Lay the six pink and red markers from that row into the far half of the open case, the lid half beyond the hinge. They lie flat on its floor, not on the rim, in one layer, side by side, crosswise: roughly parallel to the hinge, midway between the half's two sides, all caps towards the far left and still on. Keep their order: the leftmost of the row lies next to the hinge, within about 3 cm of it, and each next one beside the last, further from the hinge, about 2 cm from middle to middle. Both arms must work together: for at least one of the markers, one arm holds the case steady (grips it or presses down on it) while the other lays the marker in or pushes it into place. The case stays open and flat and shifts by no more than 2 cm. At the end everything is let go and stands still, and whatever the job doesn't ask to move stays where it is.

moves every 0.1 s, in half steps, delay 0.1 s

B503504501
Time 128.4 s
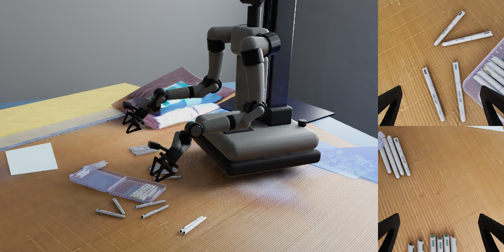C520 R414685739427567487467482593089e528632767 L462689608436568465468518593089e568632655

R497498508 L499502504 B505508504
R497498508 L499502504 B508512506
R498498506 B510515507
R499498504 B511516508
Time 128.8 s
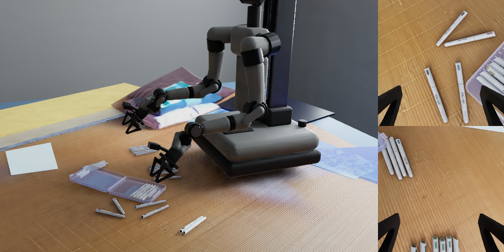C520 R414685736427567487467482593089e528632765 L462689605436568464468518593089e568632654

B511517508
B511517508
B511517508
B511516508
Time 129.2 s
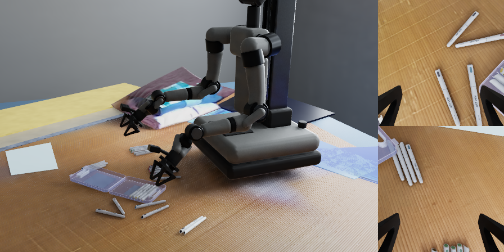C520 R412685729427567485465482592089e526632759 L463689598437568463466518592089e568632649

B511516507
B511516507
B511516508
B511516508
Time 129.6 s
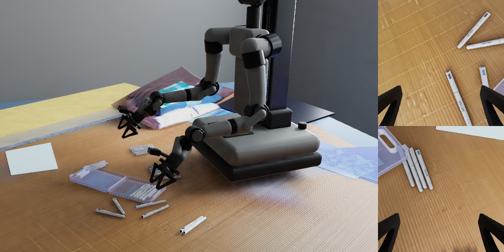C520 R411685721427567484464482591089e524632754 L464689592437568462465518592089e567632644

B511516508
B511516508
B511517508
B511517508
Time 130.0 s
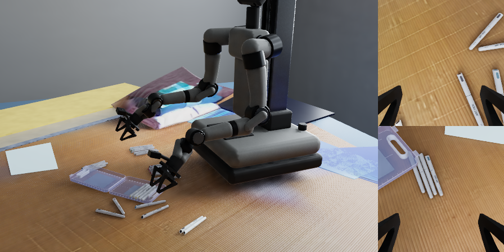C520 R410685713427567483462482591089e522632748 L465689585438568461463518591089e568632639

B511517507
B511516507
B511516508
B511516508
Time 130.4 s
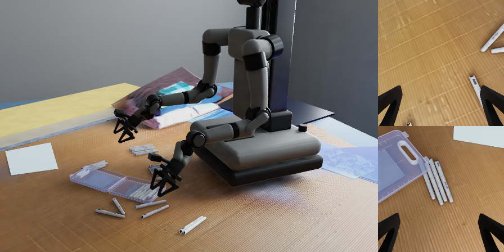C520 R409685706428567482461482590089e521632742 L466689578439568460462518591089e568632634

B511516508
B512516508
B512516507
B511516507
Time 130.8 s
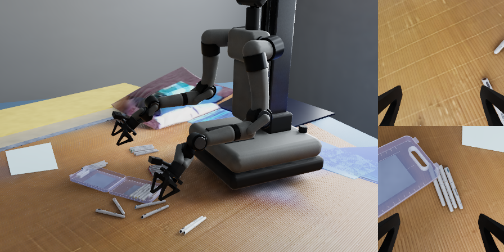C520 R408685698428567481459482589089e519632736 L467689572439568459460518590089e568632629

B511516508
B511517508
B511516508
B511517508
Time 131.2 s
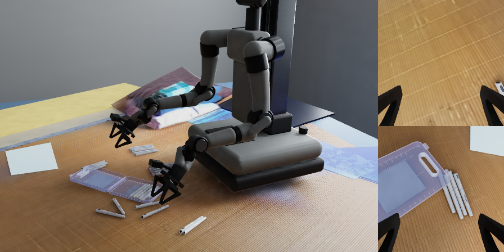C520 R407685690428567479458482589089e517632730 L468689565440568458459518589089e568632624

B511516508
B511516508
B511516507
B511516507
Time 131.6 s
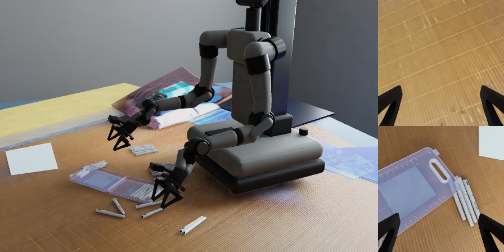C520 R406685683429567478456482588089e516632724 L469689558441568457457518588089e569632618

B511516508
B511516508
B511516508
B511516508
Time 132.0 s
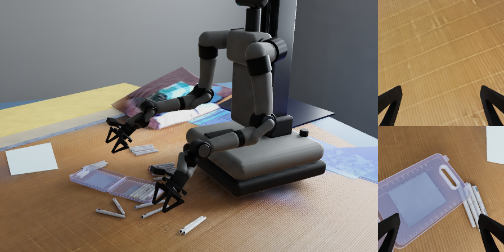C520 R405685675429567477455482587089e515632719 L471689552441568456456518588089e569632614

B511517507
B511517508
B512517508
B512516508
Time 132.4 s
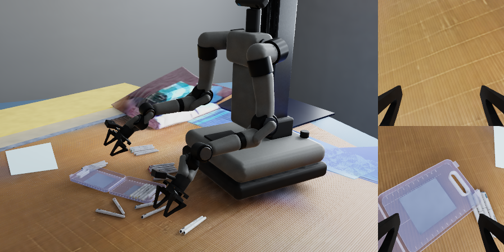C520 R405685667430567476453482587089e514632713 L472689545442568455454518587089e570632609

B512516508
B511516507
B511516507
B511516508
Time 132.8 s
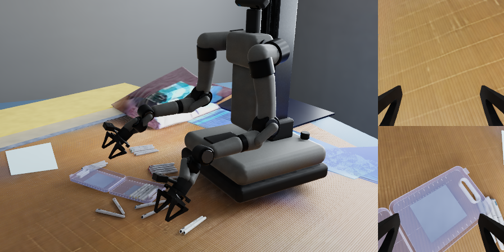C520 R405685660430567475452482586089e512632707 L474689538443568454453518586089e570632603

B511516508
B511516508
B511516508
B511516508
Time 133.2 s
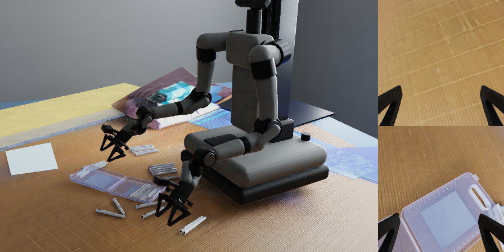C520 R404685652430567474450482585089e511632701 L476689532444568453451518585089e571632598

B511516508
B511516508
B511516507
B511516507
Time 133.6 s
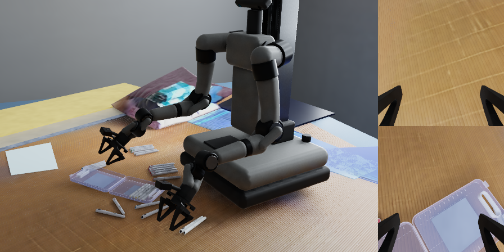C520 R404685644431567472449482584089e511632695 L478689525444568452450518585089e572632594

B511516508
B511516508
B511516508
B513515508
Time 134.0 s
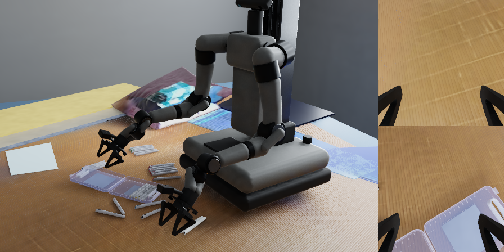C520 R404685637431567471448482583089e510632689 L480689519445568451449518584089e572632589

B514513507
B516511507
B517510507
B517509507
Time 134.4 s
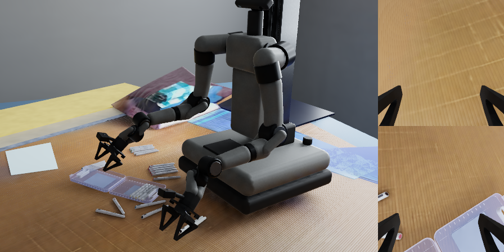C520 R404685629432567470446482583089e508632683 L481689513446568451447518583089e572632584

B517509507
B517509507
B517509507
B517509507
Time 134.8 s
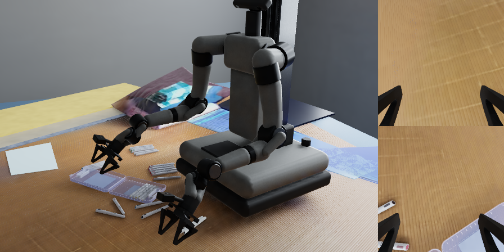C520 R401685622432567469445482582089e505632678 L480689507447568450446518582089e571632580

B517509508
B517509508
B517509507
B517509507
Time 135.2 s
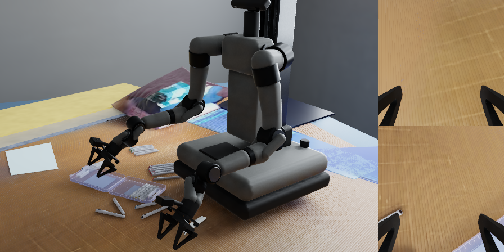C520 R400685615433567468444482581089e502632673 L480689502448568449445518581089e570632575

B517509507
B517509507
B512507505
B508504503
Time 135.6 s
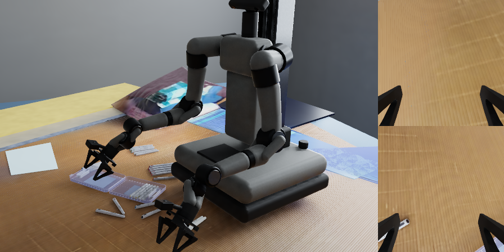C520 R398685609433567467443482580089e500632668 L480689496448568448444518581089e568632572

hold
hold
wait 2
R514506512500502497500 L496502519501504498500
R527510524500504493500 L493506537502508497500
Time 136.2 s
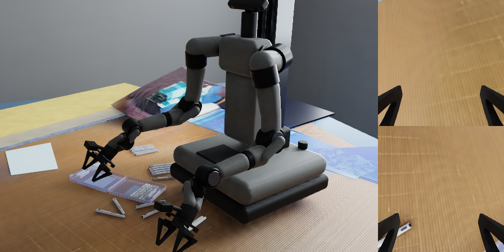C520 R397685607433567467442482580089e499632666 L480689495448568448444518580089e568632570

R544518538499508487490 L486508561503514495489
R551524549499510484490 L489514571503516492489
R555526551499510484494 L490514573503518492493
R557526551500510486492 L490514573503518492492
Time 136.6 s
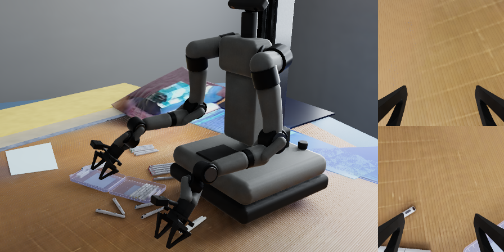C520 R405687613437571468445488582079e505635670 L476690506446571455451518586077e570633572

R557524551502510484492e552516513 L489512571504518491492e510508517
R557524548500510483500e553516508 L490512573504518491495e506508519
R538518532498506489500 L491508550503512495500
R541518529500506490493 L487508557502512497492
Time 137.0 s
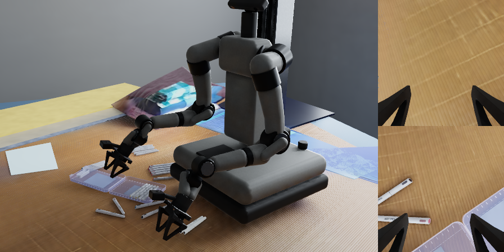C520 R415691623442577473449492586070e514637673 L475693519445575463463519591069e572634574

R547518538499508487493 L488508562502514494492
R555522547499510484500 L483510579503518492495
R543520533498506489500 L492508553502512494500
R544518531498506489492 L492506546502512494492
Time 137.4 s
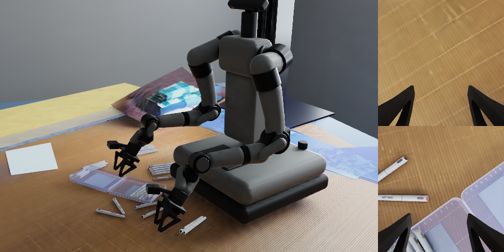C520 R423694630447581476453495588063e521638676 L471695533445578470473517595060e573634575

R549516535498508486492 L487506560502514494491
R555520544497510483496 L483508579505518493495
R544520529496506488500 L490504549502512497500
R544516529498506489492 L489504546502512497492
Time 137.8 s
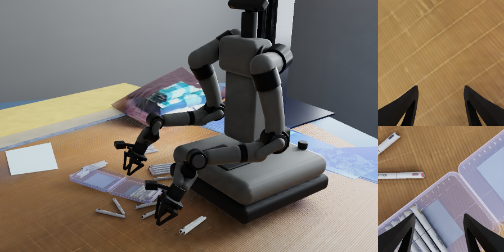C520 R431698638452585478458499591055e528639678 L470697545446581477482516597052e572635576

R550516533498508486492 L485504558502516494492
R556520545497510483495 L482508578503520492495
R544518531497506488500 L491508547502512494500
R542516527498506489493 L490508545502510494492
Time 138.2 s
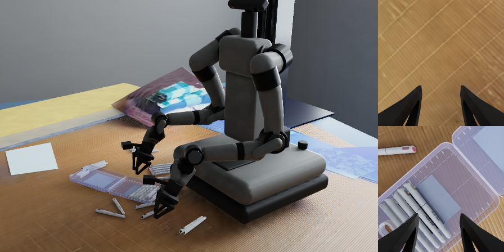C520 R440701645458589480463503593047e534639679 L467698556447583484493515599043e571634576

R548516532498506486493 L487510560503514492491
R554516541496508485500 L482512578505518493494
R545516530497506488500 L487506552503512495500
R545516527498506489492 L489506546502512494492
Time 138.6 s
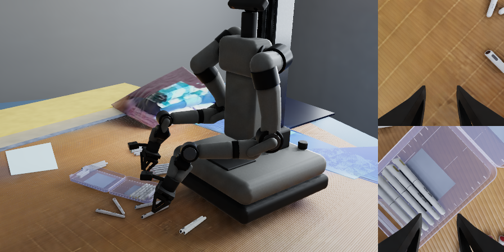C520 R448704652465592482467506594039e540638681 L465700568449586491502512599035e568634577

R548516532496508488492 L487510557502516494492
R551516542498510486495 L482512578505518493495
R545516530498506486500 L488506551502512494500
R537512521497504490490 L486504547502512494492
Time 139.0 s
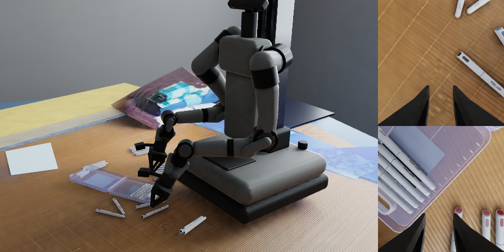C520 R457707659471594483473509596031e545637682 L463702580452588498513509599026e564633579

R535510523497506490490 L487508557502516494492
R539512528498506489495 L484512577503518492495
R533512519497504490500 L487506552503512495500
R526508516497504493500 L485504548502512497492
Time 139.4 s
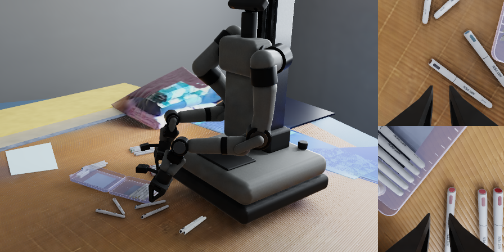C520 R463709664476596483477511597021e548636683 L460704592456590504523506597018e558632580

R524506515497504493500 L484506557502514494492
R527508517497504493500 L485510576503518492495
R519504508496504495500e507494515 L485500553502512497500
R511502505e502496514 L486500534501510498491
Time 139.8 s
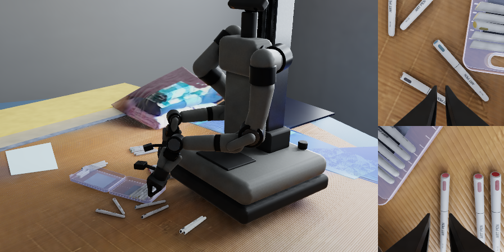C520 R467710667479596482480514597021e550635684 L458705604460591510532503595009e552631583

R507502507 L489504536501510496491
R506504512 L494508540501510496500
R509504509502500497500 L488500538501508498500
R503502507 L490500517
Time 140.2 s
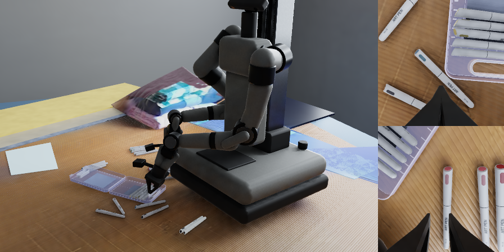C520 R469710667481596481481515597021e551635685 L457707610463592513537501593000e548630585

R501502506 L494502515501506498500
R503502507 L494502518501506498500
R503500507 L494500518
R503500507 L493498517500504500500
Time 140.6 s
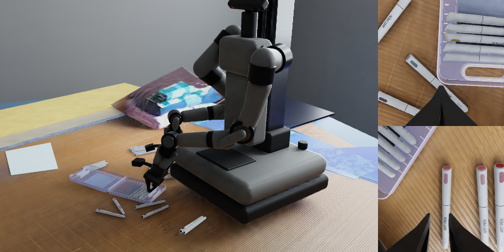C520 R469711667481596482481515597021e551635686 L456707614465593515540500592000e546629587

R502500504 L494500515500506500500
L498502513
L496500509
L496500509
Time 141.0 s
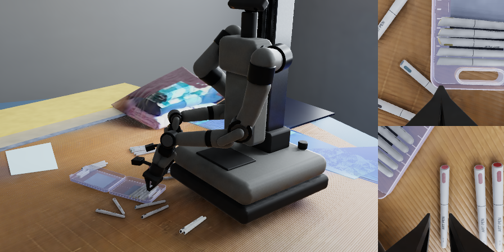C520 R469711668481597482481514597021e551635686 L455707616466593516541499591000e544628588

Re496496512 L497502510500504500500
Re496496512 L498500506
R499502504
hold
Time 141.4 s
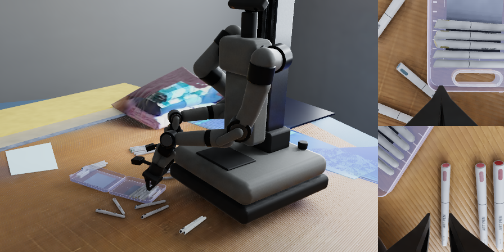C520 R470711668482597482481515597021e551634687 L455707617466593517543499591000e544628588

hold
hold
hold
hold
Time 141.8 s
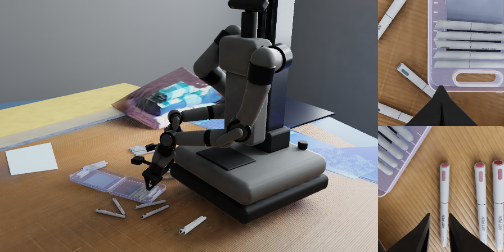C520 R470711668482597482481515597021e551634687 L455707617466593517543499590000e544628588

hold
hold
hold
R506516499
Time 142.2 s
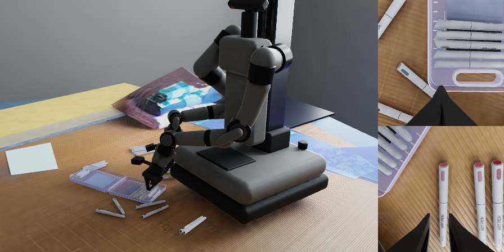C520 R470711668482597482481514597021e551634687 L455707617466593517543499590000e543628588

R509532501
R510536503
R510530497500496497500
R506524499
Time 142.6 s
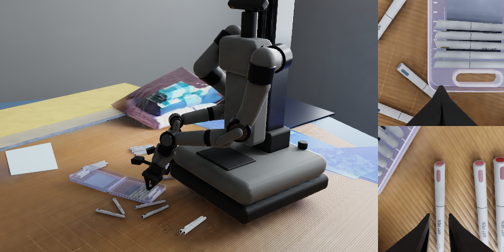C520 R471716669481597482482515597021e551634688 L455707617466593517543499590000e543628588

R503522500
R502520494
R499518494
R496510495499498502486
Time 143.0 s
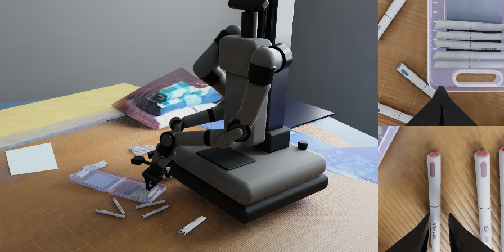C520 R472720670482597483482514597021e550634688 L455707617466593517543499590000e543628588

R499504494499498502486
R500502493498498499494
R502502494
R502500494
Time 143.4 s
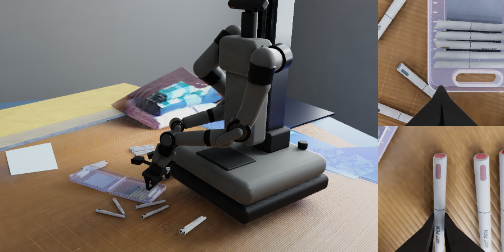C520 R471721670482597483482514597011e550634688 L455707617466593517543499590000e543628588

R502500494
R501478496 L495518504
R501454496 L491536506
R482444494500492503500 L494540508501502498500
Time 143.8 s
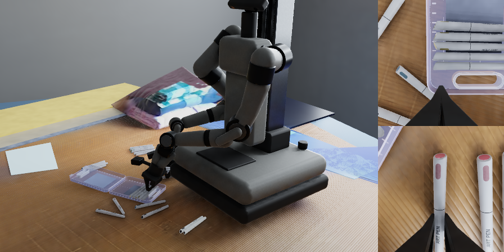C520 R471719669482597482480514597011e549634689 L454710618466592517544500590000e542627589

R467452498503488502500 L492534504
R448474490503478502500 L495528504
R426484484504470505500 L496522502
R437492489504476505500 L499514502
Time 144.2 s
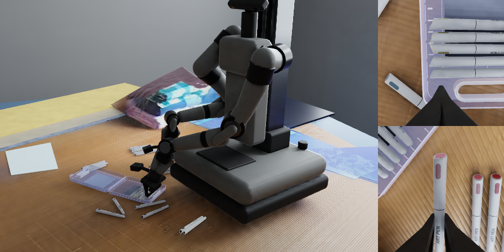C520 R465712668483597483470512595011e544633693 L453716619466593517546500589000e538626591

R441496490504476505500 L500516500
R433498491507472505500 L500518500
R446498493505478503500 L504516501
R428488491504478508500 L503510502
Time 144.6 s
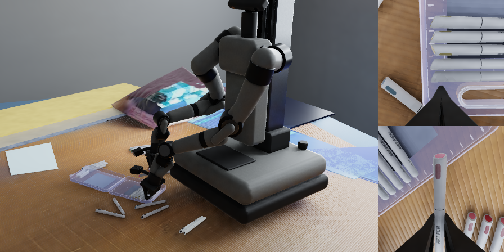C520 R454712665485597482453509588011e530632698 L453719619466593517546500589000e536625593

R429494489505472506500 L503510500
R444498492505476503500 L504508498
R431488493505476506500 L506508499
R429494489507472505500 L506510499
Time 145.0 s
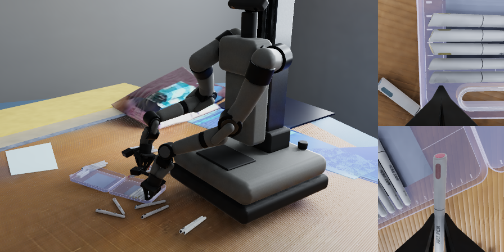C520 R442712663485597482439506579011e516628701 L453720619466592517546500589000e535624593

R441494490505478503500 L506510499
R427486492504478508500 L507508497
R427494489504474505500 L508508499
R441494490504478505500 L508508499
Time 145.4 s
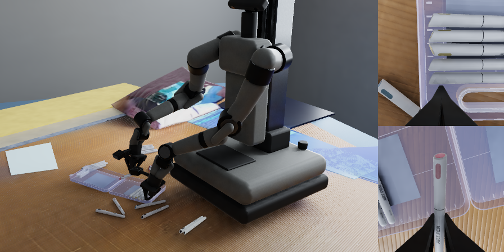C520 R432712660487597482426503567011e503623701 L453721619466592517546500589000e535624593

R433484491504480508500 L508508499
R440490487504478505500 L508508499
R444494489503480502500 L507506500
R456490493502488504500 L504504501
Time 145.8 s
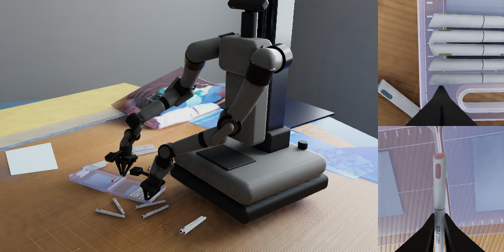C520 R421712658487598483417499555011e492618697 L452721619465592517545500589000e535624593

R464492492500490503500 L504502501
R473500490500488503500 L504502501
R479504492502490501500
R478498489500492503500
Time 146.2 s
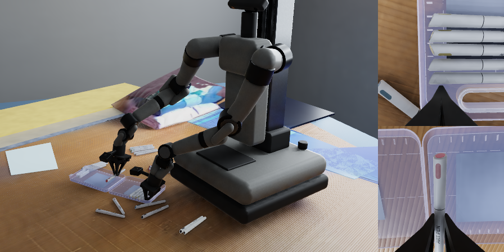C520 R415712658487598484412496548011e487615694 L452721619465592518545500589000e535624594

R478496489499494502500
R486498492
R493504495
R497512493
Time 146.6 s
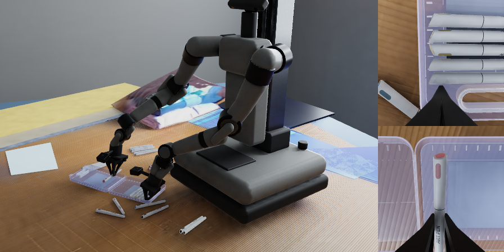C520 R411712658487598483411496545011e485615691 L452721619465592518545500589000e535624594

R501516496
R502510494
R500502493
R497498493
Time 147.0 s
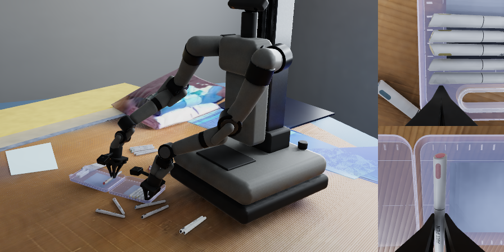C520 R412714658487598483411496545011e485615690 L452721619465592518545500589000e535624594

R498498496
hold
hold
hold
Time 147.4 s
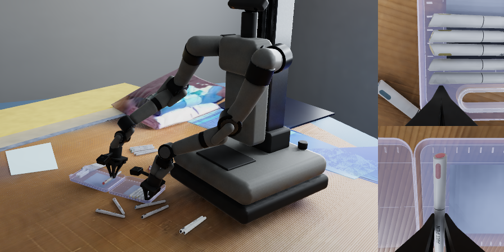C520 R411714657487598483411496545011e485615689 L452721619465592518545500589000e535624594

R498506496500498503500
R496514492
R499518492
R499516492
R497512493
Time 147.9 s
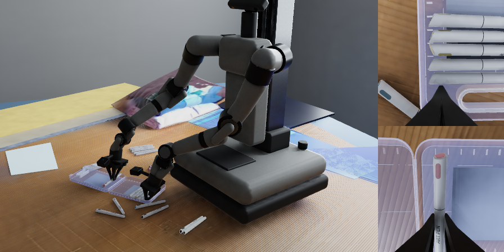C520 R411717656487598483410495544011e485616687 L452721619465592518545500589000e535624594

R500512497
R501512498
R500512500
R498508499
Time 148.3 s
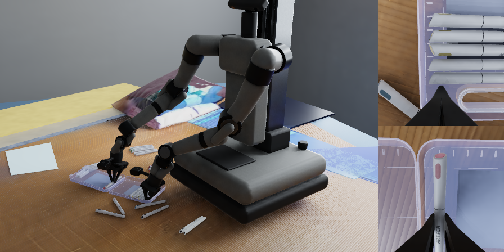C520 R412720655487598483410496544011e485617685 L452721619465592518545500589000e535624594

R496504499
R496502499502500504506
R499502502500500503506
hold
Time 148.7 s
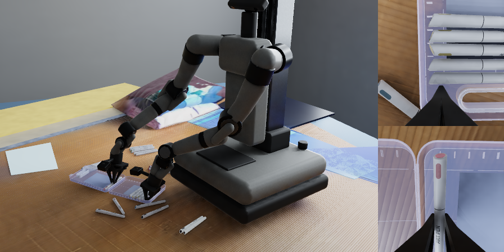C520 R412720655486598483410495544013e484618684 L452721619465592518545500589000e535624594

R498500503
R498500503
hold
R497492500
R500484500
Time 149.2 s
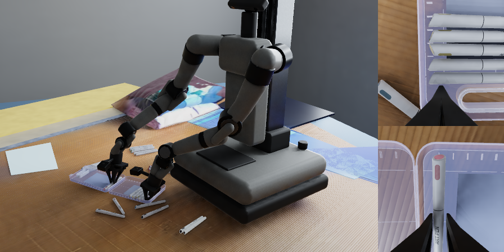C520 R411720654486597483410495543015e485618684 L452721619465592518545500589000e535624594

R502466501
R503452510
R531466525501512498506
R557484538501524498506
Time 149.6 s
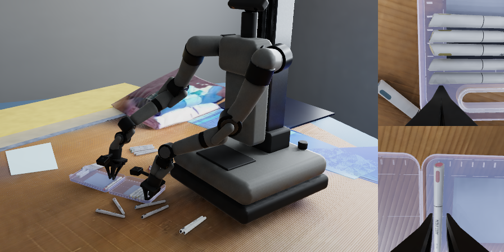C520 R411712653484597481410494544016e486616690 L452721619465592518545500589000e535624594

R570504543501524496500
R576512542501522496500
R572506537500524497500
R575508539498526496500
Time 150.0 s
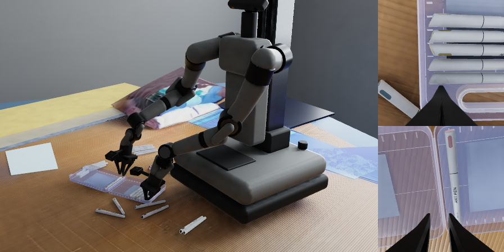C520 R422711659481597483419494558021e496619699 L452721619465592518545500589000e535624594

R558512529499516494500
R559512527499518494500
R561502528498524499500
R568500531497526500500
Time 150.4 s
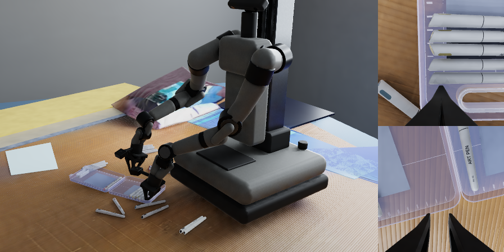C520 R432711666480597485427495569021e507622704 L452721619465592518545500589000e535624594

R565516522497516493500
R564514521497518493500
R559500527497524498500
R568498531496528499500
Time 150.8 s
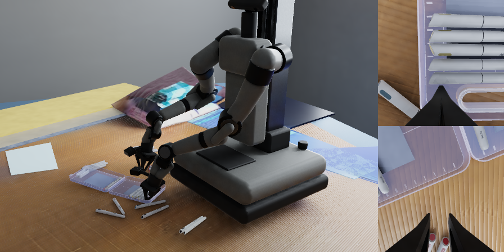C520 R443711671478597487438496578021e520626706 L452721619465592518545500589000e535624594

R565514522497518493500
R562512520497518493500
R555502522497520498500
R555498527497522500500
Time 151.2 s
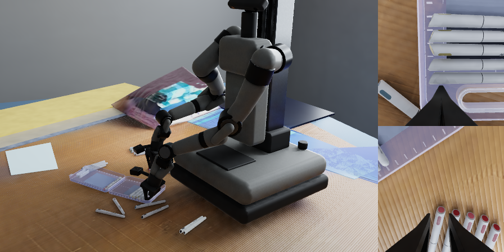C520 R453712676477597489449498586021e533628705 L452721619465592518545500589000e535624594

R557510521498516496500
R541504515498514496500
R531500512498512499500
R526498511498510499500
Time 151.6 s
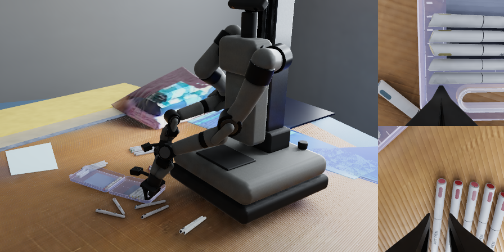C520 R462713680477597490458499591021e543628703 L452721619465592518545500589000e535624594

R527502510498510499500
R523502509498508499500
R517500504498506499500
R509498504
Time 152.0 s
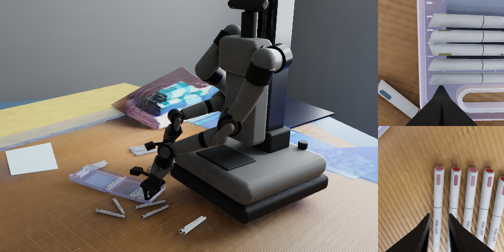C520 R466713682476597491463500593021e548628702 L452721619465592518545500589000e535624594

R508504503498504499500
R508508503
R512514504498504499500
R509510504
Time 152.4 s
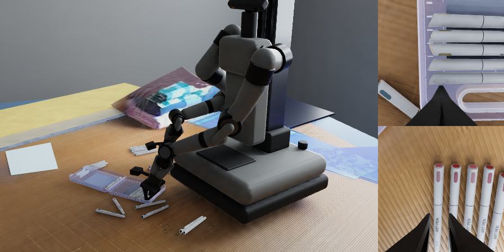C520 R467713682476597491465500594021e549628701 L452721619465592518545500589000e535624594

R507506505
hold
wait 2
R504516498
R507528493
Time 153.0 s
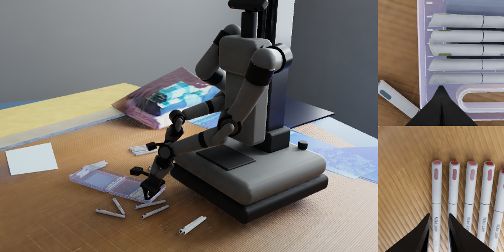C520 R468714683476597491466500594021e549628701 L452721619465592518545500589000e535624594

R506530492
R499522494
R493516500
R496516499
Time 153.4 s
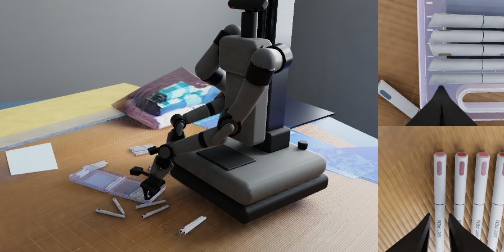C520 R470720682477597491467501594021e549629700 L452721619465592518545500589000e535624594

R497510500502500501487
R496504499502500501487
R497500498500500500493
hold
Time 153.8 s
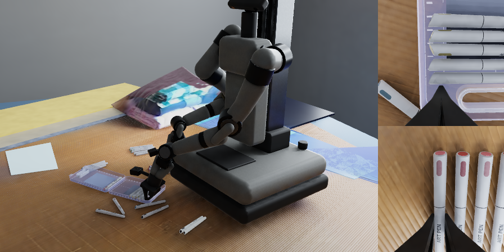C520 R470721682477597491467501594011e548629700 L452721619465592518545500589000e535624594

hold
hold
R498474499500498500504
R500448500
R472446488500490503500
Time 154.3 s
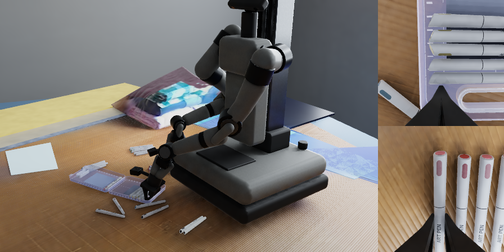C520 R469719682476597491466500594011e548629700 L452721619465592518545500589000e535624594

R454462482500484500500e461500514
R457476482498484499500
R441484476500480503500
R440496474502476501500
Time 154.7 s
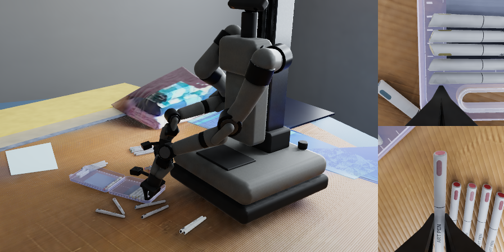C520 R461711679475596489458500591011e543629702 L452721619465592518545500589000e535624594

R431498473503474500500
R443490484503482502500
R442492481500482503500
R440498477500478500500
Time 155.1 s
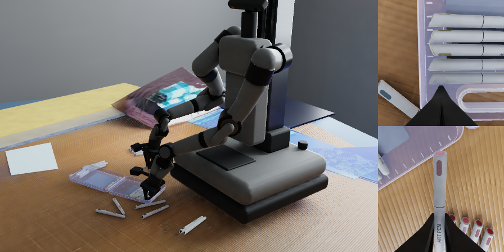C520 R449711674477596487446498584011e529628705 L452721619465592518545500589000e535624594

R431500476502474501500
R435486481501482506500
R439488482502482504500
R439496479502478501500
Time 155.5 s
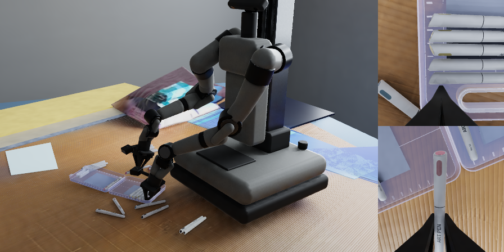C520 R438711670478596485435497576011e516625705 L452721619465592518545500589000e535624594

R433498474502474501500
R434486483501482506500
R435484481500484503500
R436494476502480501500
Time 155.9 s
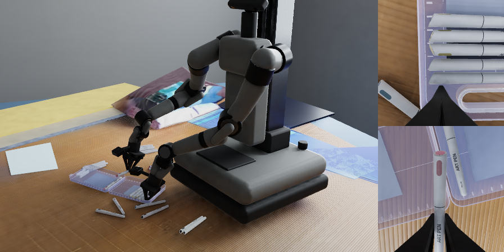C520 R427711666480596483425496566011e503621703 L452721619465592518545500589000e535624594

R430496475502476501500
R438484480499482504500
R441482480499484504500
R451494480499484502500
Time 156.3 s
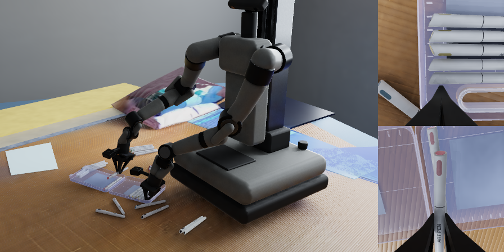C520 R416710662481596481417495555011e493617698 L452721619465592518545500589000e535624594

R459500485501486498500
R464494482500488500500
R469498481499490502500
R479510488499494502500
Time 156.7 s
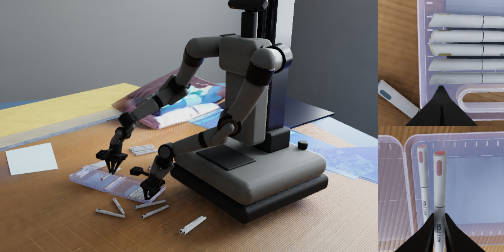C520 R409711660483597481412494548011e486615693 L452721619465592518545500589000e535624594

R490516490498496499500
R495514489498496499500
R494508491
R494508491
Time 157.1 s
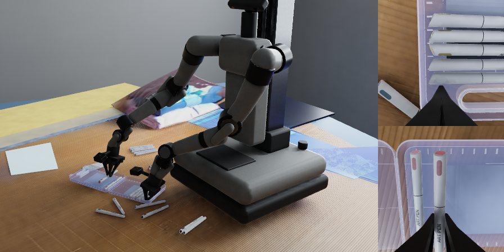C520 R406713659483597480411494546011e484615688 L452721619465592518545500589000e535624594

R499512494
R503516495
R502510497
hold
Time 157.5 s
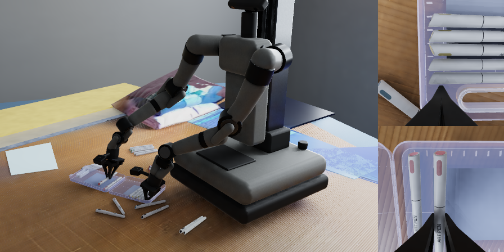C520 R406716659483597480411494545011e484616686 L452721619465592518545500589000e535624594

R498498496
hold
hold
hold
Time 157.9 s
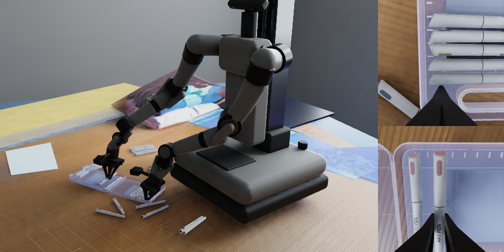C520 R406716658483596480411494545011e483616685 L452721619465592518545500589000e535624594

hold
hold
R500506503500498500500
R502510504
R503514502
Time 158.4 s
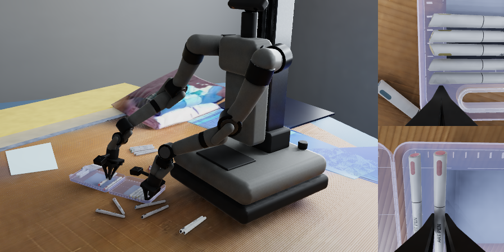C520 R406717658483596480410494544011e483616685 L452721619465592518545500589000e535624594

R504512498
R502512497
R500510497
R501510498
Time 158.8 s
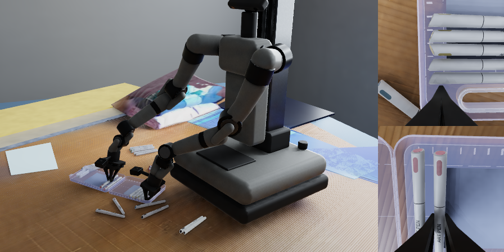C520 R408720658484597480410494543011e483617683 L452721619465592518545500589000e535624594

R500506497
R503506500500500500514
R500502500500500500505
R502502501
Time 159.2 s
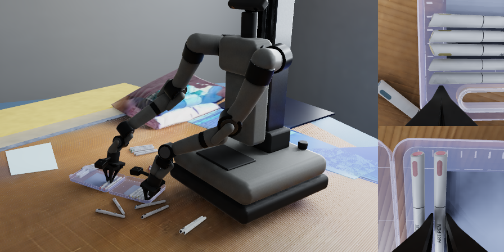C520 R407720657484597479410494543016e483617682 L452721619465592518545500589000e535624594

R502502504
hold
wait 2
R500492500
R500484500
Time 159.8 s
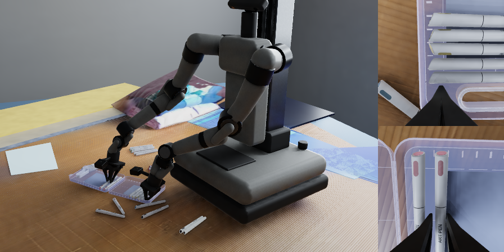C520 R407720657484596479410494543016e483617682 L452721619465592518545500589000e535624594

R503466500
R504454508
R534466517501510498506 L500488500
R565488526500518497506 L500474500
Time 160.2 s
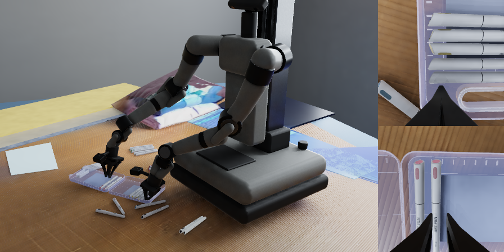C520 R406712656482596478410493544016e485616689 L453720619466592517545500589000e535625593

R586508534501522496500 L500468503
R586510534501522496500 L501466498502498501500
R578506531501522496500 L507466493502496501500
R579508527501522496500 L514468488
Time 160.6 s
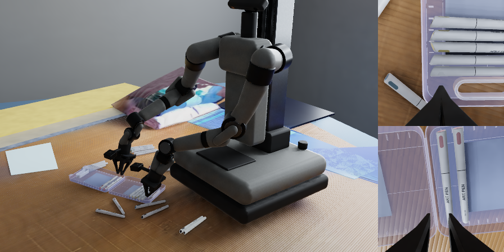C520 R420711661481596480418495557021e496618700 L453715619466592518544499590000e539627591

R560510518501516496500 L511478491500496500500
R563510518498516496500 L520482485500492500519
R568504519497520498500 L528476478499490502519
R577502520498522499500 L537476472500488500517
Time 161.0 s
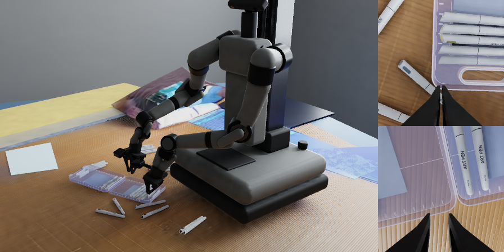C520 R431711666479596483425496566021e507622705 L456709615464592515540500592009e545629588

R571514514499516494500 L533490484501492498500
R570514513497516493500 L530488482501490498515
R563502518498520496500 L531480478500488500515
R572500519498524499500 L534476473502488501510
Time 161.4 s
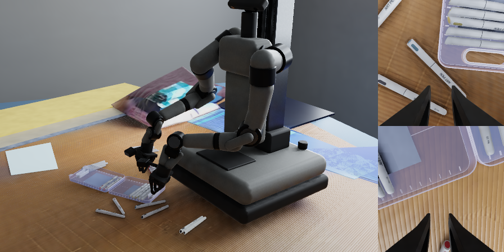C520 R443712669478596485434497575021e520625707 L462706611464592513534500594027e553632585

R564508514498516496500 L528488478500490500500
R570512515497516493500 L529488476500490500519
R564504516498520496500 L531480478503490500518
R560498516498520499500 L529478474502488501511
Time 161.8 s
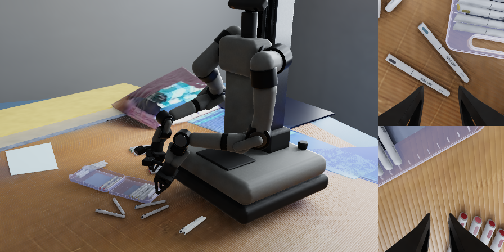C520 R455712673478597487444498583021e532627707 L468702606463592511528500596043e561634584

R556506511498514496500 L524488480500490500500
R545506512500512497500 L517494493
R534500507498512499500 L511494495501496498500
R529498504498510499500 L507492490
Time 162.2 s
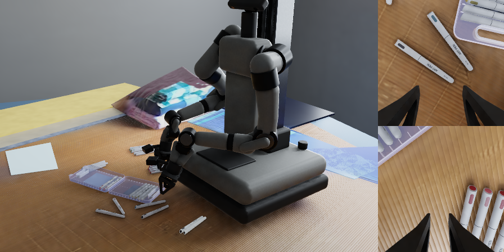C520 R464713675477597488452499588021e542627705 L472700602463592509523500597049e566635583

R527500507498508499500 L505492493
R525502506500506497500 L505494496502496501500
R518500506500506500500 L503496495
R516500502 L503496500
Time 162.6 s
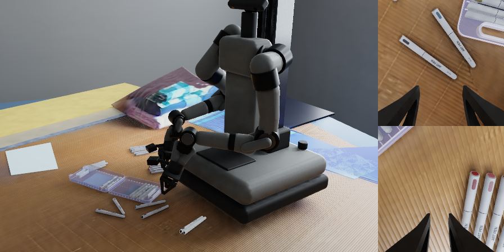C520 R468713677477597489456500590021e547627704 L473699601463592508521500598049e567635583

R516504502498506499500
R517506504498506499500
R509504501
R506502502
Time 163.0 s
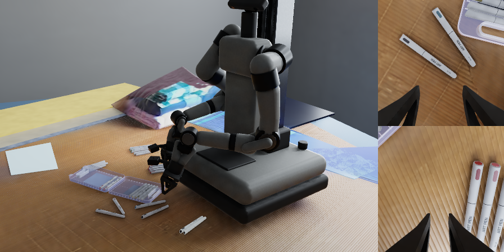C520 R471714677477597489459500591021e550627703 L474699601463592508521500598049e568635583

hold
hold
hold
B503496494
B505492489
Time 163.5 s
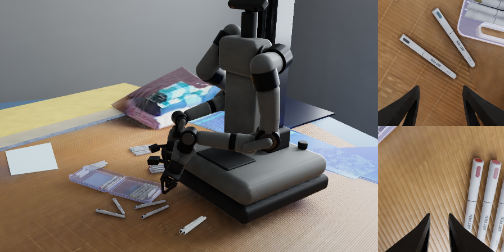C520 R471714677477597489459501591021e550627703 L474699601462592508521499598049e567635583

B507488484
B508485482
B508484482
B508484482
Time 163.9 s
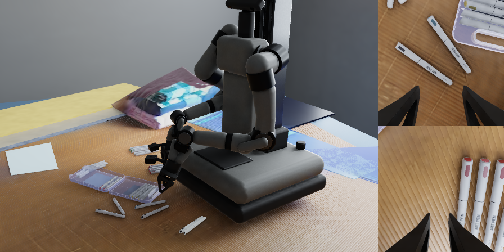C520 R470714681477597490462501592021e549627704 L470699604463592509523500597049e564635584

B508484482
B506488487
B505492493
hold
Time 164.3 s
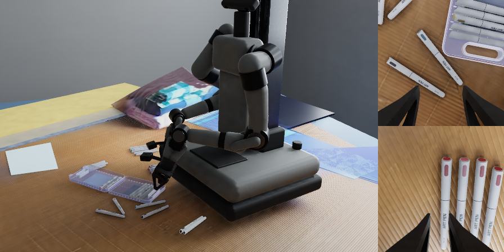C520 R468714686477597491465501594021e548627706 L465699609463592511526499596049e558635586

hold
hold
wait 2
R499514502
R497530505501502498500
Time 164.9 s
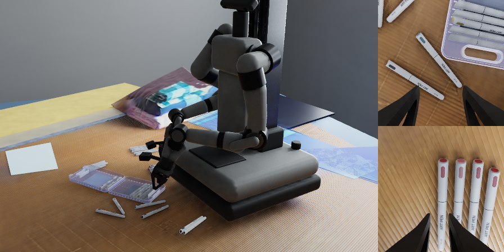C520 R467714686476597491465501594021e547627706 L465699610463592511527499596049e557635586

R499534506
R495524497
R493518500
R496520502
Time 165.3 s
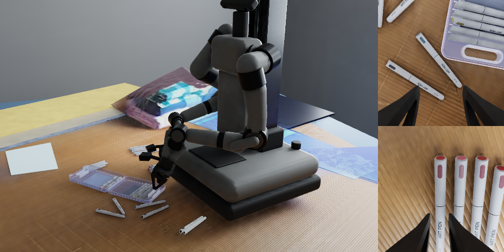C520 R467719687477597491467501594021e546628706 L465699610463592511527499596049e557635586

R499514502502498501487
R496504500502498501487
R496500500502498501493
hold
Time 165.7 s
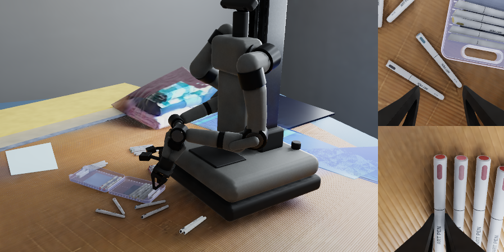C520 R467721687477597491467501594011e545628706 L465699610463592511527499596049e557635586

hold
hold
R500478500501500498504
R500454500
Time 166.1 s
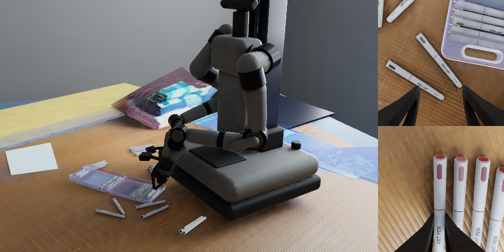C520 R467721687477597491466500594011e545628706 L465699610463592511527499596049e557635586

R475444487499492502500
R455454482499484502500
R441474473500478500500
R424484463499476502500
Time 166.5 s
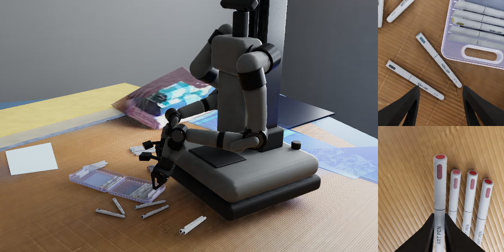C520 R461712686476597492461498592011e542627708 L465699610463592511527499596049e557635586

R424494463499476502500
R431498474502476501500
R428494476502476501500
R425492473502476501500
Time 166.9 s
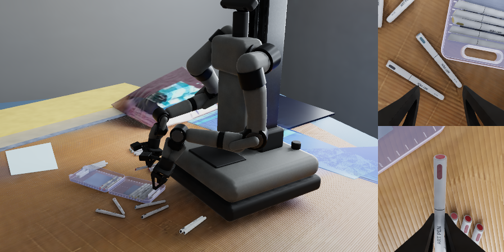C520 R448712679478597488446499584011e526627711 L465699610463592511527499596049e557635586

R421492472501476503500
R422492470501474503500
R424492474501476503500
R421490472502476504500
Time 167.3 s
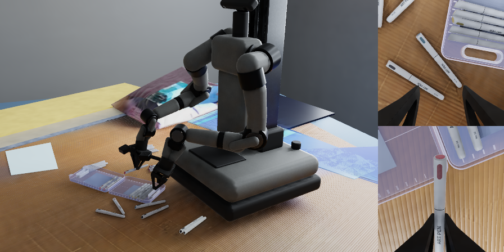C520 R435712673480597485433498574011e509624711 L465699610463592511527499596049e557635586

R421490472502476504500
R422490470501476503500
R418488473500478504500
R419488471501478503500
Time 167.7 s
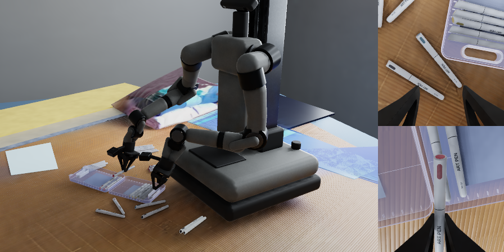C520 R421712668482597483422496562011e494620707 L465699610463592511527499596049e557635586

R426490471501478503500
R436490467498480503500
R447492472497484501500
R460496477498486499500
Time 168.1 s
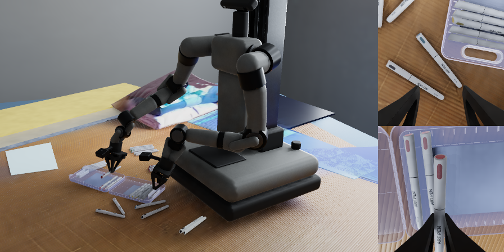C520 R407711664482597482414494550011e483616701 L465699610463592511527499596049e557635586

R472494480500490500500
R482504484499494502500
R491516488
R496520491499496497500
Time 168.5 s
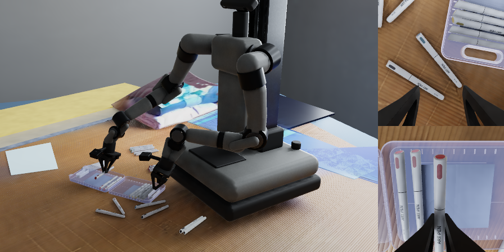C520 R401711662482597481411492545011e479614695 L465699610463592511527499596049e557635586

R496516491
R493506489
R496506491
R500512496
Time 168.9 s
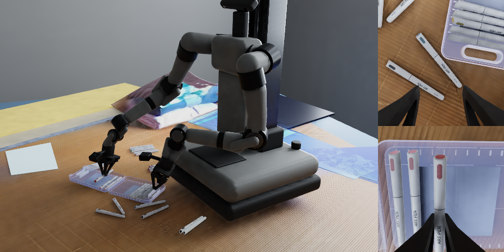C520 R401714661483597481411493544011e478615691 L465699610463592511527499596049e557635586

R502516497
R501508494
R500500493
R499496494
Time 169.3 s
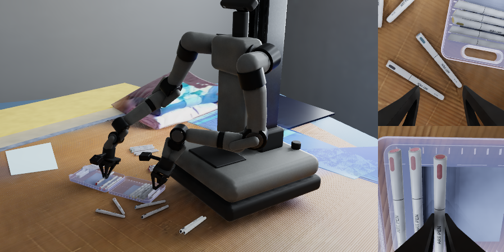C520 R402716661484597481410494544011e477616689 L465699610463592511527499596049e557635586

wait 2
R499504494
R497508493
R498510492
R500510493
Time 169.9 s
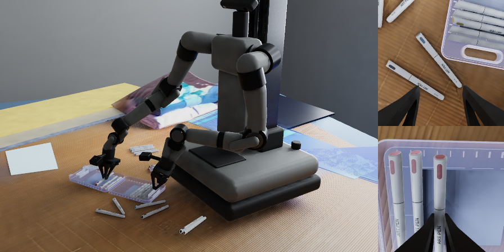C520 R402717660484597481410494543011e477616688 L465699610463592511527499596049e557635586

R500506496
R499504497
R498502499499500502514
R497500501499500502505
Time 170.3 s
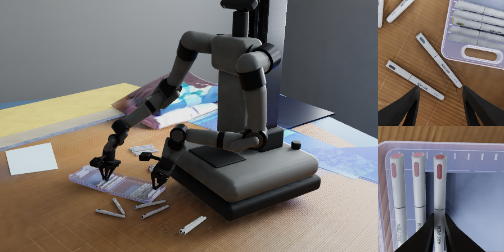C520 R402719659485597480410494543012e477617686 L465699610463592511527499596049e557635586

hold
hold
hold
hold
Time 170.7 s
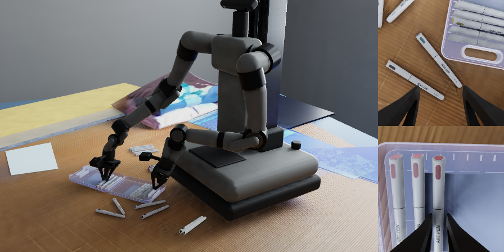C520 R402719659484597480410494543016e477616687 L465699610463592511527499596049e557635586

hold
R500492500
R500484500
R501470498
R506462506
R534472521499510497506
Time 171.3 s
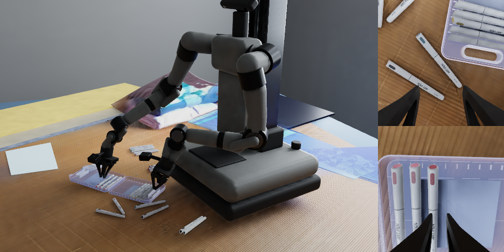C520 R399713658482596479410493543016e478616690 L465699610463592511527499596049e557635586

R563484532499518494506
R570504539501518494500
R567510544503520495500
R567508539499522497500
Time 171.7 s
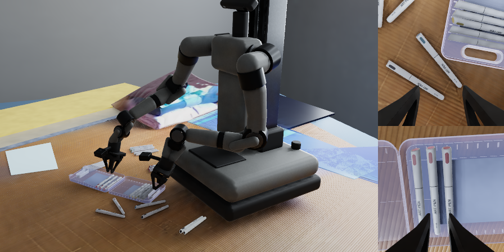C520 R409709662482596479414495552021e485617701 L465699610463592511527499596049e557635586

R576508537498524496500
R559516530501516494500
R561516526501514494500
R560504528499520497500
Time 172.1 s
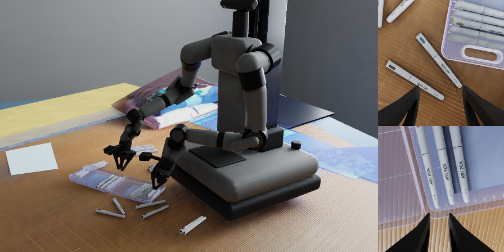C520 R419710669480596481422496563021e495620708 L465699610463592511527499596049e557635586

R575506535498524496500
R564518526500514493500
R563516523500514493500
R560504525498520496500
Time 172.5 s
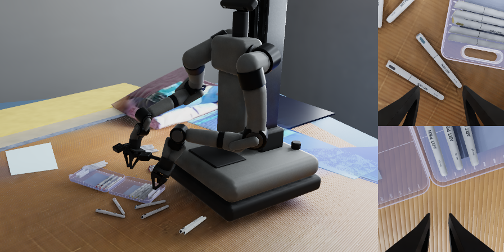C520 R429710675478596484430496572021e506622712 L464699610463592511527499596049e557635586

R573504531498524496500
R566516519500516493500
R565514517499516494500
R561504523498520496500
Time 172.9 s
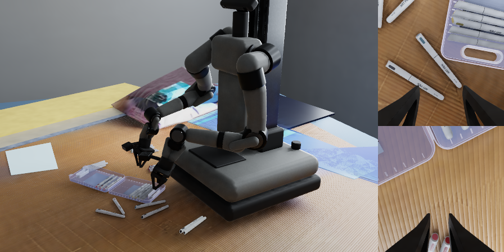C520 R440711680478597486440497580021e518625713 L464699610463592511527499596049e557635586

R572504532498524496500
R563514520497516493500
R561512519497516493500
R552502518497516498500
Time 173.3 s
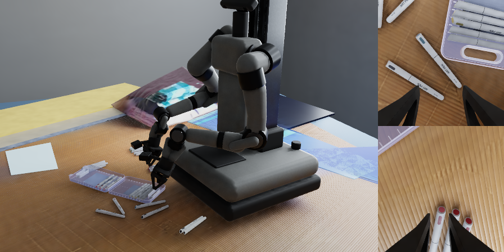C520 R450712686477597488450499587021e530626713 L464699610463592511527499596049e557635586

R555502522498518499500
R553510514499514494500
R538506511498510496500
R527500510498510499500
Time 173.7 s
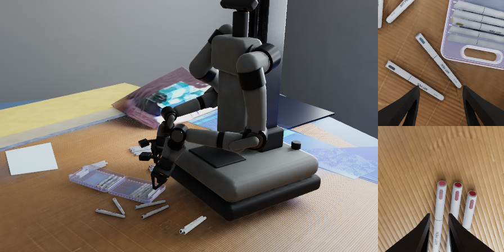C520 R458712690477597490459499591021e539626711 L464699610463592511527499596049e557635586

R525500509498508499500
R530504504498508496500
R525502506498506496500
R515500502498506499500
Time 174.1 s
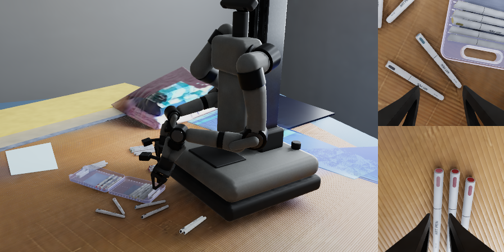C520 R462712692476597491464500593021e543626710 L464699610463592511527499596049e557635586

R514506499
R513512498
R512514500
R507510500
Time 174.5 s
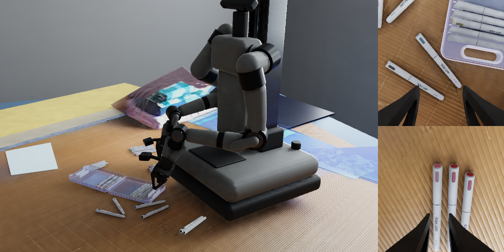C520 R463712693476597491465500594021e545626709 L464699610463592511527499596049e557635586

R507506500
R507504497
R507504497
R507504497
R507504497
R506504499
R504502500
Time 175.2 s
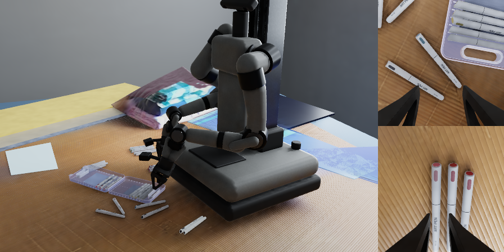C520 R463713693476597491466500594021e545626709 L464699610463592511527499596049e557635586

R503502499
hold
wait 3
R502514497
R507528493
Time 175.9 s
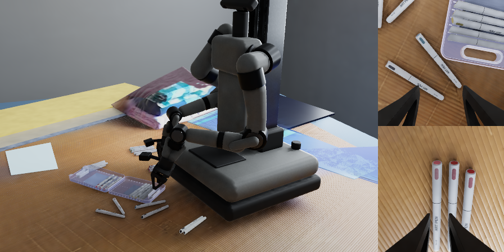C520 R464714693476597491466500594021e545626709 L464699610463592511527499596049e557635586

R507530493
R497522501
R490516501
R494516501
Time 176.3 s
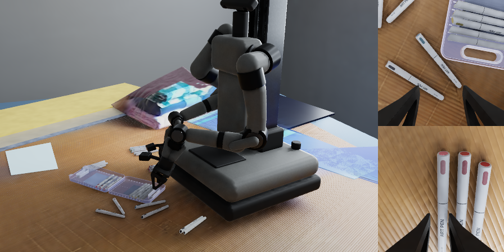C520 R466720692477597491466501594021e545626708 L464699610463592511527499596049e557635586

R494510501502500501486
R494502501502500501486
R496500495498500499494
R497500493
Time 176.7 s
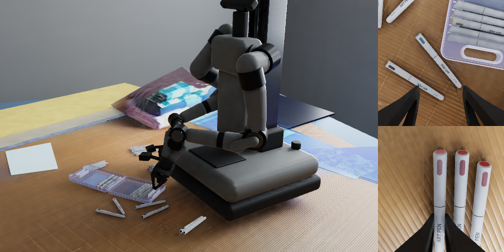C520 R466721693477597492467500594011e544627708 L464699610463592511527499596049e557635586

R497500493
R498498496
R499474497500500500504
R498450499
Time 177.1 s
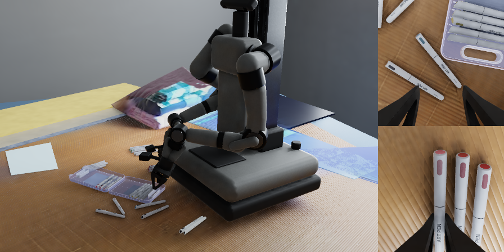C520 R466721692477597492466500594011e544627708 L464699610463592511527499596049e557635586

R471444487499492502500
R455458482502484501500
R458472481502486501500e468502506
R443480474500484504500e455506505
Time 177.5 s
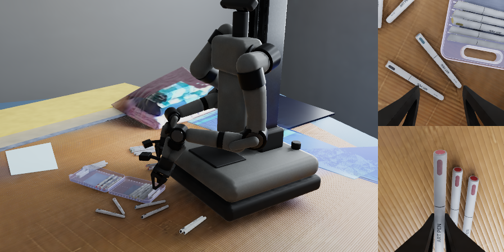C520 R461713691476597492462498592011e541626710 L464699610463592511527499596049e557635586

R440494472501480503500
R429496470503476502500
R443490486505484503500
R445490483502484504500
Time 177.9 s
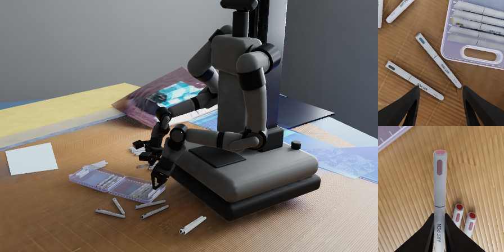C520 R449711685476596489451498587011e530627711 L464699610463592511527499596049e557635586

R440496479503482502500
R431498474503478502500
R436486482501484506500
R439486484501484506500
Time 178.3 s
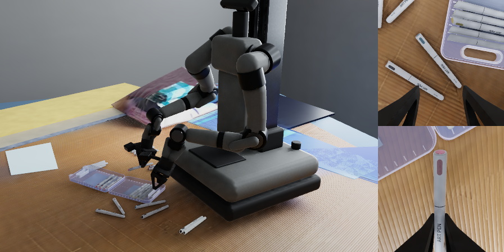C520 R439711680477596488441496581011e518626712 L464699610463592511527499596049e557635586

R440494479502482504500
R431496474503478502500
R438486483503484507500
R435484483503484507500
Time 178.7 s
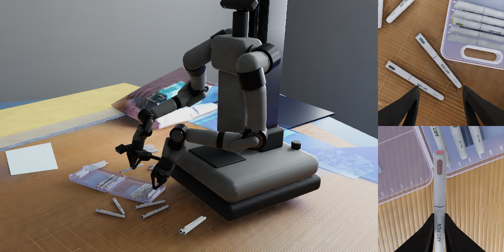C520 R429711676477596486432495573011e507623711 L464699610463592511527499596049e557635586

R438494478503482502500
R430496473503478502500
R433480482500486507500
R435482483501486506500
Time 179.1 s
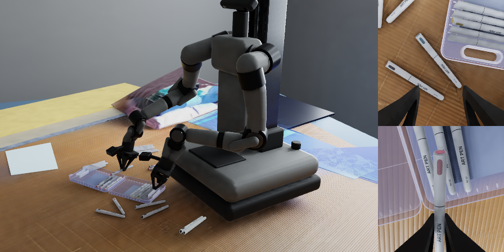C520 R418711671478596485424492564011e495620707 L464699610463592511527499596049e557635586

R440496479503482502500
R430494473503478502500
R441480473499486506500
R448484477500488504500
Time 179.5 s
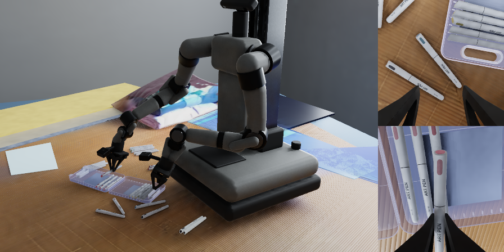C520 R407710668478596484417490555011e486617702 L464699610463592511527499596049e557635586

R457496483502488501500
R461500483502488501500
R460486478500490504500
R473500483501492503500
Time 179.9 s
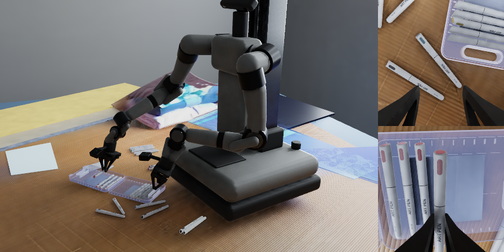C520 R399710665477596483413488548011e480615696 L464699610463592511527499596049e557635586

R485514491500494500500
R491516492
R493512493500496500500
R491504492
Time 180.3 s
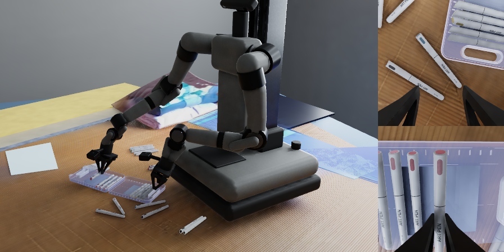C520 R396712664477596483412487545011e477615691 L464699610463592511527499596049e557635586

R493504493
R496510495
R498514499
R499508497
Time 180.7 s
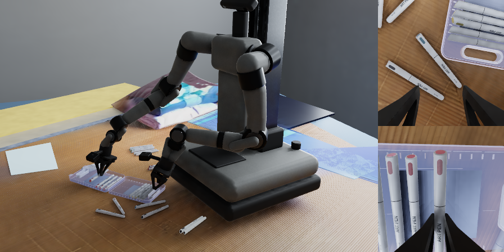C520 R396714663477596483411487544011e477615688 L464699610463592511527499596049e557635586

hold
R496496500
R496496500
R497498501
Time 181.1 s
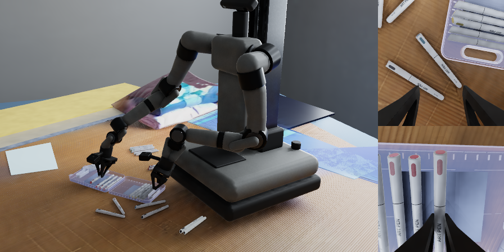C520 R396715662478596483411487544011e476616687 L464699610463592511527499596049e557635586

hold
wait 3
R502504504
R502508508499500497500
R505514508
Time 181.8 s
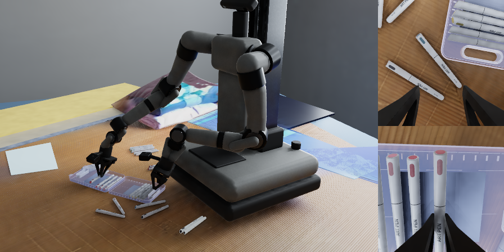C520 R396716663478596483411487544011e476616687 L464699610463592511527499596049e557635586

R503512502
R503510492
R501510494
R501508498
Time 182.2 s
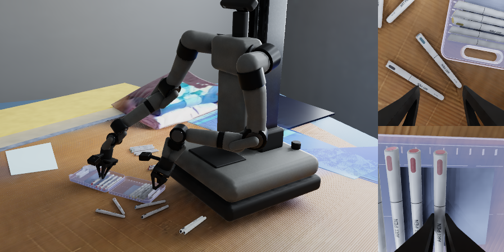C520 R397718663479596482411489544011e476616685 L464699610463592511527499596049e557635586

R500506500
R497502498501500503514
R496500500501500503505
R498498499
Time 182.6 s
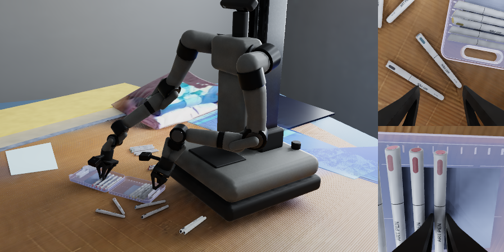C520 R398719663479596482411489543017e476616684 L464699610463592511527499596049e557635586

hold
hold
hold
hold
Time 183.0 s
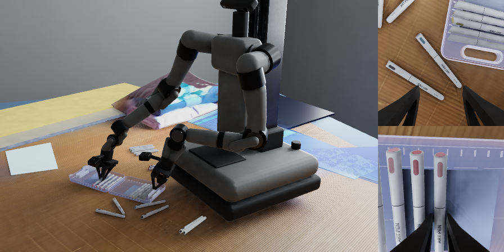C520 R397719662479596482411488543016e476616684 L464699610463592511527499596049e557635586

R500492500
R500484500
R500468504
R507462507
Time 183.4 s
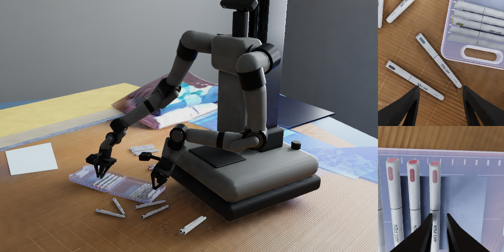C520 R395715661477595481411487543016e477616687 L464699610463592511527499596049e557635586

R537472516500508496506
R564486526500518493506
R577504531498518492500
R581512533498518492500
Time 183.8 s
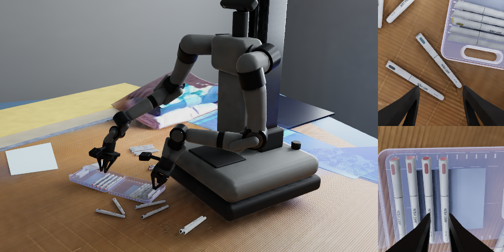C520 R402709662478596481413489549021e482616697 L464699610463592511527499596049e557635586

R574508532500520493500
R580508523498522492500
R561512516500514493500
R561512519499514494500
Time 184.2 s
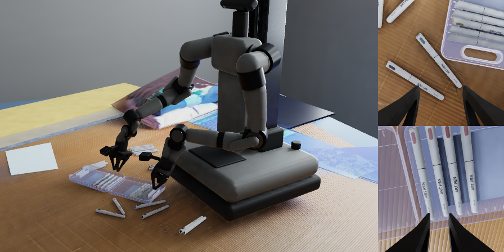C520 R415710666479596482420493560021e492619706 L464699610463592511527499596049e557635586

R567506520497518493500
R578506522497520493500
R567516518500512493500
R564514514498514492500
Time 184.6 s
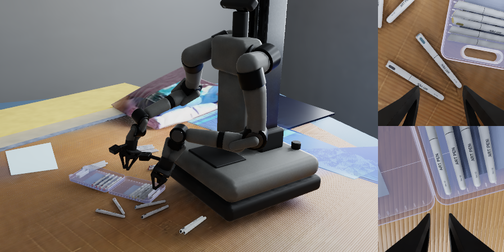C520 R426710670479596484427496569021e502622710 L464699610463592511527499596049e557635586

R569508514495518492500
R575504516496522495500
R565512512498514492500
R569514510496514491500
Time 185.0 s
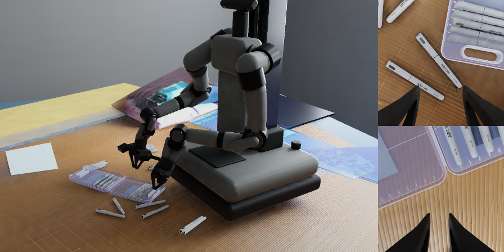C520 R437711673479597485436498576021e513625711 L464699610463592511527499596049e557635586

R566504515497518493500
R575502516496522495500
R569514510496514491500
R565512512496514491500
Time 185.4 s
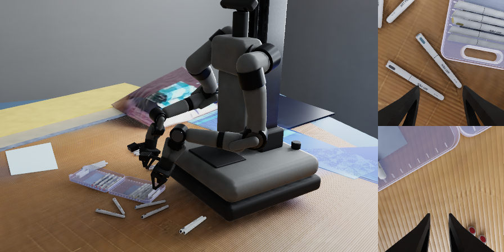C520 R449712676481597485445502583021e525627711 L464699610463592511527499596049e557635586

R560502513496516495500
R558500512498518496500
R559510508498514492500
R542506507496510495500
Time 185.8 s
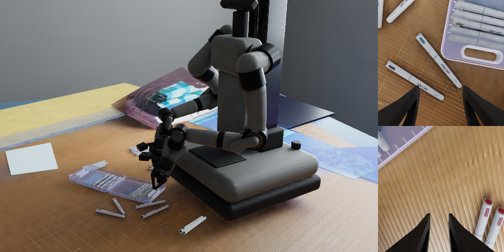C520 R460712678482597486453504588021e536628710 L464699610463592511527499596049e557635586

R532502508497508498500
R530500505497508498500
R529502502498508496500
R521500504499506497500
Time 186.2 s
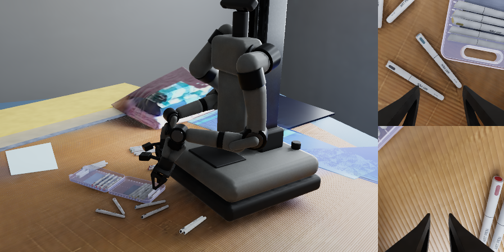C520 R466713680483597485458506591021e542627708 L464699610463592511527499596049e557635586

R517500503498506499500
R517504503
R520508503499504497500e509494505
R516508501498504499500
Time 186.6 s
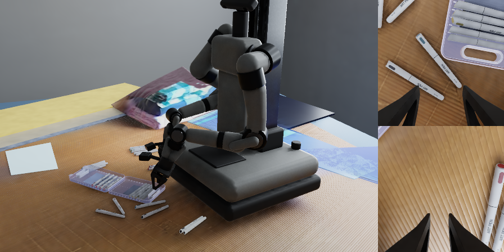C520 R469713681483598486461507592021e545627708 L464699610463592511527499596049e557635586

R510504499
R509504501
R506502499
hold
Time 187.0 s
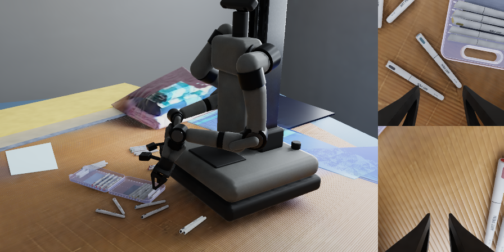C520 R470713681483597485462507592021e546627708 L464699610463592511527499596049e557635586

hold
hold
B500495498
B500490497
B500485496
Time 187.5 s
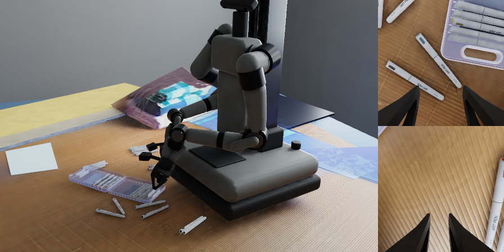C520 R470713681483597485463508592021e546627708 L464699610463592511527499596049e557635587

B500483495
B500482495
B501482495
B501482495
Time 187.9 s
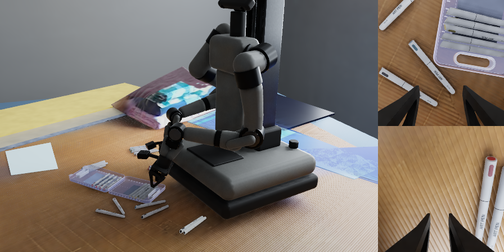C520 R468713685483597485464508593021e544627712 L462699615463592511528499596049e554635590

B501482495
B501481495
B501481495
B501481495
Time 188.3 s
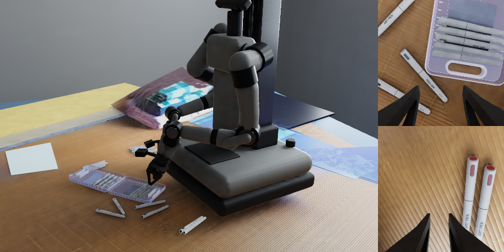C520 R466713690483597485464508593021e542627716 L459699619463592511529499596049e551635594

B501482495
B501482495
B501487497
B500491498
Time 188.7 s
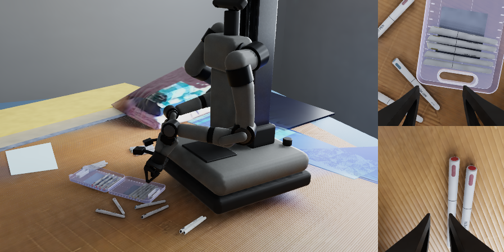C520 R464713694483597485465508594021e541627720 L456699624464592512530499596049e548635598

hold
hold
hold
hold
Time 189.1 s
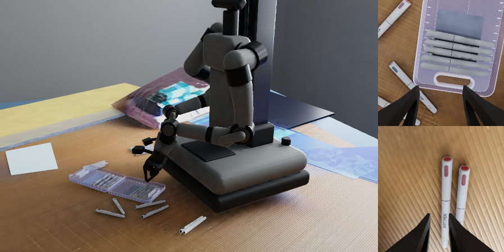C520 R464713696483597485466508594021e540627721 L456699626464592512530499595049e547635599

hold
R495514504
R493528508
R494532510
R494522499
R493518500
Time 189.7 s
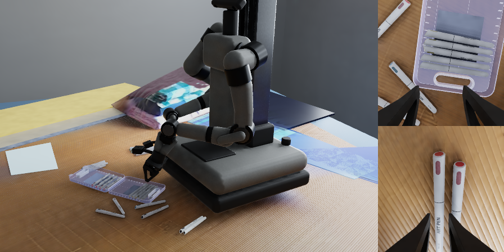C520 R464718698483598486467508594021e539627721 L456699626464592512530499595049e547635599

R496518500
R496510500501500498486
R497502498500500500486
R497500498502498501494
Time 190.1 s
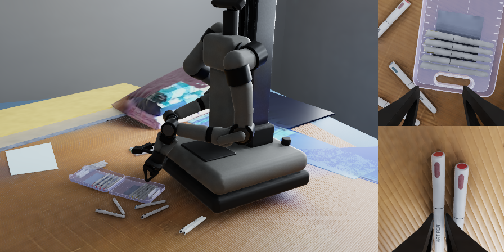C520 R463721698483598486467508594012e538628721 L456699626464592512530499595049e547635599

hold
hold
hold
R497474501500500500504
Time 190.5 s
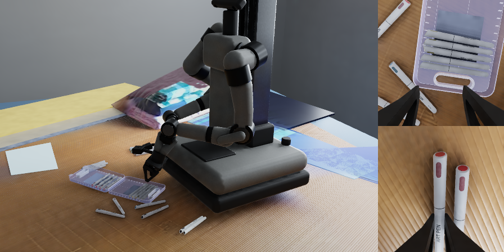C520 R463721698483598486467507594011e537628721 L456699626464592512530499595049e547635599

R497448501
R469446489501492503500
R454462476502484501500
R456476477502484501500
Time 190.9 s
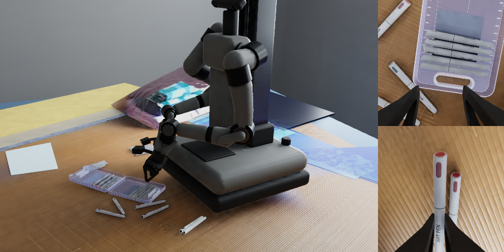C520 R460713698482598487464505593011e537627722 L456699626464592512530499595049e547635599

R440482475502484504500
R441494471503482502500
R431498467503478502500
R443492483502484504500
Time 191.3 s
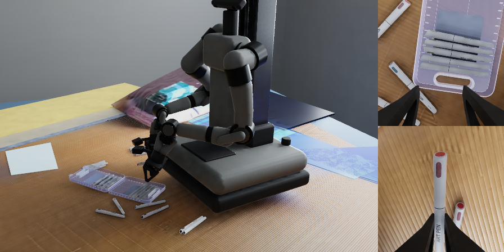C520 R450711691483598486453504588011e526628724 L456699626464592512530499595049e547635599

R443492483502484504500
R438496479504482505500
R429498471504478505500
R436488479501486505500
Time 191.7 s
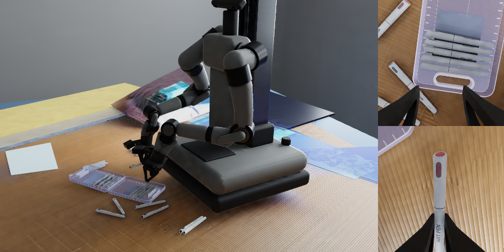C520 R440711687484598487443502582011e513627724 L456699626464592512530499595049e547635599

R439490481502486504500
R437496478504482505500
R431498472504478505500
R437486482503486506500
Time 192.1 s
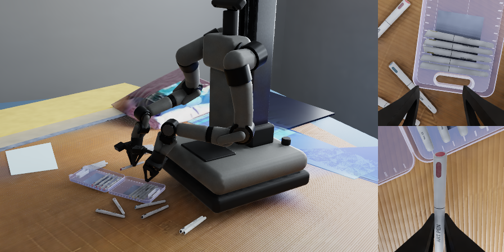C520 R429712682483598486434499575011e500625723 L456699626464592512530499595049e547635599

R437486482501486505500
R435494477502482504500
R429496471505478503500
R435484477503486506500
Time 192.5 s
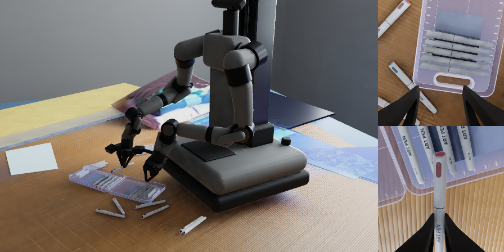C520 R419712678484598487426497567011e488621720 L456699626464592512530499595049e547635599

R433482476500486507500
R436494470501482503500
R433498468503480502500
R443486474501486505500
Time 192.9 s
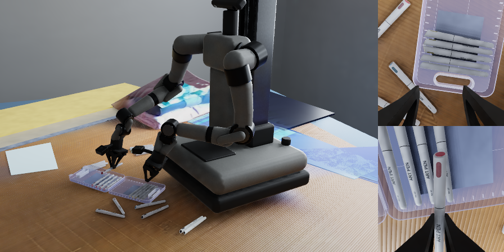C520 R407711675483598488419493558011e478617714 L456699626464592512530499595049e547635599

R444482473499486506500
R454494476501486503500
R457500478502488501500
R466496478501490503500
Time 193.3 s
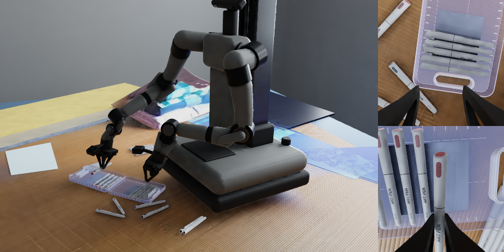C520 R397710671481597487414490550011e471614707 L456699626464592512530499595049e547635599

R471498479499492502500
R481510485500494500500
R488516489500494500500
R491512488
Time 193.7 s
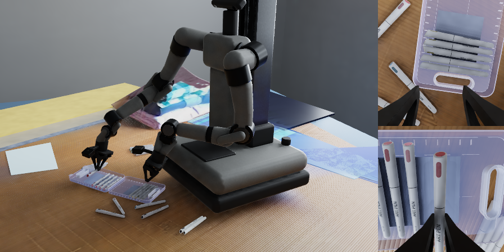C520 R392711669481597487412489546011e468614701 L456699626464592512530499595049e547635599

R492506491
R492506493
R496510495
R498512496
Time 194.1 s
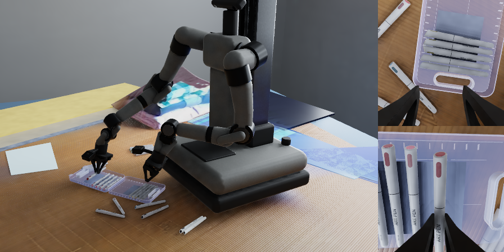C520 R391714667481597486411489544011e467614697 L456699626464592512530499595049e547635599

R498506496
R496500495
R494496499
R495496501
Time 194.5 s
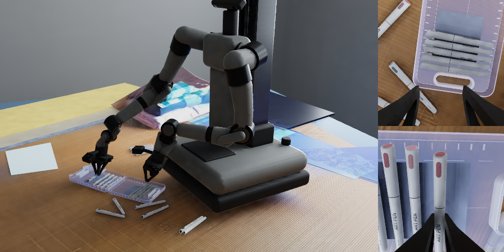C520 R392716667481597486411489544011e467614695 L456699626464592512530499595049e547635599

R496496500
R496496500
R496496500
R497498501
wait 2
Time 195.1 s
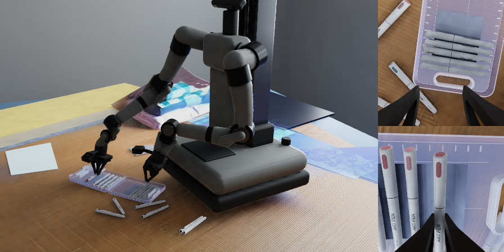C520 R391715667481597486411489544011e467614695 L456699626464592512530499595049e547635599

hold
R500506496
R501510489499498497500
R503514486
R502512488
R502510492
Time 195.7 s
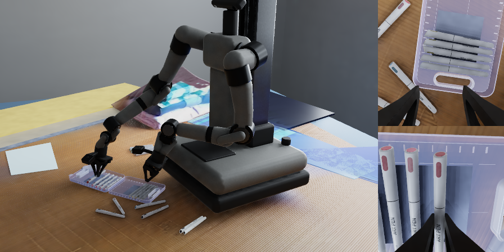C520 R391717666482597486410490543011e466614692 L456699626464592512530499595049e547635599

R504510498
R500504496500500500514
R499500497501500503506
hold
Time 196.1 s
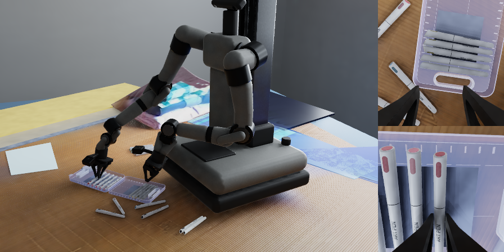C520 R392719666483597486410490543016e466615690 L456699626464592512530499595049e547635599

hold
hold
hold
hold
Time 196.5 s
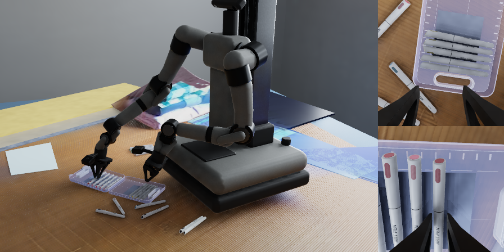C520 R391718664482597485410490543017e466615691 L456699626464592512530499595049e547635599

R500492500
R501484498
R503466502
R508456507
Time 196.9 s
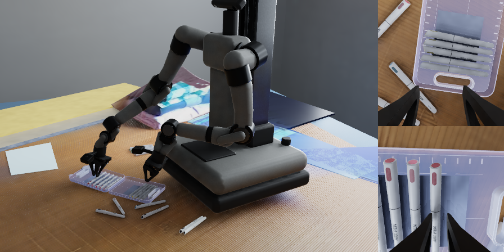C520 R390715664481597484410489543017e467614694 L456699626464592512530499595049e547635599

R533468523499510497505
R557488537498518496505
R583510545499522495500
R560514537501514494500
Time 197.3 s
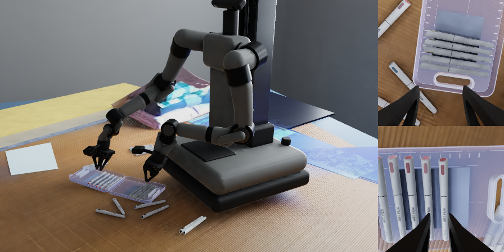C520 R397708665480596483414491549020e471615705 L456699626464592512530499595049e547635599

R552510534500514496500
R555502529497518498500
R567502531497520498500
R567518531500514493500
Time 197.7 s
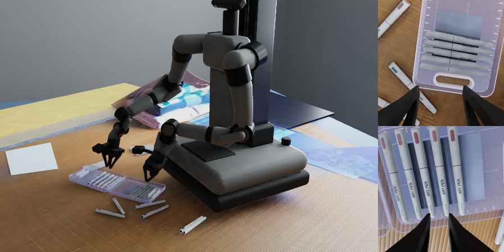C520 R406708671479596484420492560020e480619714 L456699626464592512530499595049e547635599

R566518529500514493500
R566508529496518495500
R571504533497520498500
R565512528499514495500
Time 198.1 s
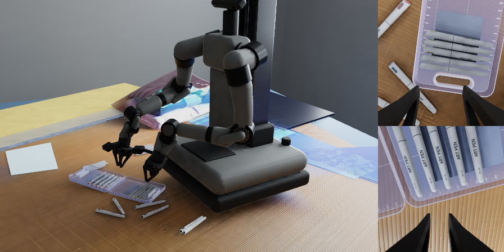C520 R417709677478596484428495569020e491622720 L456699626464592512530499595049e547635599

R571518525498514492500
R567508527496518495500
R569502532497522498500
R565510519496516495500
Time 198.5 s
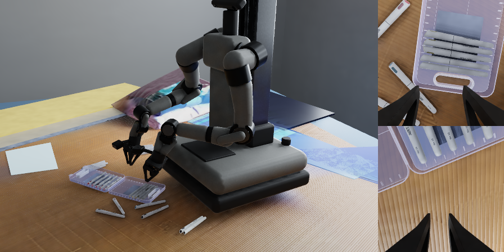C520 R428709683478596485436497577020e503625724 L456699626464592512530499595049e547635599

R571516520495516493500
R568508525496518495500
R573504530495522497500
R565510519496516495500
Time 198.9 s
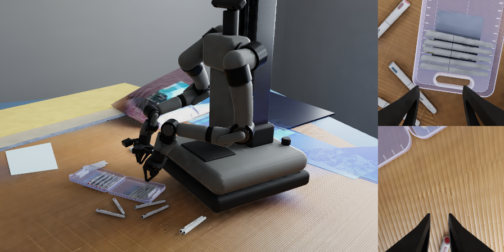C520 R440710688477596485446500584020e516627725 L456699626464592512530499595049e547635599

R567512520497516494500e558496503
R563504522496518495500e562494501
R559500527497518498500
R554508519496514495500
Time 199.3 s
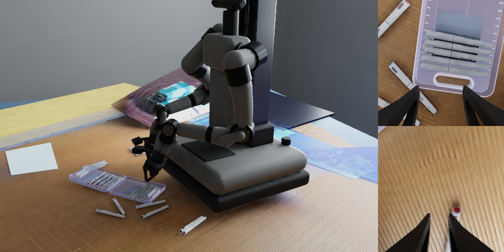C520 R452711693479597486456503590020e528626725 L456699626464592512530499595049e547635599

R544506511497510498500
R531500511497510501500
R526498508497510501500
R526502510497508498500
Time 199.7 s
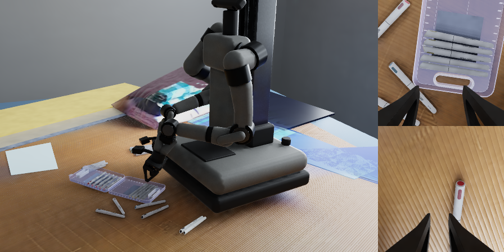C520 R460712696479597486462505593020e537626724 L456699626464592512530499595049e547635599

R521502507498506499500
R516500504498504499500
R515502502497504501500
R512504507497504501500e536504445
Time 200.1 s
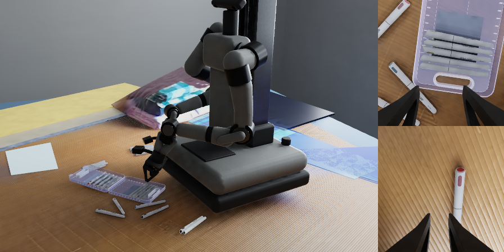C520 R463712697478597486466506594020e542625722 L455699626463592512530499595049e547635599

R517502507498506499500e538510437 Le499488502
R517502498497506498500
R507498495
R504498498
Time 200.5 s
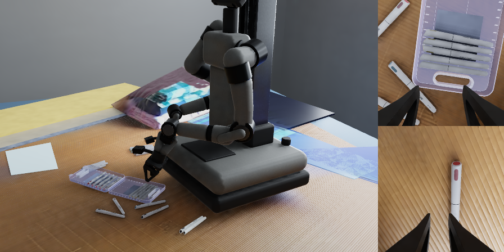C520 R464713699477596486468506595020e547627713 L456699626464592512530499595049e547633599

R504498498
R504498498
R504498498e499500506
Re497498510
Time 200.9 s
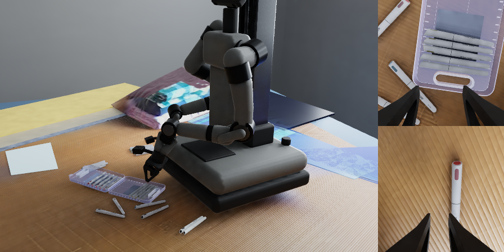C520 R464713699477596486469507595020e548627711 L456699626464592512530500595049e547633599

hold
hold
B500495500
B499490500
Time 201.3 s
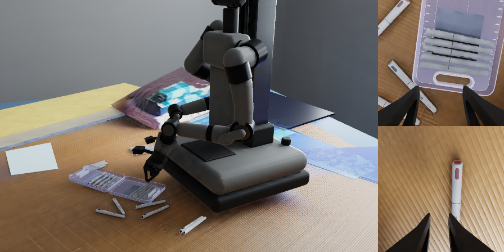C520 R465713699477596486469507595020e548627711 L456699626464593512530500595049e547633600

B498486500
B498483500
B498482500
B499487500
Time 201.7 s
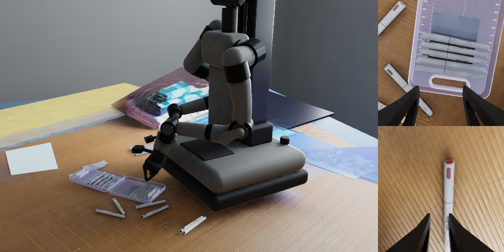C520 R464713702478596486468507595020e547627713 L455699629464593512530500595049e546633602

B499491500
hold
hold
hold
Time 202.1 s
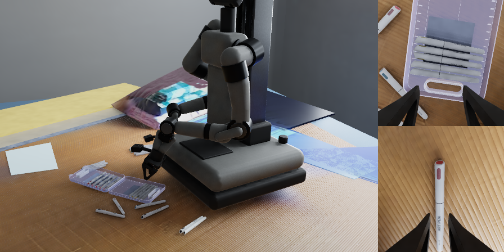C520 R463713704477596486468507595020e546627715 L454699631464593512530500595049e545633605

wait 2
R501512498
R501528498498498499500
R503532499
R497524498
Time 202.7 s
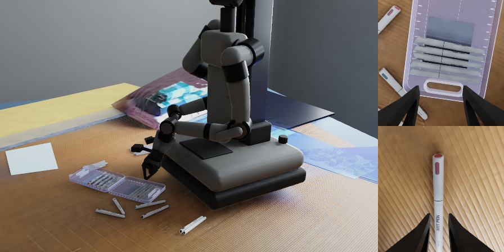C520 R465717705479597486469507595020e546627715 L454699631464593512530500595049e545633605

R491516495
R493516496
R496510500502498501487
R496504500502498501487
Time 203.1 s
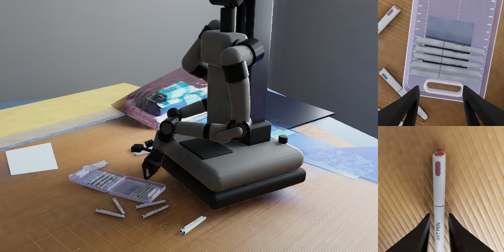C520 R465721704480597485468508594017e544628715 L454699631464593512530500595049e545633605

R494500499501500503493
R496500500
hold
hold
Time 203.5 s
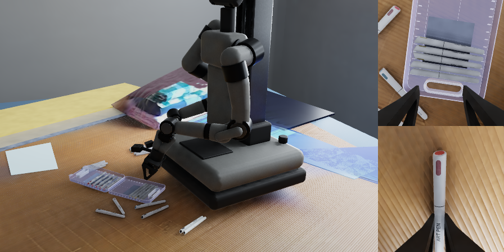C520 R464721704479597485468508594011e544628715 L454699631464593512530500595049e545633605

R497474501500500500504
R497450501
R472442484501492503500
R450452478504486505500
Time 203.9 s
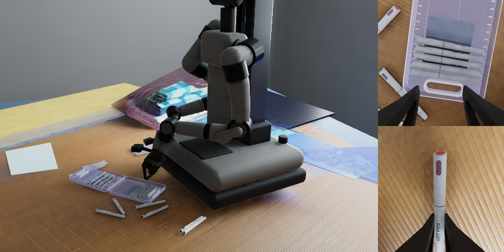C520 R462716703478596485467507594011e544628716 L454699631464593512530500595049e545633605

R434470470504480505500
R423480461503478506500
R424488468504480505500
R457496482503488502500
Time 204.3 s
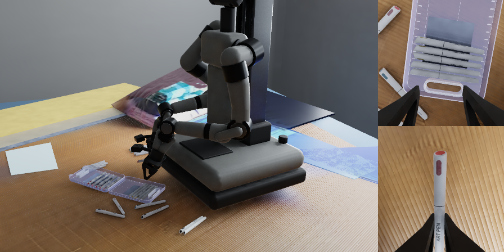C520 R450711698476596485455503589011e535629719 L454699631464593512530500595049e545633605

R455494481503488502500
R443496474503484502500
R433496469505480503500
R444486482504488505500
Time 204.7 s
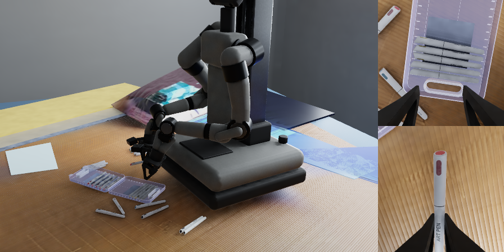C520 R441711693477596486447500585011e524630721 L454699631464593512530500595049e545633605

R451490481502488504500
R445496475502484504500
R436498471503480502500
R443484479501486505500
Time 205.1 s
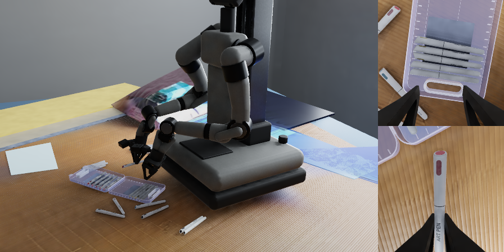C520 R432712689477596486439497579011e513630721 L454699631464593512530500595049e545633605

R443484479503488506500
R443494474504484505500
R436498466503480502500
R442484481501488505500
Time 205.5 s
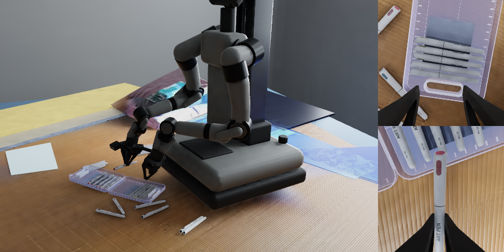C520 R421711683476596486431494572011e502629720 L454699631464593512530500595049e545633605

R444484482503488506500
R443494474504484505500
R435498468503480502500
R441484478501488505500
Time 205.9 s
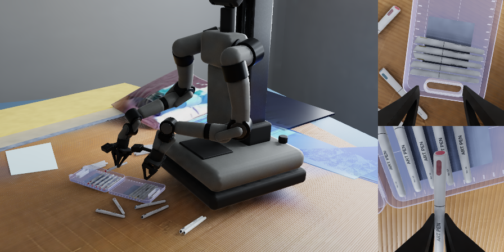C520 R411711679476596486424490564011e491626717 L454699631464593512530500595049e545633605

R441482478501488505500
R443492470502484504500
R438498467503482502500
R430484462501484505500
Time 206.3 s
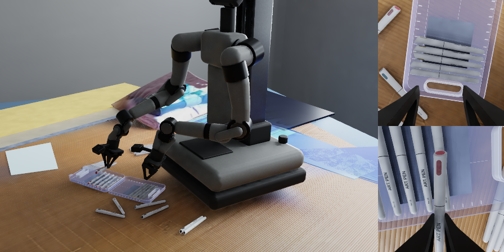C520 R400711676474596487418486555011e481622712 L454699631464593512530500595049e545633605

R438482467501486505500
R456490472501488503500
R471494479499490502500
R482504483500494500500
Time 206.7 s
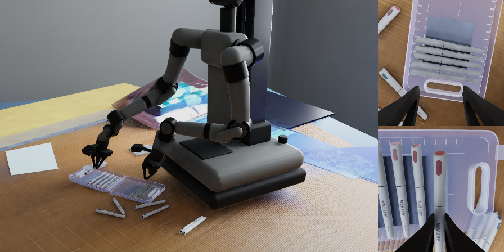C520 R389709671472595486414482547011e472618705 L454699631464593512530500595049e545633605

R487510486
R490512485498496499500
R490508485
R492504491
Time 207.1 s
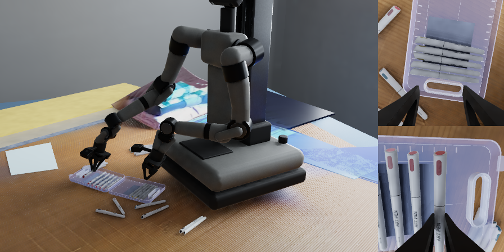C520 R387712669473595486412481544011e469617700 L454699631464593512530500595049e545633605

R496506491
R496508495
R497508498
R497502498
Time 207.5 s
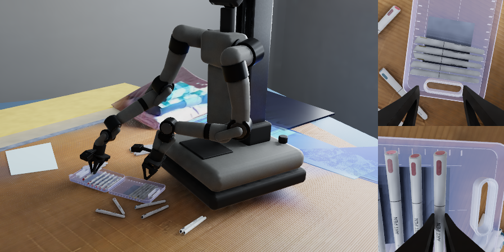C520 R387715668474595485411482543011e468617697 L454699631464593512530500595049e545633605

R496496495
R495494497
R496494500
R496496500
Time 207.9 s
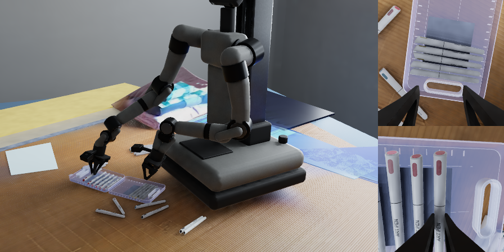C520 R387715668474595485411483543011e468617696 L454699631464593512530500595049e545633605

R498496499
hold
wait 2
R497504501502500504500
R497510501505502507500
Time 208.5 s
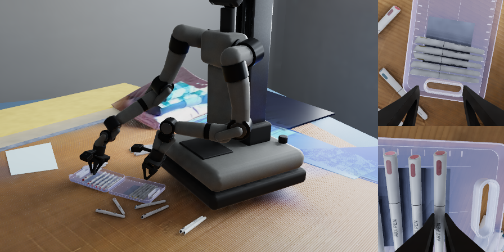C520 R386715668473595485412482543011e468617695 L454699631464593512530500595049e545633605

R500512500503502506500
R504512498
R503510502
R502508504
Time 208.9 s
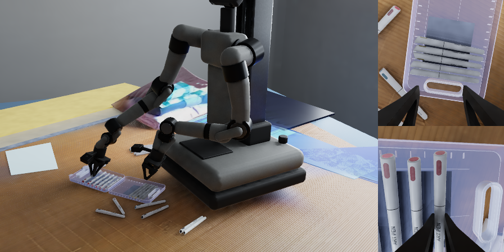C520 R386717668471595486412479544011e468617693 L454699631464593512530500595049e545633605

R498500499501500503514
R497498501502500501506
hold
hold
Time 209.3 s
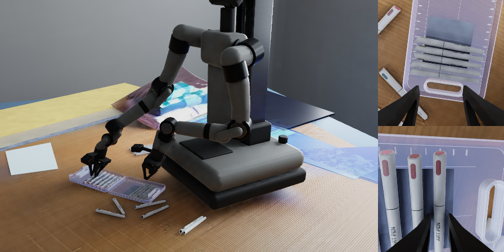C520 R387718668470595487413479544018e468617692 L454699631464593512530500595049e545633605

hold
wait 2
R500490500
R500482500
R500466500
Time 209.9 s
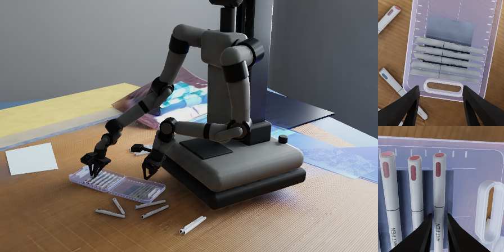C520 R386717667469594487413478543016e468617693 L454699631464593512530500595049e545633605

R504460505
R533452498489500491516
R560446493478498485516
R578450492474496481529
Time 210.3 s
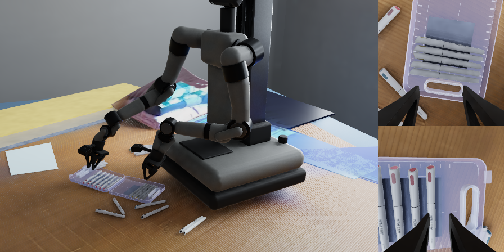C520 R386705665469593481413480545026e471618703 L454699631464593512530500595049e545633605

R586458494473498478521
R569470496479498484520
R550478497486498488510
R532492497492500491506
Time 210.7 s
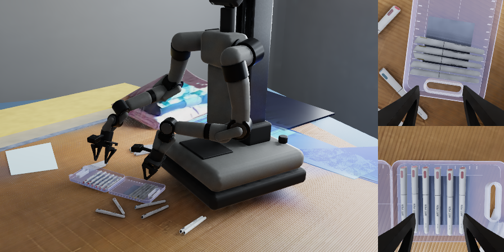C520 R398697662479592466410496544056e479619717 L454699631464593512530500595049e545633605

R519498499497500494500
R509500500
R508500498
R508500498
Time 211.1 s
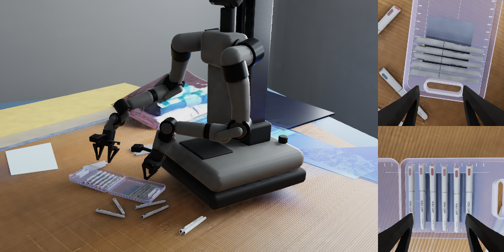C520 R401696662481591464411499545060e480619719 L454699631464593512530500595049e545633605

R508500498
R506500497
R504500498
hold
hold
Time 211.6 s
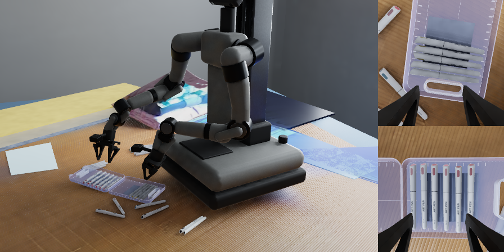C520 R401696662482591464410500545060e480619719 L454699631464593512530500595049e545633605

hold
hold
hold
hold
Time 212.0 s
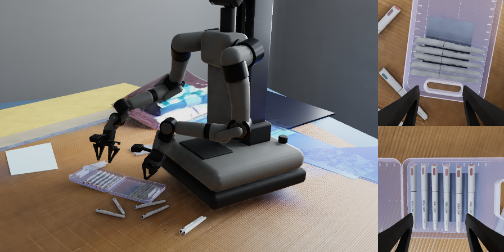C520 R401696662482591464410500545060e480619719 L454699631464593512530500595049e545633605

hold
hold
hold
hold
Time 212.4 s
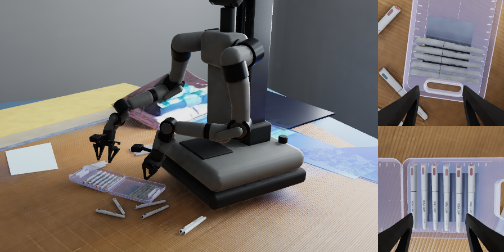C520 R401696662482591464410500545060e480619719 L454699631464593512530500595049e545633605

hold
hold
hold
hold
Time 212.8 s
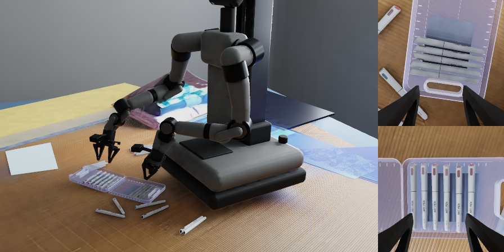C520 R401696662482591464410500545060e480619719 L454699631464593512530500595049e545633605

done
